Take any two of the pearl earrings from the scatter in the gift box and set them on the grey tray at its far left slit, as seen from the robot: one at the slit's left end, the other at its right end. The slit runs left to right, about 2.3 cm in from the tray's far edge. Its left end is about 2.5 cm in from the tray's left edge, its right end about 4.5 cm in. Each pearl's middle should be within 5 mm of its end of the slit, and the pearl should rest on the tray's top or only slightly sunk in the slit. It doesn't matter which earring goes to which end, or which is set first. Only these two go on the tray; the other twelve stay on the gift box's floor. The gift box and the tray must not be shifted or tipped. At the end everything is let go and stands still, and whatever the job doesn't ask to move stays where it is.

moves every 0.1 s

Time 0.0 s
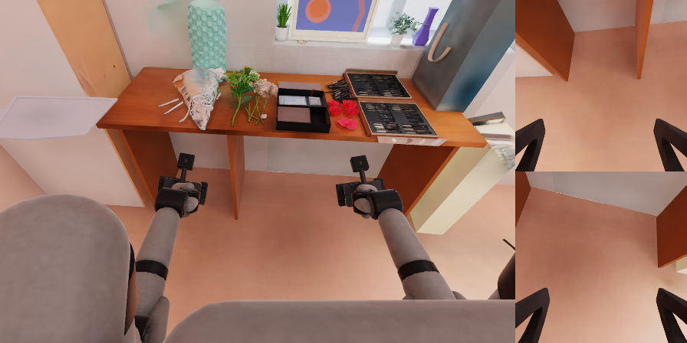C547 R576660389509567574598480505089e570605272 L441658387487565575598521500090e451604270

R500493500e500493500 L500493500e500493500
R500487500e500486500 L499487499e500486500
R500481500e500480500 L499481499e500480500
R499479500e500478500 L499479500e500478500
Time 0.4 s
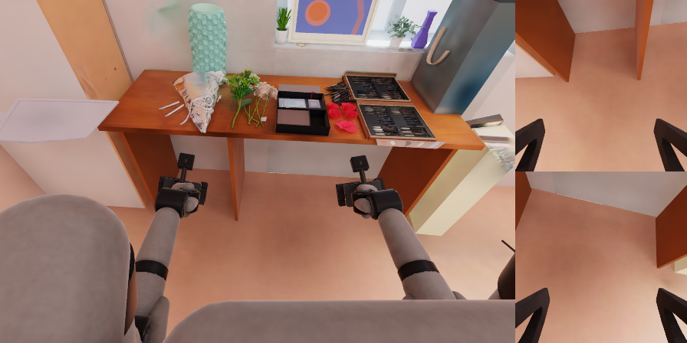C547 R576660389509567574598480505089e570605272 L441658387487565575598521500090e451605270

R499478500e500478500 L499478500e500478500
R499478500e500478500 L499479500e500478500
R500479500e500478500 L499479499e500478500
R500479500e500478500 L499478500e500478500
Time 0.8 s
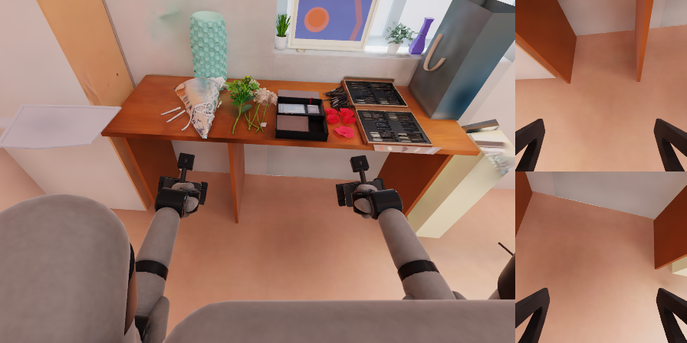C547 R576660389509567574598480505089e570605272 L441658387487565575598521500090e451605270

R500478500e500478500 L499478500e500478500
R499478500e500478500 L500478500e500478500
R499478500e500478500 L499478499e500478500
R500479500e500478500 L499479500e500478500
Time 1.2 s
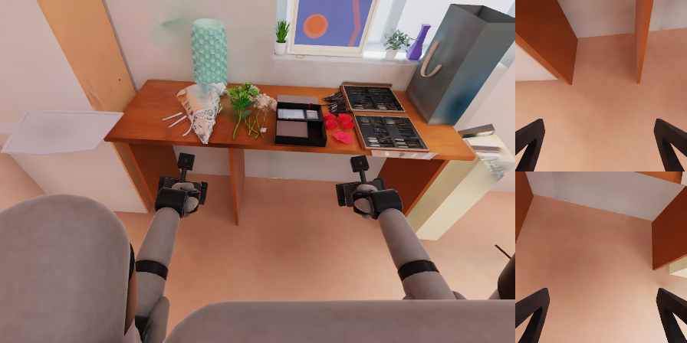C547 R576660389509567574598480505089e570605272 L441658387487565575598521500090e451605270

R500478500e500478500 L499478500e500478500
R500478500e500478500 L499479500e500478500
R500478500e500478500 L499479499e500478500
R500481500e500480500 L499480499e500480500
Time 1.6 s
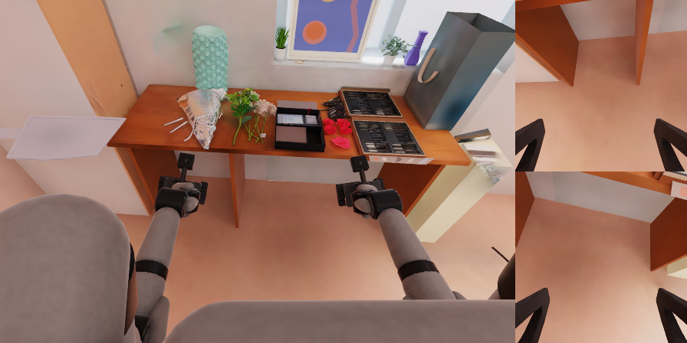C547 R576660389509567574598480505089e570605272 L441658387487565575598521500090e451605270

R499488500e500487500 L499488499e500487500
R499494500e500493500 L500494500e500493500
R500498500e500498500 Le500497500
Re500499500 Le500499500
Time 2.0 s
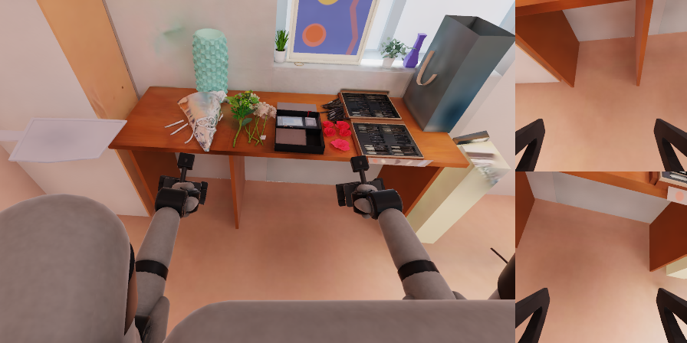C547 R576660389509567574598480505089e570605272 L441658387487565575598521500090e451605270

Re500499500 Le500499500
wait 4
R500492497 L508497493494505501460
R499485495 L517495485488510503460
R499480494 L521491483486513503460
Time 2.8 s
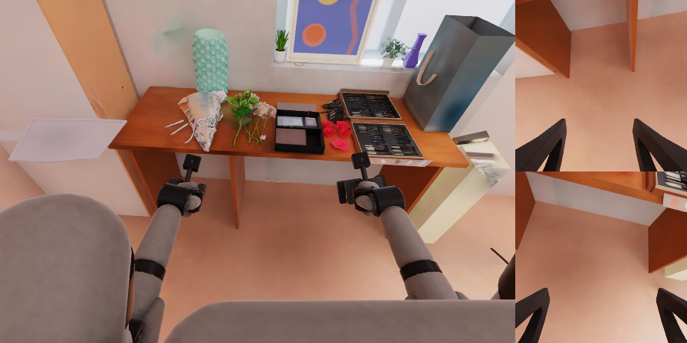C547 R576655389509566575598480506089e571605271 L446658382491573568597522489046e448603269

R500484492 L519490485486513503460
R501486490 L518490485485513503473
R502485490 L518490485485513503490
R503483491 L518489485486513503500
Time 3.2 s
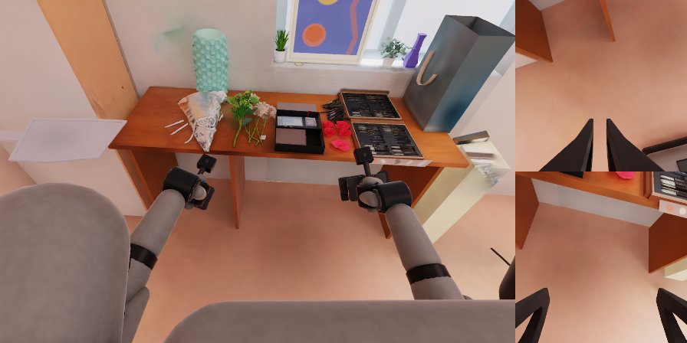C547 R575649386508566575598480507089e572606268 L455656375499586551592521466011e441598273

R504483491e498503492 L518489485486512504500
R503484491e497503492 L518489485486512504500
R500485492 L518488485486512503500
R498484492 L516488486486512503500
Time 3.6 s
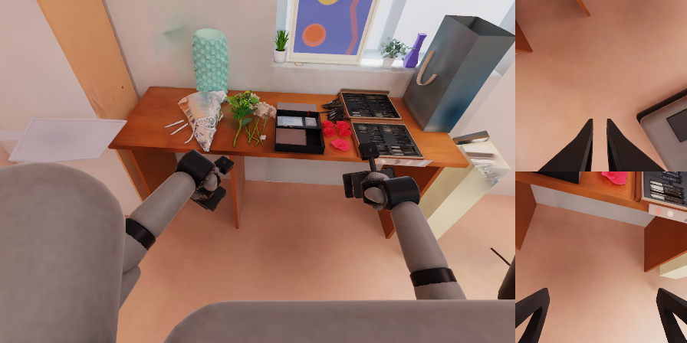C547 R576642383510566575598479505089e573607265 L465653368503595532583516446011e436590280

R500483492 L516489485486512503500
R501490494 L508491493492507502500
R500493495 L505491495493506502500
R499493493 L507494490490506503500
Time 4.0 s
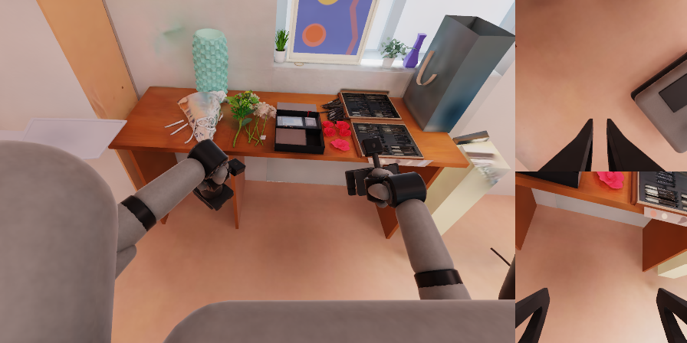C547 R576638382510566575598479505089e573607264 L469651364503598520576511436011e435582287

R500489494 L511493490490507502500
R500493496 L505492499496504501500
R500496496 L507493499497503500500
R500497496 L508496495495503500500e502482512
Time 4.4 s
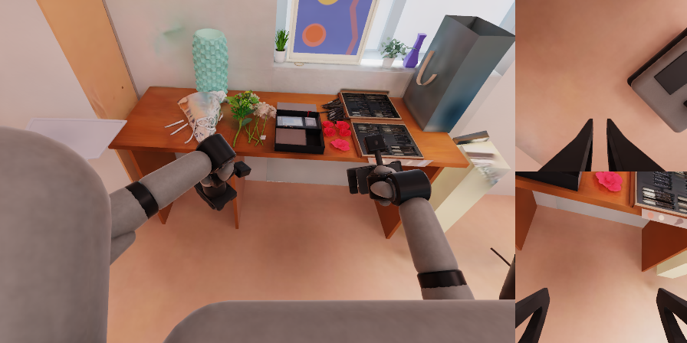C547 R576634381510566575598479505089e574607264 L472650359502600509571505429011e435576292

R500495496 L509496494494504500500e502480513
R500495496 L504492502498504501500
R499496496 L505492502498503501500
R500496496 L507496497496503500500
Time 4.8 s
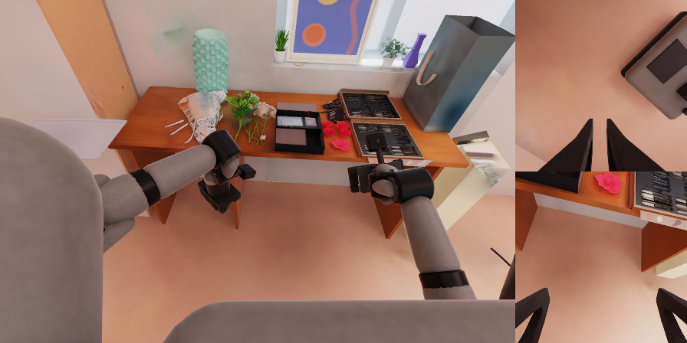C547 R576632380510566575598479505089e574607264 L474649357501600503567502426011e436570295

R500496496 L508496497496503500500
R500497497 L504495500
R499500498 L502496502e501492504
R500501498 L501498501e500493503
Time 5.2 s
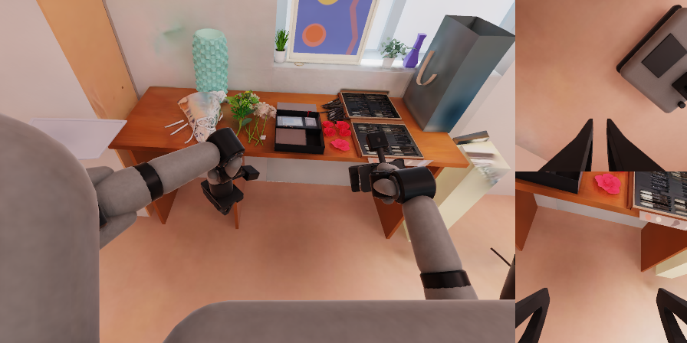C547 R576632380510566575598479505089e574607263 L475649356501600499566499425011e437568297

R500501498 L499498503
R500500498 L500497504
L501497502
L501498501
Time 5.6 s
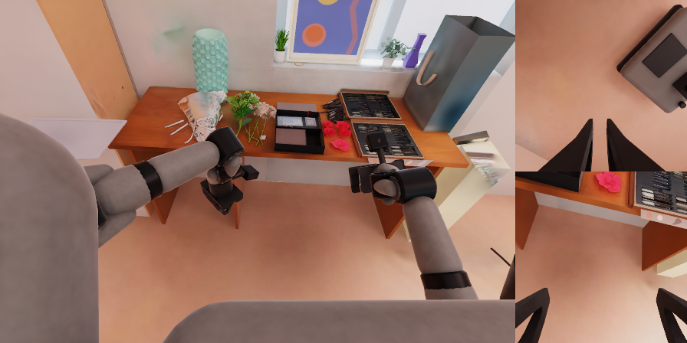C547 R576632379510566574598480505089e574607263 L475649357501600499566499425011e437567297

L500498502
L500498502
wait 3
B505498500
B509496500
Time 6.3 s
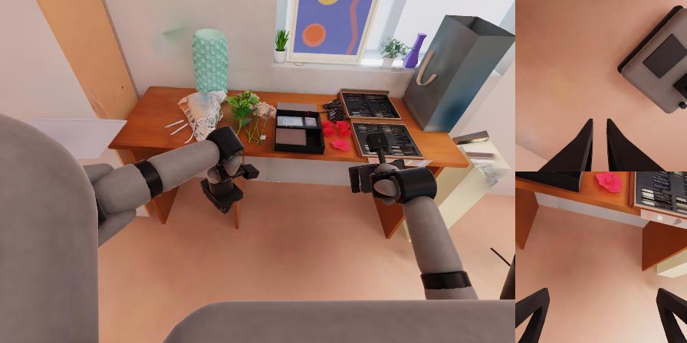C547 R576632379510566574598480505089e574607263 L475649357501600500566500424011e437567298

B514494500
B517493500
B518492500
B518492500
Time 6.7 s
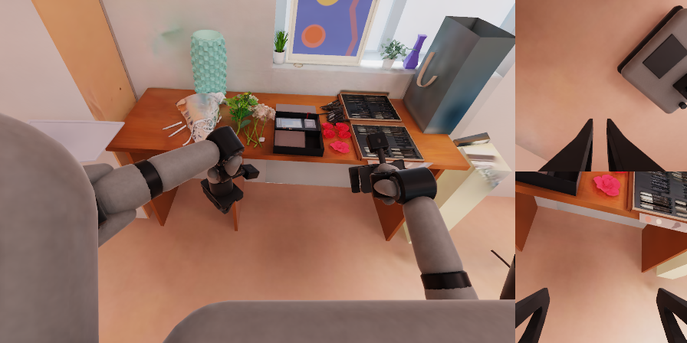C547 R576632379510566574598480505089e574607263 L475649357501600500566499424011e437567298

B517492500
B517492500
B517492500
B518492500
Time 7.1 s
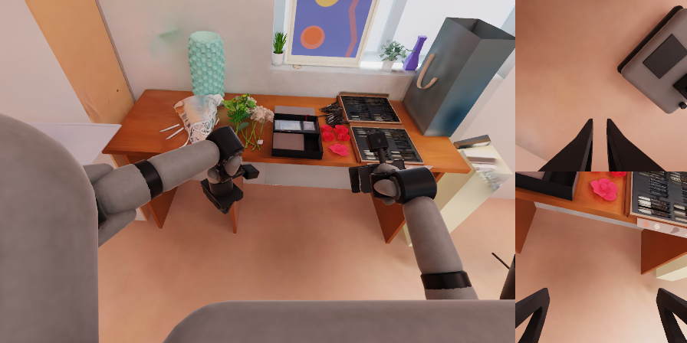C547 R576632379510566574598480505089e574607263 L475649357501600500566499424011e437567298

B518492500
B518492500
B518492500
B518492500
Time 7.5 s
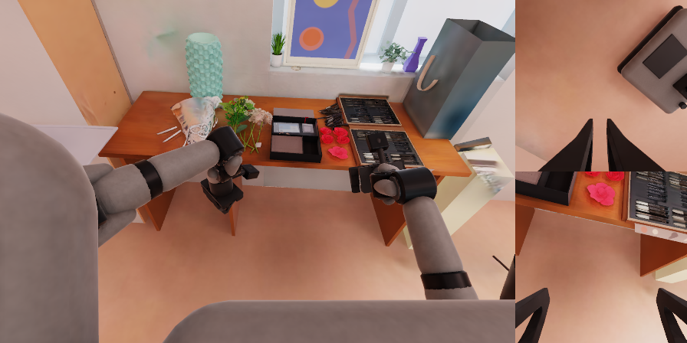C547 R576632379510566574598480505089e574607263 L475649357501600500566499424011e437567298

B518491500
B518491500
B517491500
B517492500
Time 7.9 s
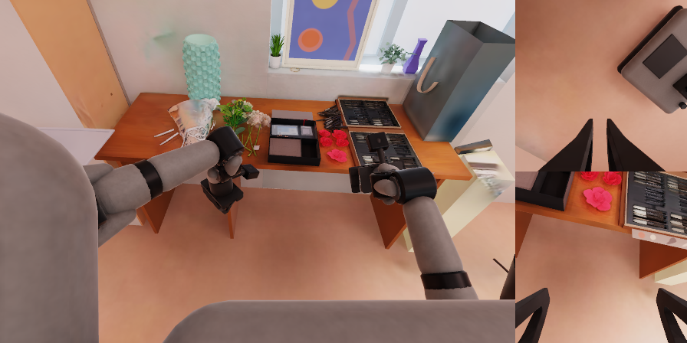C547 R576632379510566574598480505089e574607263 L475649357501600500566499424011e437567298

B517492500
B518492500
B518492500
B518492500
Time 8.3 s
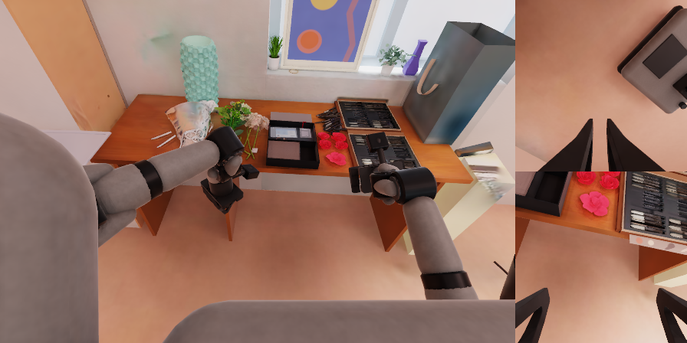C547 R576632379510566574598480505089e574607263 L475649357501600500566499424011e437567298

B518492500
B518492501
B518492500
B518492500
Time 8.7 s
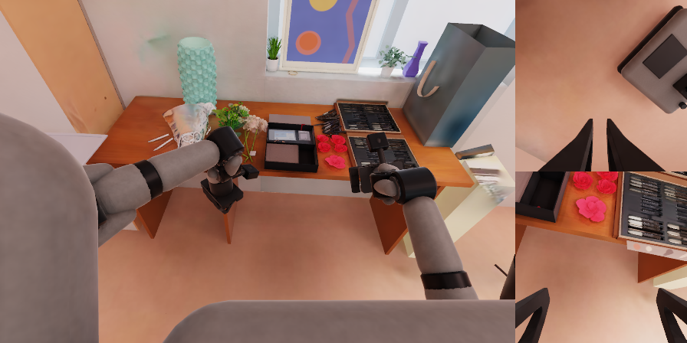C547 R576632379510566574598480505089e574607263 L475649357501600500566499424011e437567298

B517492500
B517492500
B517491500
B518491500
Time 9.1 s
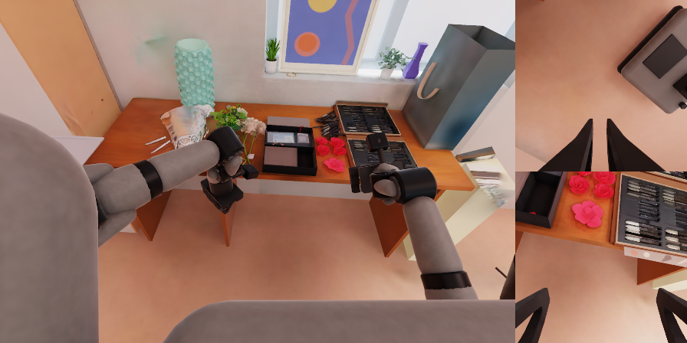C547 R576632379510566574598480505089e574607263 L475649357501600500566499424011e437567298

B518491500
B518492500
B518492500
B518492500
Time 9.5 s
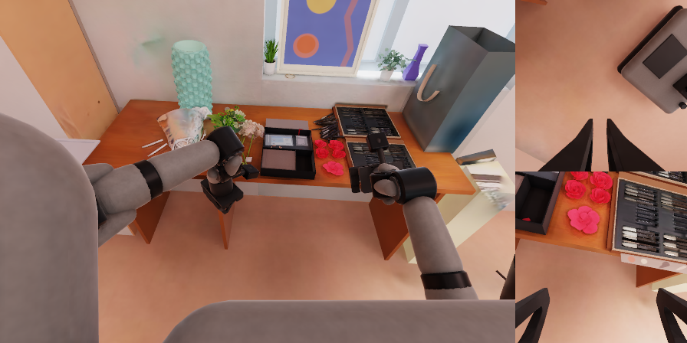C547 R576632379510566574598480505089e574607263 L475649357501600500566499424011e437567298

B518492500
B518492500
B518492500
B517492500
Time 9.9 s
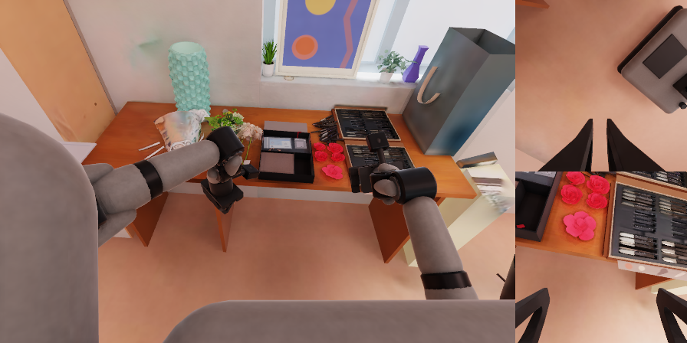C547 R576632379510566574598480505089e574607263 L475649357501600500566499424011e437567298

B517492500
B517492500
B518492500
B518492500
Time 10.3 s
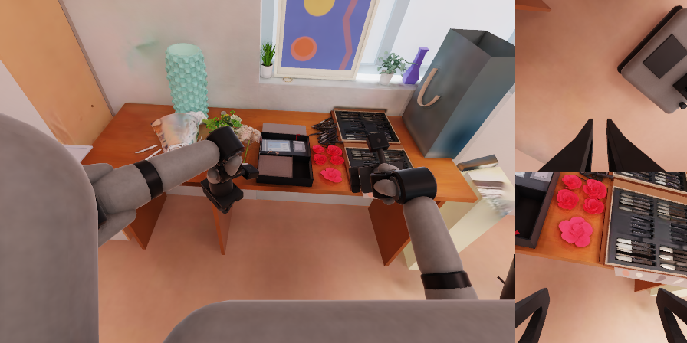C547 R576632379510566574598480505089e574607263 L475649357501600500566499424011e437567298

B518491500
B518491500
B518491500
B518492500
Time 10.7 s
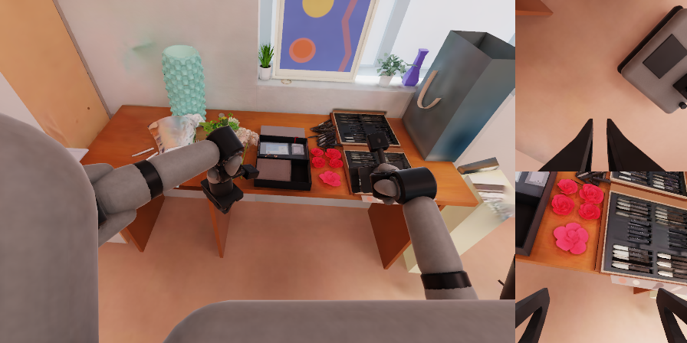C547 R576632379510566574598480505089e574607263 L475649357501600500566499424011e437567298

B518492500
B517492500
B517492500
B517492500
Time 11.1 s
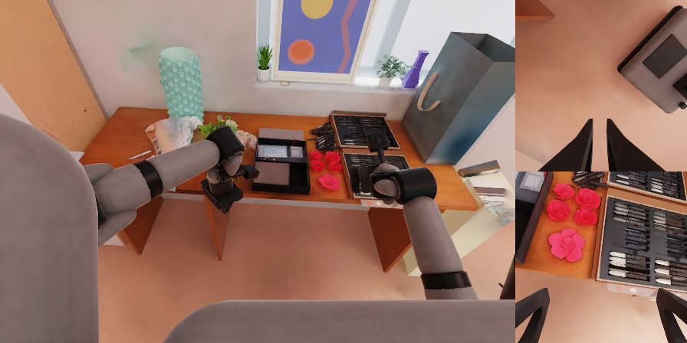C547 R576632379510566574598480505089e574607263 L475649357501600500566499424011e437567298

B518492500
B518492500
B518492500
B518492500
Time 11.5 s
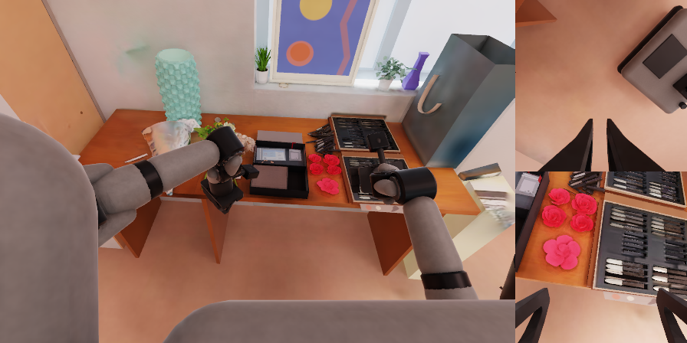C547 R576632379510566574598480505089e574607263 L475649357501600500566499424011e437567298

B518492500
B518492500
B518491500
B517491500
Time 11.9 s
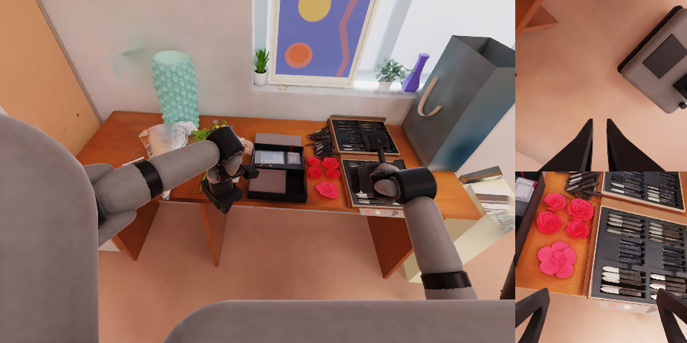C547 R576632379510566574598480505089e574607263 L475649357501600500566499424011e437567298

B517491500
B517492500
B518492500
B518492500
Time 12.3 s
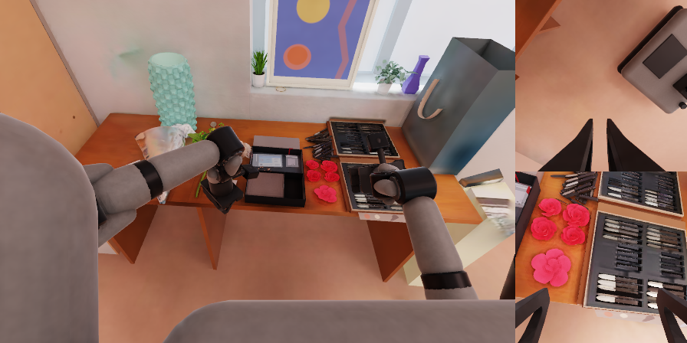C547 R576632379510566574598480505089e574607263 L475649357501600500566499424011e437567298

B518492500
B518492500
B518492500
B518492500
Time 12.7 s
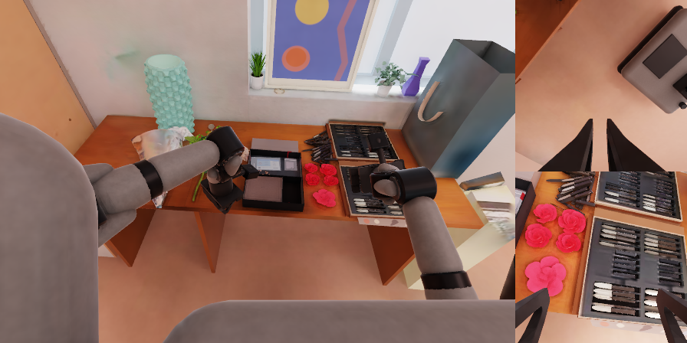C547 R576632379510566574598480505089e574607263 L475649357501600500566499424011e437567298

B518492500
B518492500
B517492500
B517492500
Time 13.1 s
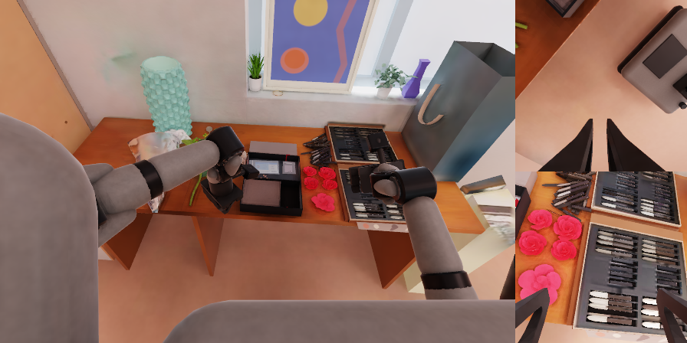C547 R576632379510566574598480505089e574607263 L475649357501600500566499424011e437567298

B517491500
B518491500
B518491500
B518492500
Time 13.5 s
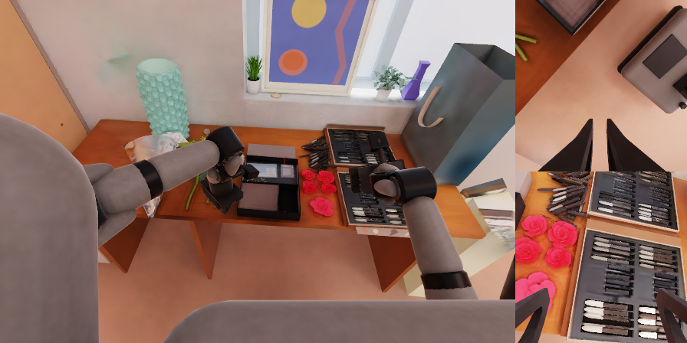C547 R576632379510566574598480505089e574607263 L475649357501600500566499424011e437567298

B518492500
B518492500
B518492500
B518492500
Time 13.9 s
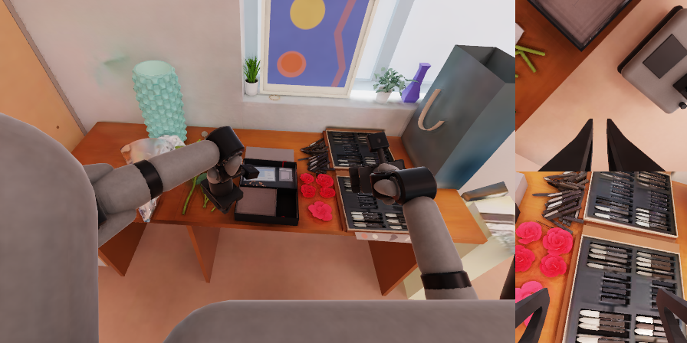C547 R576632379510566574598480505089e574607263 L475649357501600500566499424011e437567298

B517492500
B517492500
B517492500
B518492500
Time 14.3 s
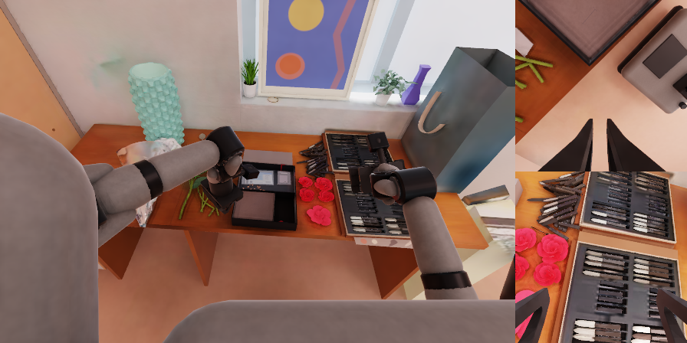C547 R576632379510566574598480505089e574607263 L475649357501600500566499424011e437567298

B518492500
B518492500
B518491500
B518491500
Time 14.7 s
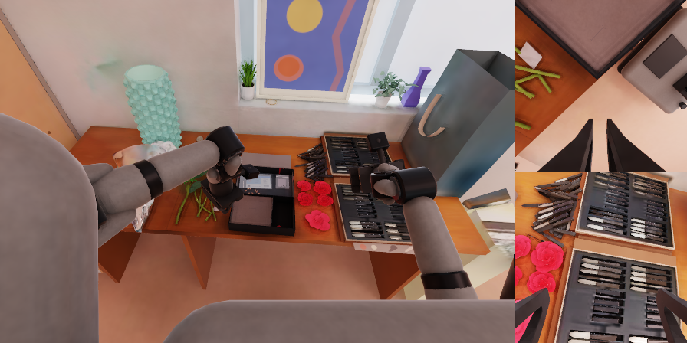C547 R576632379510566574598480505089e574607263 L475649357501600500566499424011e437567298

B518491500
B518492500
B518492500
B517492500
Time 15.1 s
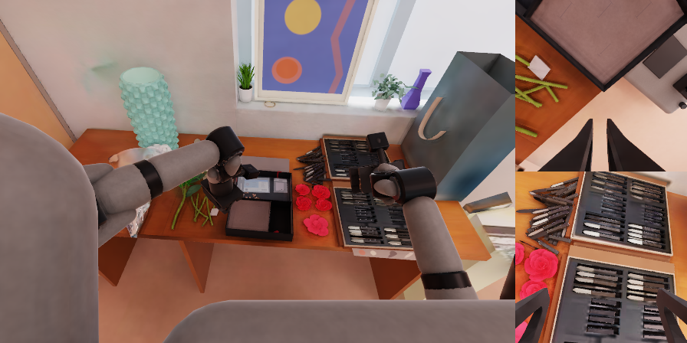C547 R576632379510566574598480505089e574607263 L475649357501600500566499424011e437567298

B517492500
B517492500
B518492500
B518492500
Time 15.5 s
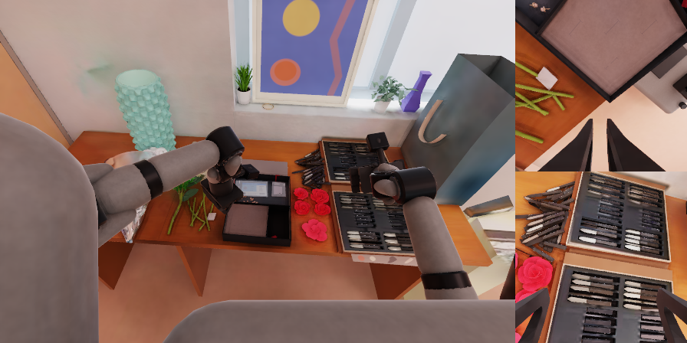C547 R576632379510566574598480505089e574607263 L475649357501600500566499424011e437567298

B518492500
B518492500
B518492500
B518492500
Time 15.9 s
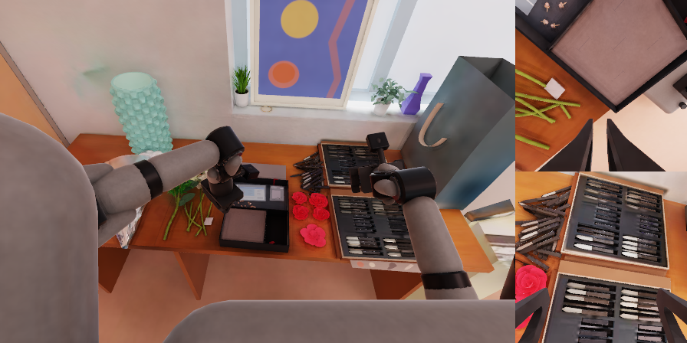C547 R576632379510566574598480505089e574607263 L475649357501600500566499424011e437567298

B518492500
B517491500
B517491500
B517491500
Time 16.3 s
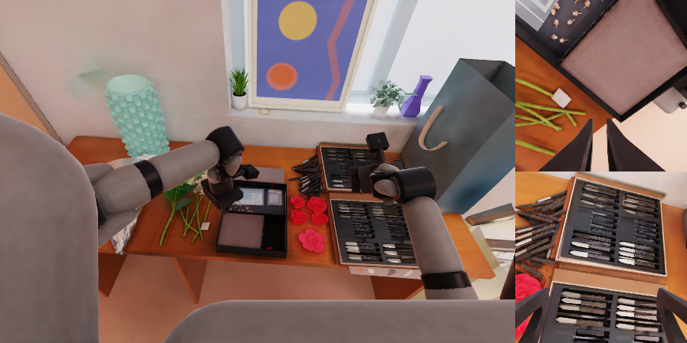C547 R576632379510566574598480505089e574607263 L475649357501600500566499424011e437567298

B518492500
B518492500
B518492500
B518492500
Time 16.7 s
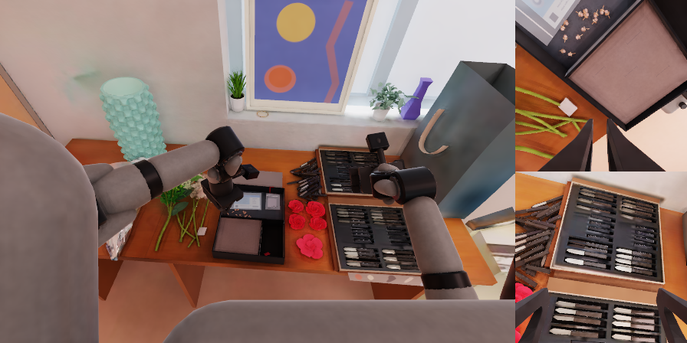C547 R576632379510566574598480505089e574607263 L475649357501600500566499424011e437567298

B518492500
B518492500
B518492500
B517492500
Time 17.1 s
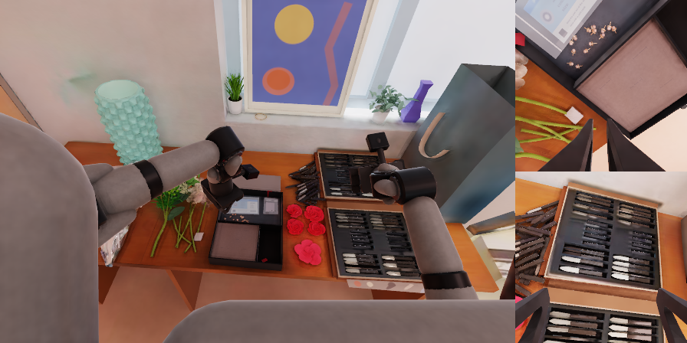C547 R576632379510566574598480505089e574607263 L475649357501600500566499424011e437567298

B517492500
B513494500
B509495500
B505497500
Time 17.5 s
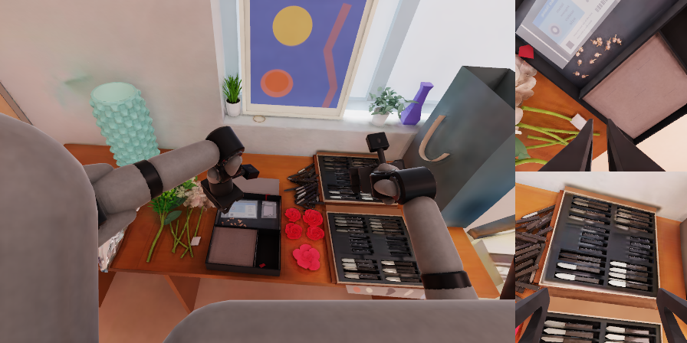C547 R576632379510566574598480505089e574607263 L475649357501600500566500424011e437567298

hold
hold
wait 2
L500510507500499500500
L499520514500497500500
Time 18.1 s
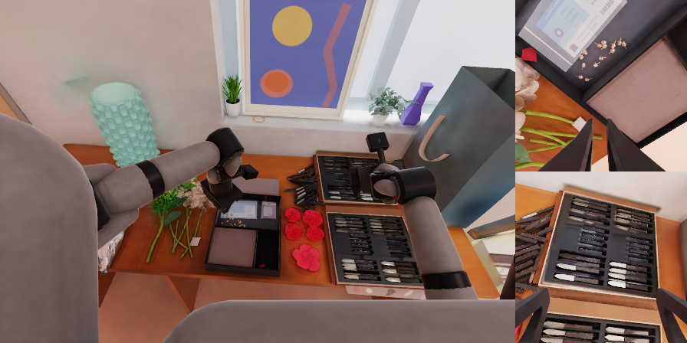C547 R576632379510566574598480505089e574607263 L474651359500600500567500425011e439568298

L500528516500496500500
L505527514500497499500
L506520508
L506517503499498498500
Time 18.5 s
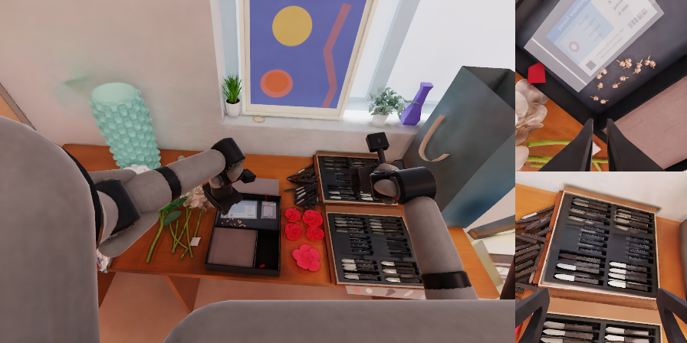C547 R576632379510566574598480505089e574607263 L473661364499600501569502428011e446571301

L504516504500497498500
L503516502
L503514500e511501504
L503510501e509499504
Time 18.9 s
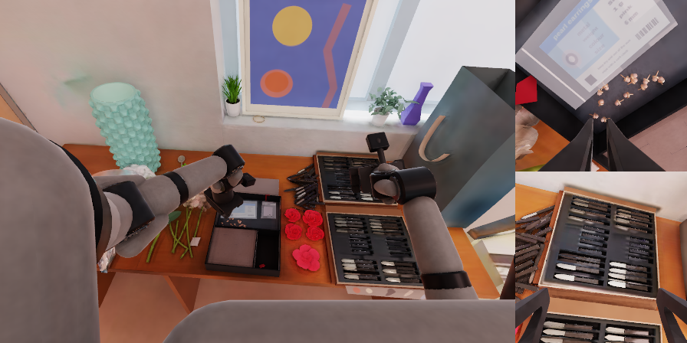C547 R576632379510566574598480505089e574607263 L474667365500600500571500430011e450573302

L502507501
L503505502
L502506501
L501506501
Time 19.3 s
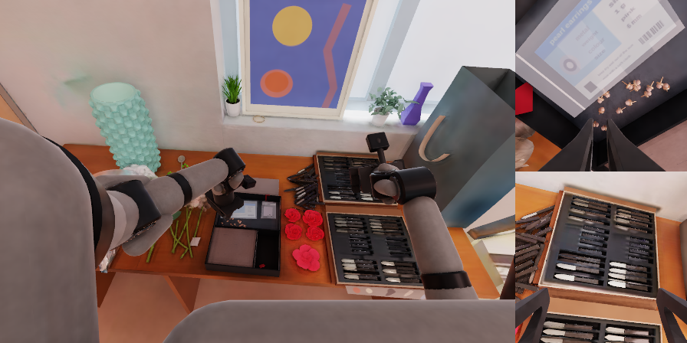C547 R576632379510566574598480505089e574607263 L474670366500600501571500429011e452573302

L501507500
L502504500
L502501499
L502500500
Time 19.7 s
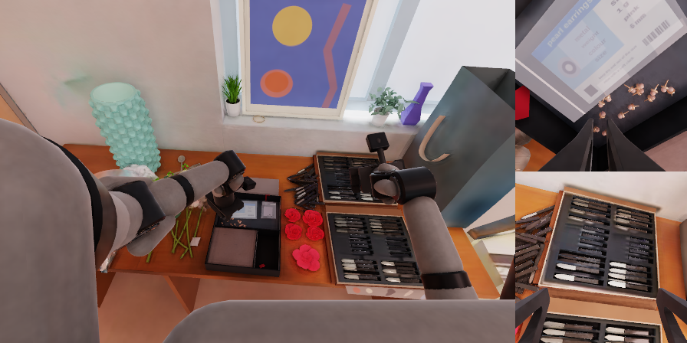C547 R576632379510566574598480505089e574607263 L474671366500600501571501429011e453574303

hold
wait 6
L501501498
L501503497
L501504497
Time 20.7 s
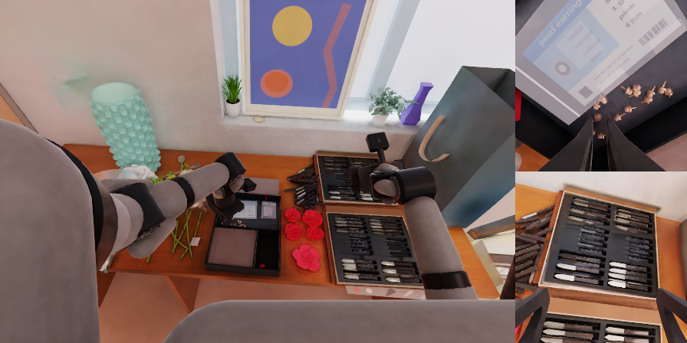C547 R576632379510566574598480505089e574607263 L475672365501600500571500430011e453574302

L500503499
L500501501
L499502501
L499501501
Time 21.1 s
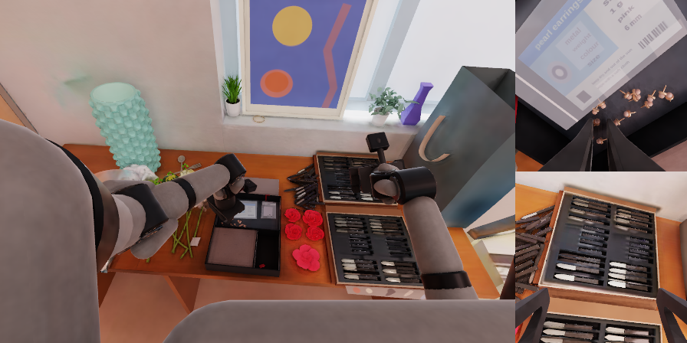C547 R576632379510566574598480505089e574607263 L475673365501600501571500429011e454575302

L499501500
hold
L499501500
hold
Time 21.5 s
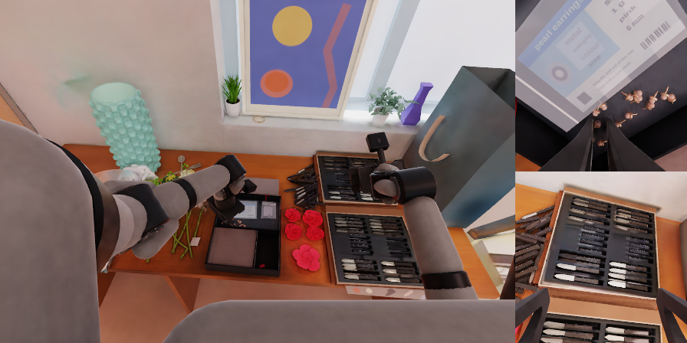C547 R576632379510566574598480505089e574607263 L475674365501600501571500429011e454575302

hold
L500500500
L500501500
hold
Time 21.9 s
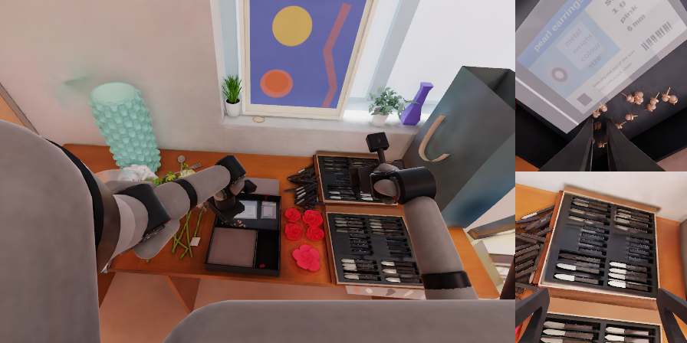C547 R576632379510566574598480505089e574607263 L475674365501600501571500429011e455575302

L500501499
hold
L500501500
L500500500
hold
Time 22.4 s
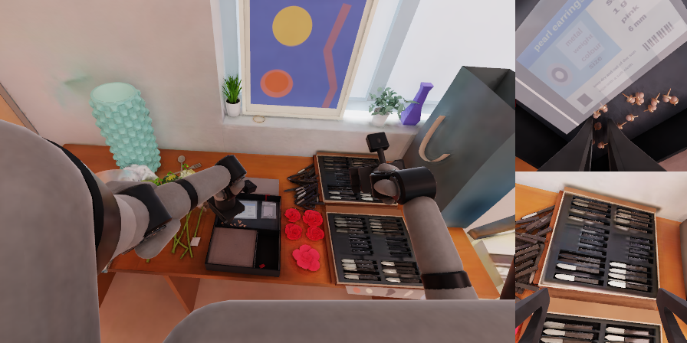C547 R576632379510566574598480505089e574607263 L475675365501600501571500430012e455575302

L500499499
L500498499
L498498498
L499498498
L497499498
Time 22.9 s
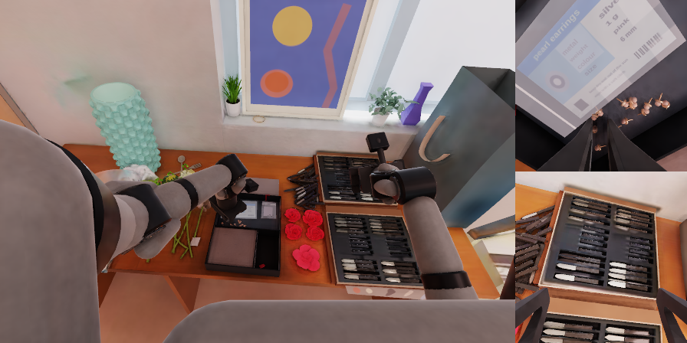C547 R576632379510566574598480505089e574607263 L476674366502600502571500429012e455575302

L495500497
L496500497
L497501497
L498500498
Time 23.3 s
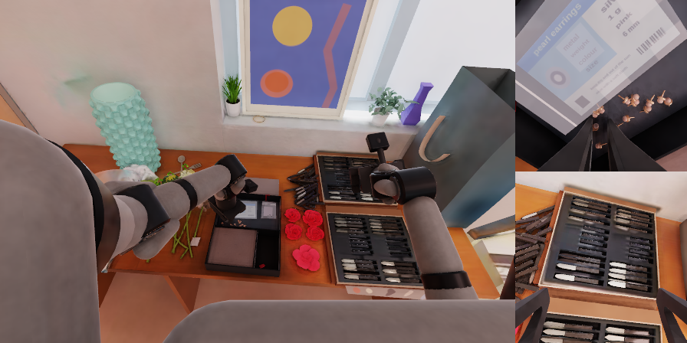C547 R576632379510566574598480505089e574607263 L476674365501600501571500429012e454575302

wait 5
L500500500
hold
hold
L500501501
hold
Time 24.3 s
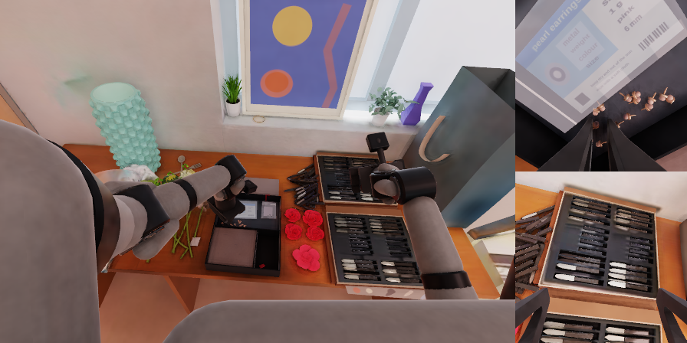C547 R576632379510566574598480505089e574607263 L475674365500600501571500430012e454575302

hold
L500500500
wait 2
L503500500
L502500500500500500495
L502500500500500500495
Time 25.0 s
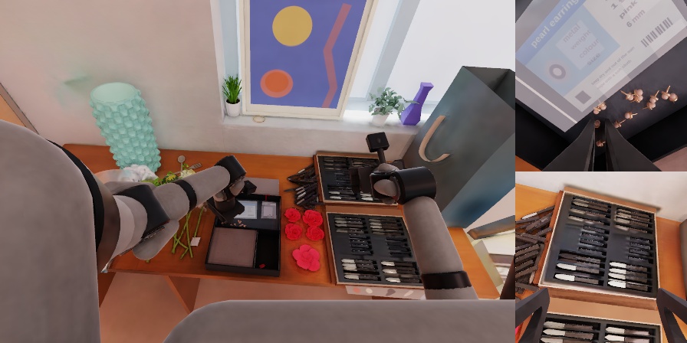C547 R576632379510566574598480505089e574607263 L475674364500600501571500430008e454575302

L500500500500500500495
hold
L500499500
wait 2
L499489498
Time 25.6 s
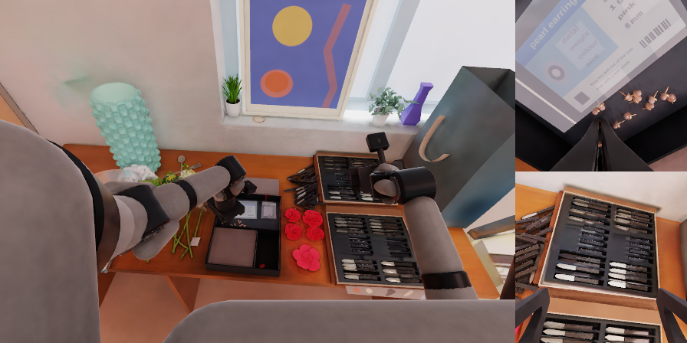C547 R576632379510566574598480505089e574607263 L475674364501600501571500429002e453575302

L499478497
L495471492
L489469489
L487474481
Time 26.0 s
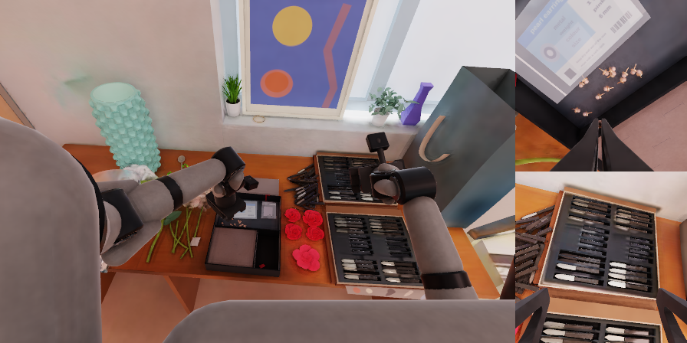C547 R576632379510566574598480505089e574607263 L476664360502600501571500429002e445574299

L487482477
L490492481
L491500482
L492501485499498500500
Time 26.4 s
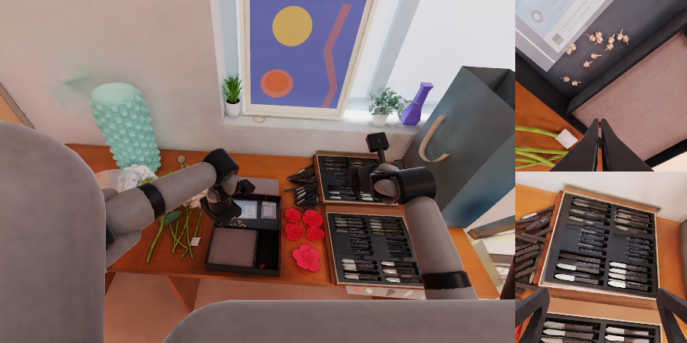C547 R576632379510566574598480505089e574607263 L474661354501600501570500429002e438575294

L494502485e490497494
L494501491e495493499
L496502499
L497502505
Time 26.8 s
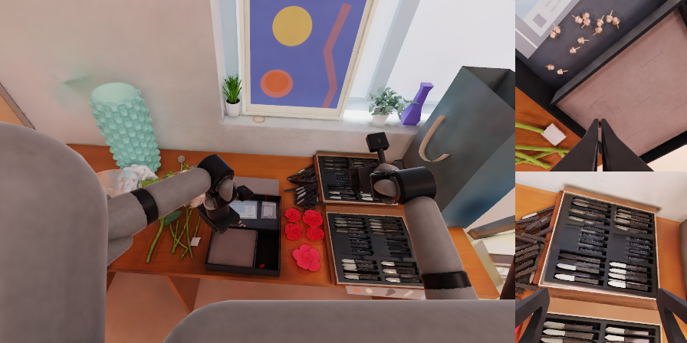C547 R576632379510566574598480505089e574607263 L472664349502600500572498430002e436575292

L498504503
L500505501
L502505501
L503506501
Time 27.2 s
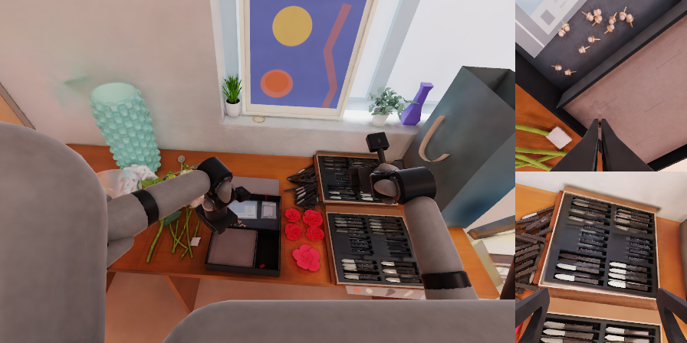C547 R576632379510566574598480505089e574607263 L471666350501600501572500431002e437575293

L502505499e504495505
L502502499e502494504
L501497502
L501493507
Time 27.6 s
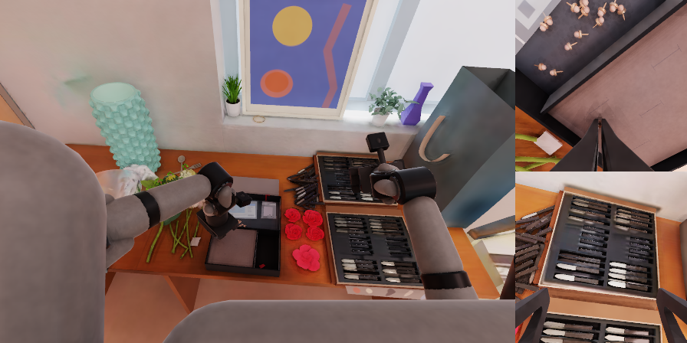C547 R576632379510566574598480505089e574607263 L472669348501600499572498430002e437574293

L500494506
L500495505
L500496504
L501498501
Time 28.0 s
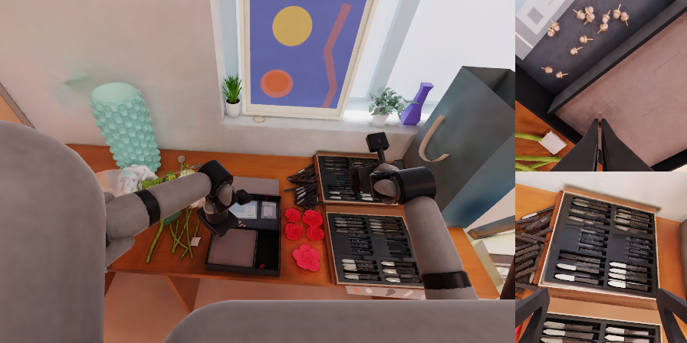C547 R576632379510566574598480505089e574607263 L472668349501600500572499430002e437574294

hold
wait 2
L498500502
L497500503
L497502502
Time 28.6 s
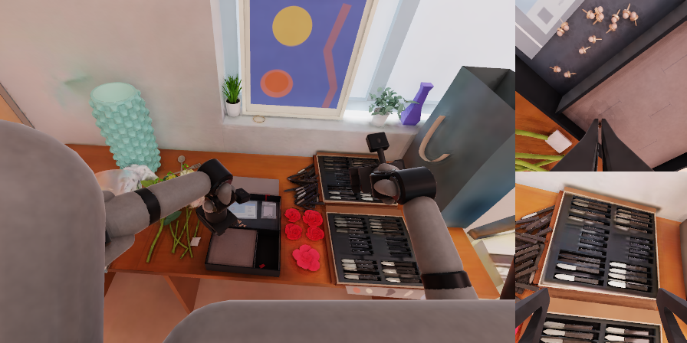C547 R576632379510566574598480505089e574607263 L470667350500600500572500430002e438574294

L500504500
L502504498
L502504497
L502503497
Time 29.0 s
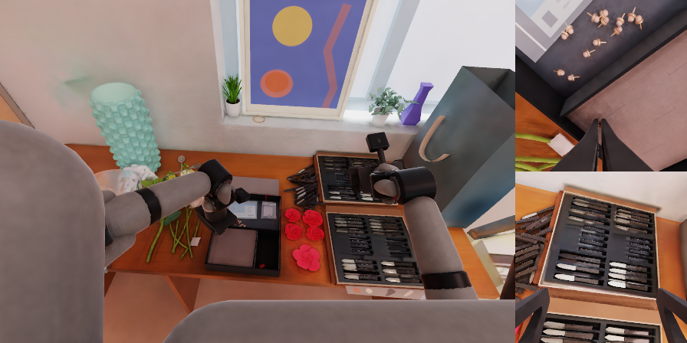C547 R576632379510566574598480505089e574607263 L470668351500600501572501430002e438574294

L502502497
L502502497
L502502496
L501501498
L500501498
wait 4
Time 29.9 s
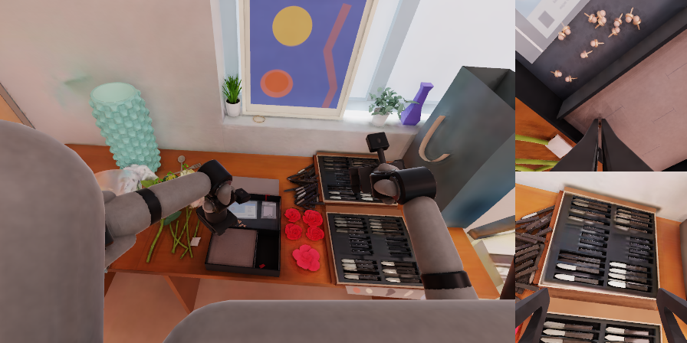C547 R576632379510566574598480505089e574607263 L471668351501600500572500430002e438574294

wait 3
L500496499
L501493498
L501496498
L498501499
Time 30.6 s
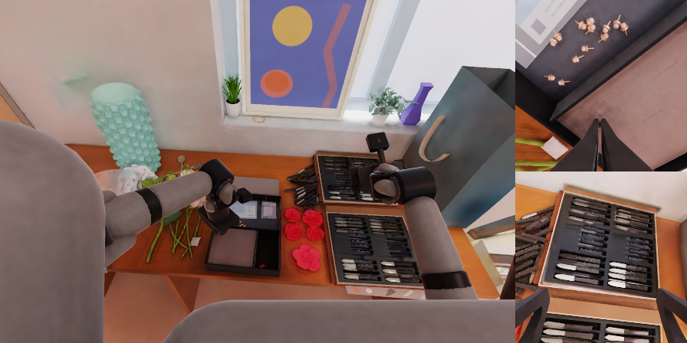C547 R576632379510566574598480505089e574607263 L473668350502600500571498430002e438574294

L496503499
L498503500
hold
hold
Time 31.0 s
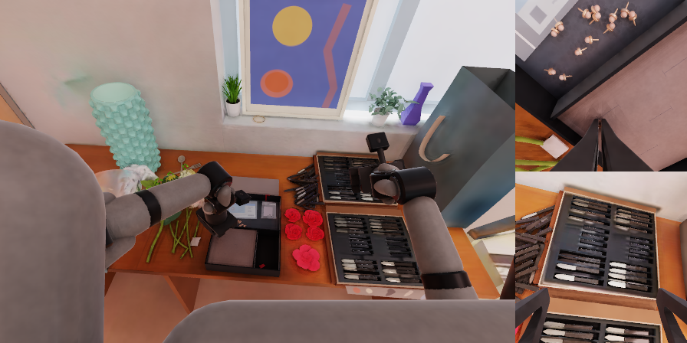C547 R576632379510566574598480505089e574607263 L471669350501600500572499430002e438574294

hold
hold
L500499501501500500510
L500499501500500500510
L499499500500500501508
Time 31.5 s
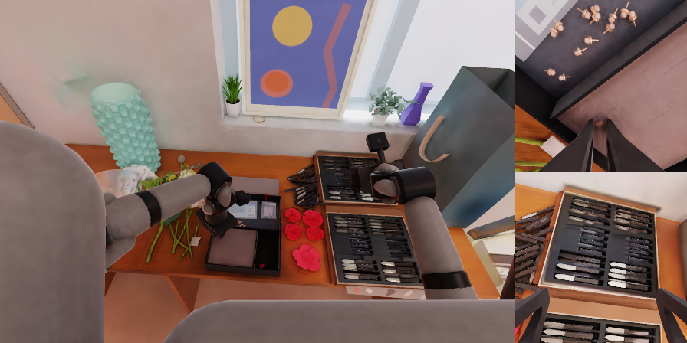C547 R576632379510566574598480505089e574607263 L471669350501600500572499430011e438574294

hold
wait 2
L500494501
L500490501
L501487503500504500500
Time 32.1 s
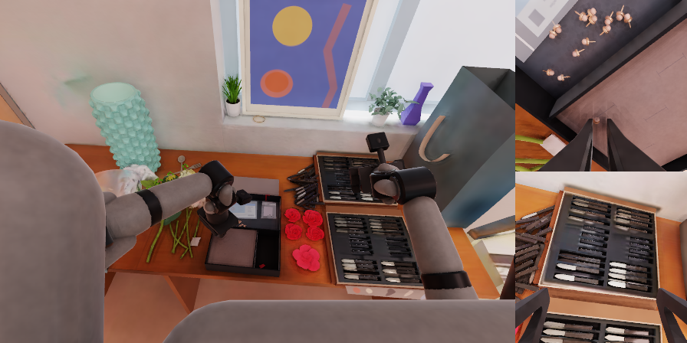C547 R576632379510566574598480505089e574607263 L472668350501600500571499429011e438573294

L501485506500508500500
L501486508500512500500
L501486512501515499500
L503488514501517499500
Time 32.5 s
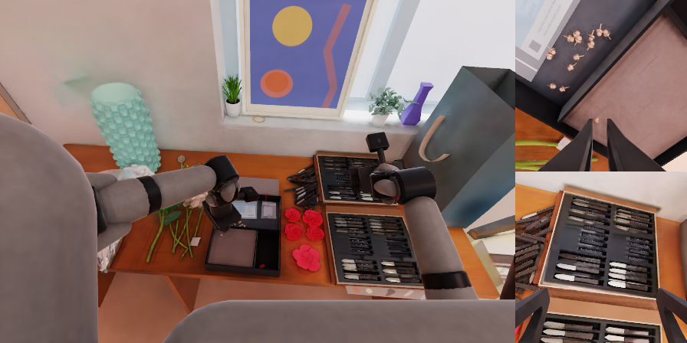C547 R576632379510566574598480505089e574607263 L474664352501600500556499417011e438567297

L501490516500517500500
L503494516500518500500
L509495517500518499500
L510499514500518499500
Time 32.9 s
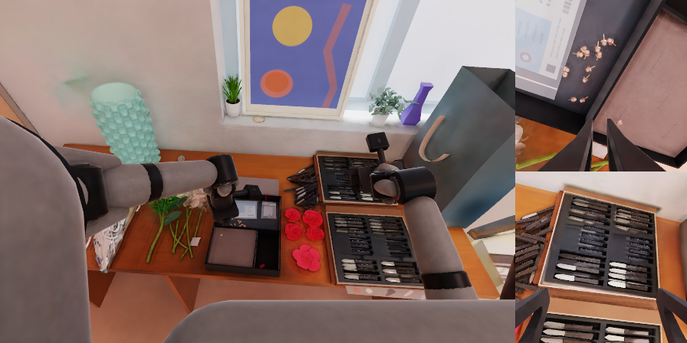C547 R576632379510566574598480505089e574607263 L475663358501600500533500406011e441561301

L507502513500518500500
L505506510499517500500
L505507508499515500500
L504508504499514500500
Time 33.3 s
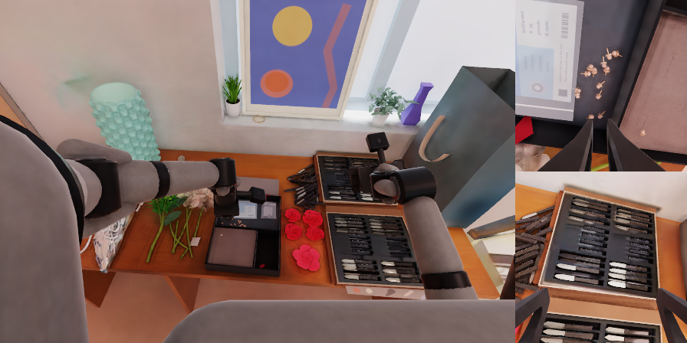C547 R576632379510566574598480505089e574607263 L476665362500600500513500401011e444560303

L503509501499513500500
L501505500499508500500
L501504499
L501506498
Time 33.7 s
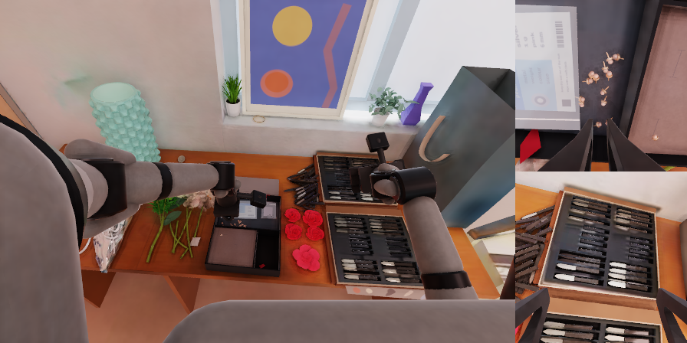C547 R576632379510566574598480505089e574607263 L476668363500600501501501400011e446561303

L501508497
L501509496
L501507498
L502504500
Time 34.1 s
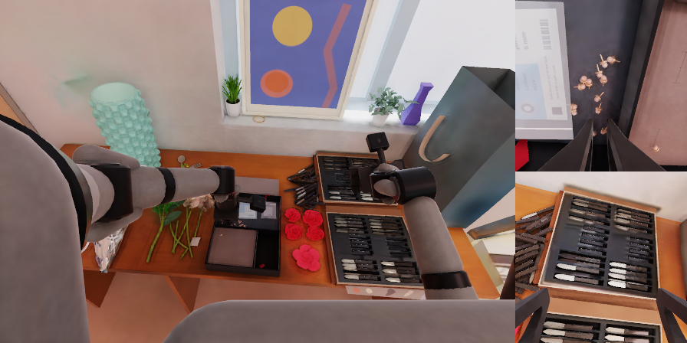C547 R576632379510566574598480505089e574607263 L476671362499600500501500400011e447562303

L502501501
L502500500
hold
hold
hold
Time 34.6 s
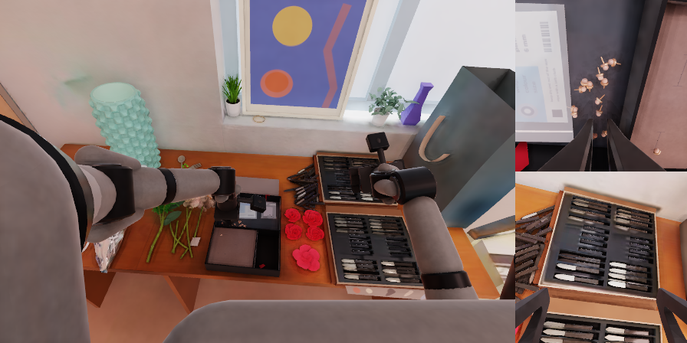C547 R576632379510566574598480505089e574607263 L476672362500600500501500400011e447563303

L501501500
L501503500
L501504500
L501503500
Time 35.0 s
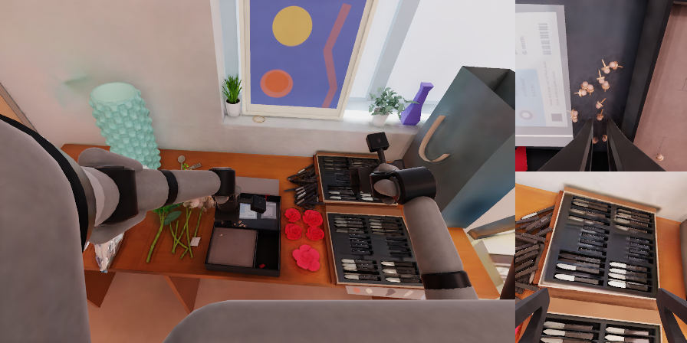C547 R576632379510566574598480505089e574607263 L476673362500600500501500400011e448564303

L501502500
L500502500
hold
L501501500
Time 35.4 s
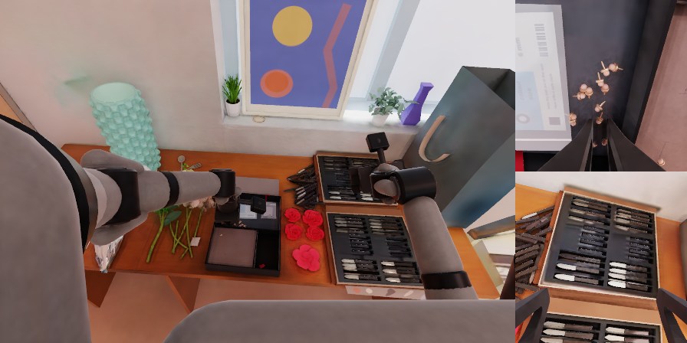C547 R576632379510566574598480505089e574607263 L476674362500600499501499400011e449564303

hold
L501501500
hold
L500501499
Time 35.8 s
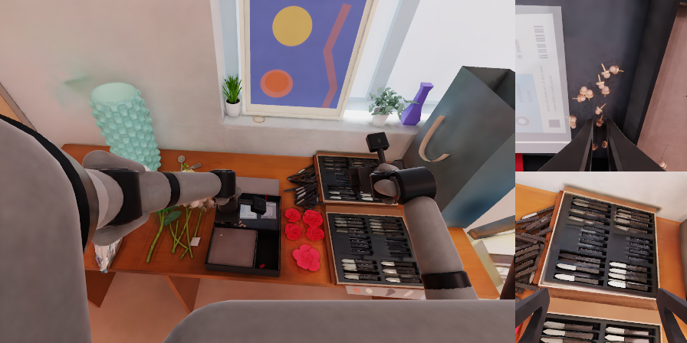C547 R576632379510566574598480505089e574607263 L477674362500600499501499400011e449565303

hold
L500501500
hold
hold
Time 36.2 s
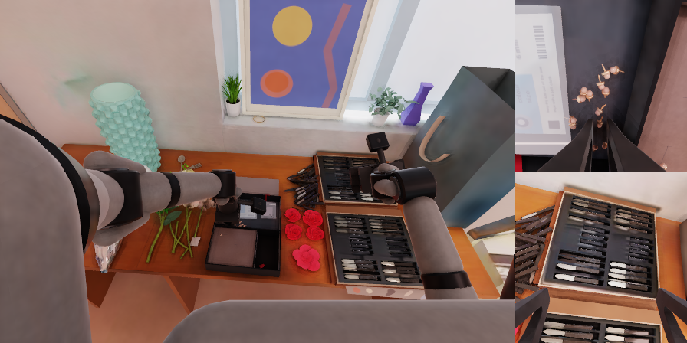C547 R576632379510566574598480505089e574607263 L477675362500600499501499400011e449565303

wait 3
L500499500
L500498499
L500498499
L499499499500500500495
L500499499500500500495
L500498499500500500495
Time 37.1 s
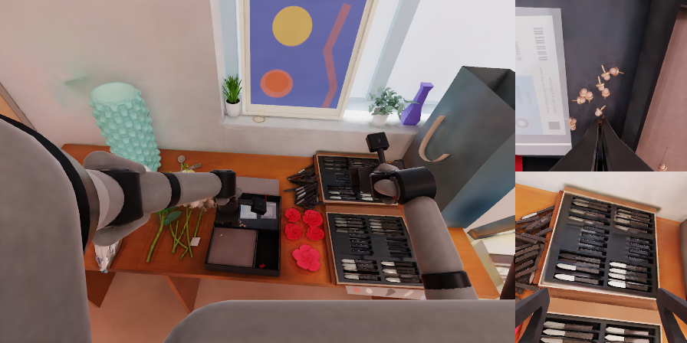C547 R576632379510566574598480505089e574607263 L477674362500600499501499400003e449565303

hold
hold
L498499501
L498490500500500500508
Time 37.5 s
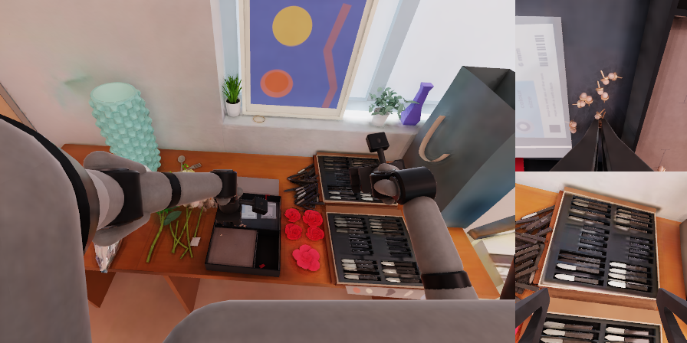C547 R576632379510566574598480505089e574607263 L478674362501600499500499400003e448564303

L499480498
L496472496
L493469494
L491475486
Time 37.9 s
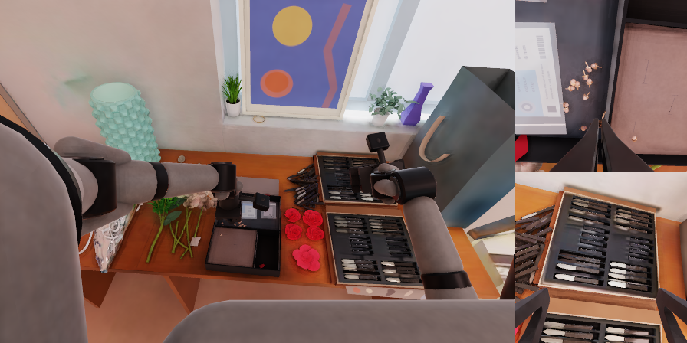C547 R576632379510566574598480505089e574607263 L479665358502600499500499400003e443558302

L490479482
L491491481
L492499485501498501500
L494503489
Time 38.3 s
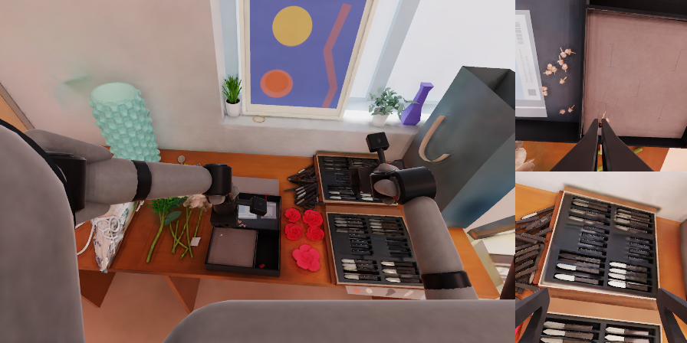C547 R576632379510566574598480505089e574607263 L476661352501600500501500400003e437555300

L497506493
L498509496
L499509498
L499508500
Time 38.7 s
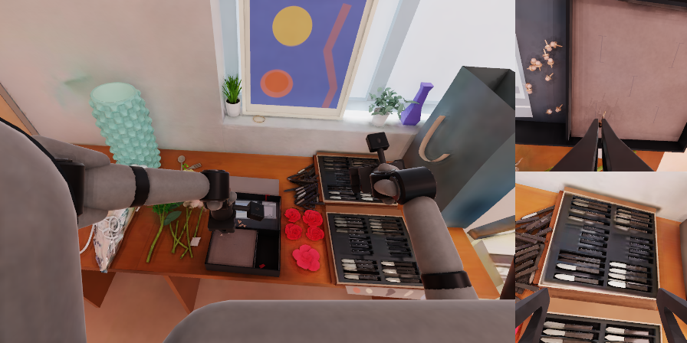C547 R576632379510566574598480505089e574607263 L475665350500600499503499400003e437556299

L502507502
L503507501
L503505502
L502501503
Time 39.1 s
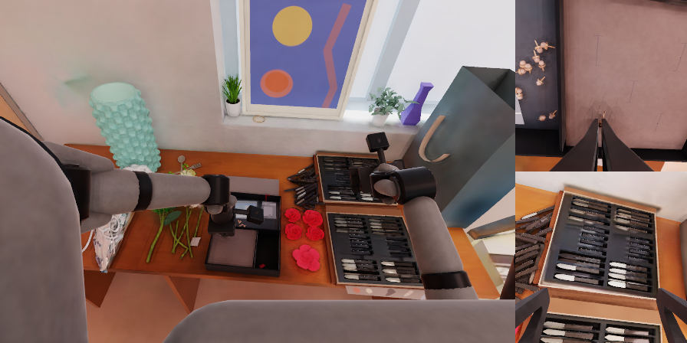C547 R576632379510566574598480505089e574607263 L474667349500600498502498400003e437558299

L503499504
L503498503
L503498503
L502498503
L502499502
hold
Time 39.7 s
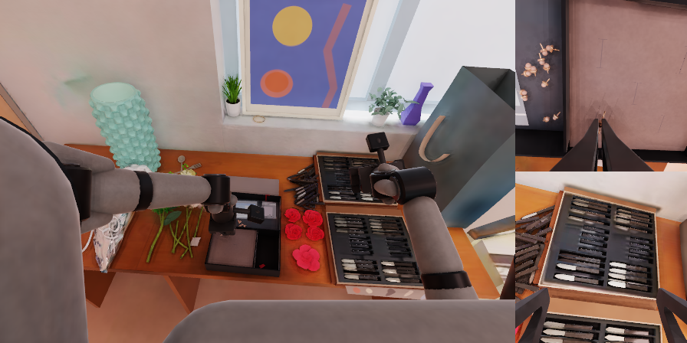C547 R576632379510566574598480505089e574607263 L475667350500600499502499400003e438558299

hold
hold
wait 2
L501500501
L502501503
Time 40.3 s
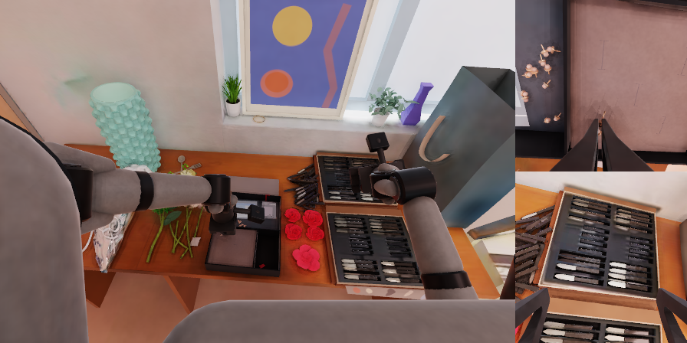C547 R576632379510566574598480505089e574607263 L475667351500600499502499400003e438558299

L503503502
L502504500
L501504498
L500502499
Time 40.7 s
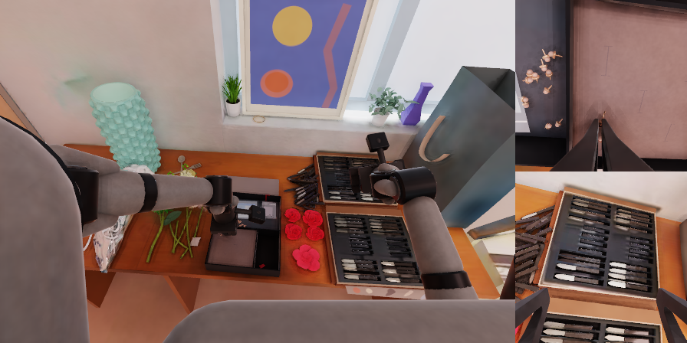C547 R576632379510566574598480505089e574607263 L476669351500600499502499400003e439559300

hold
hold
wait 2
L500499499500500500514
L500500499500500500511
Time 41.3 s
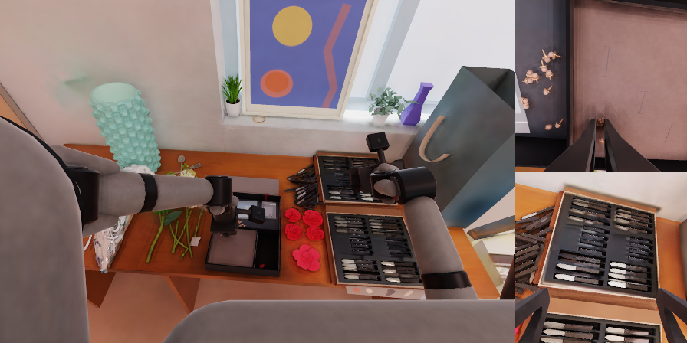C547 R576632379510566574598480505089e574607263 L476669351500600499502499400010e439559300

L500500499500500500507
hold
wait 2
L498479501
L497459502
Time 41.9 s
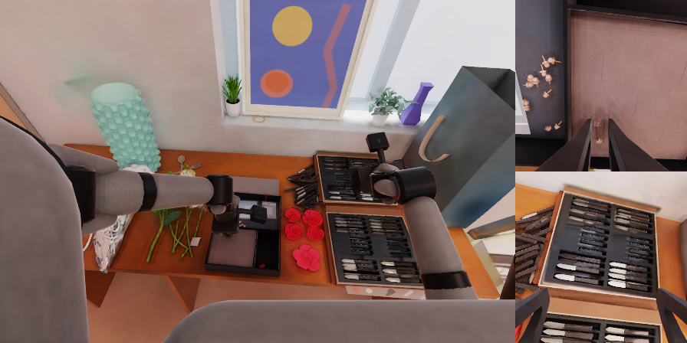C547 R576632379510566574598480505089e574607263 L478665351502600500501500400013e438557299

L493446508500500501540
L484448510500499502540
L487470503499499502540
L492490498498499501523
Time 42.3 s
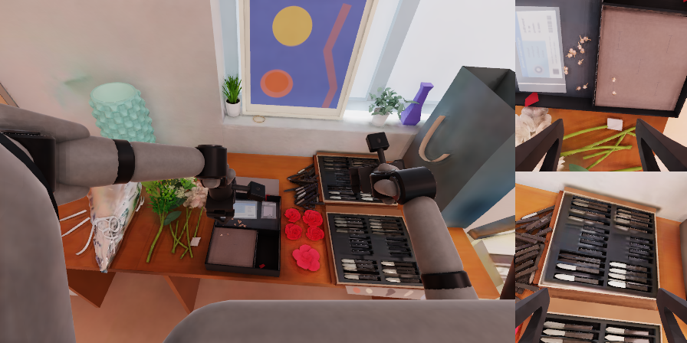C547 R576632379510566574598480505089e574607263 L475649355501600502501502400063e434546299

L496501494497499501512
L498502494
L498502495
L497502495
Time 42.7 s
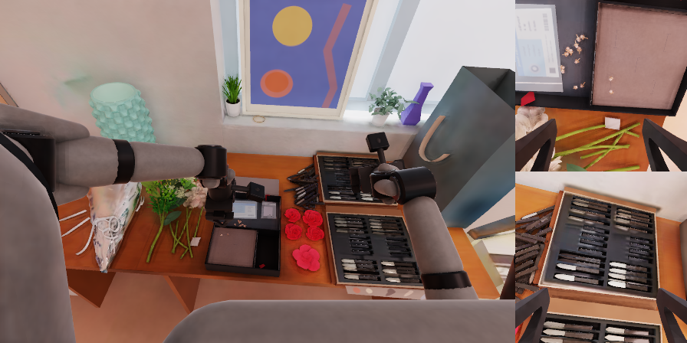C547 R576632379510566574598480505089e574607263 L475649354501600501501501400070e434546299

L498501496
L499500498
hold
hold
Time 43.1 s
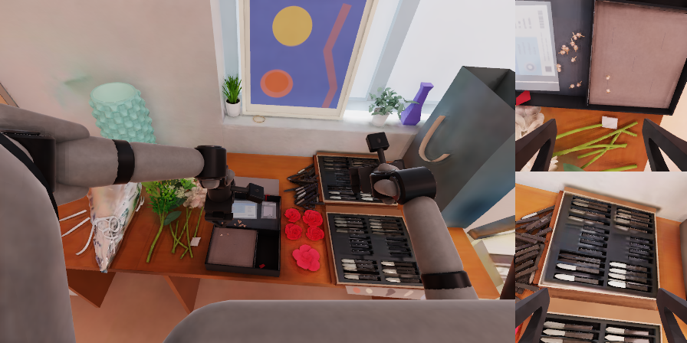C547 R576632379510566574598480505089e574607263 L474649354500600500501500400070e434546299

hold
hold
hold
hold
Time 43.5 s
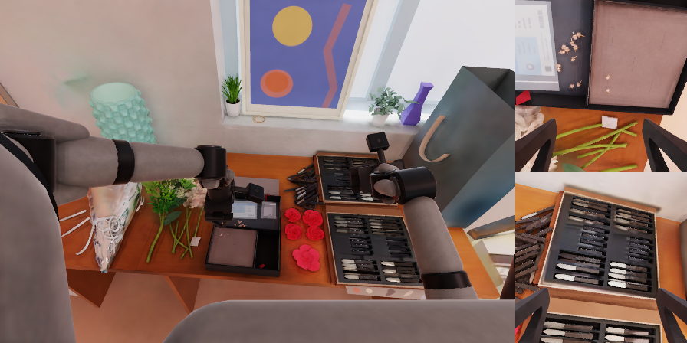C547 R576632379510566574598480505089e574607263 L474649354500600500501500400070e434546299

hold
hold
hold
hold
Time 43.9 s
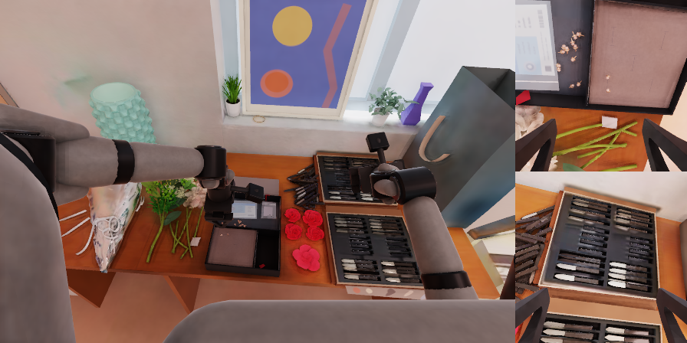C547 R576632379510566574598480505089e574607263 L474649354500600500502500400070e434546299

hold
hold
hold
hold
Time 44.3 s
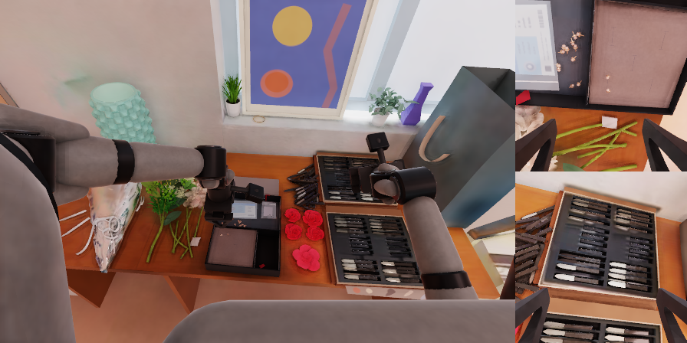C547 R576632379510566574598480505089e574607263 L474649354500600500502500400070e434546299

done
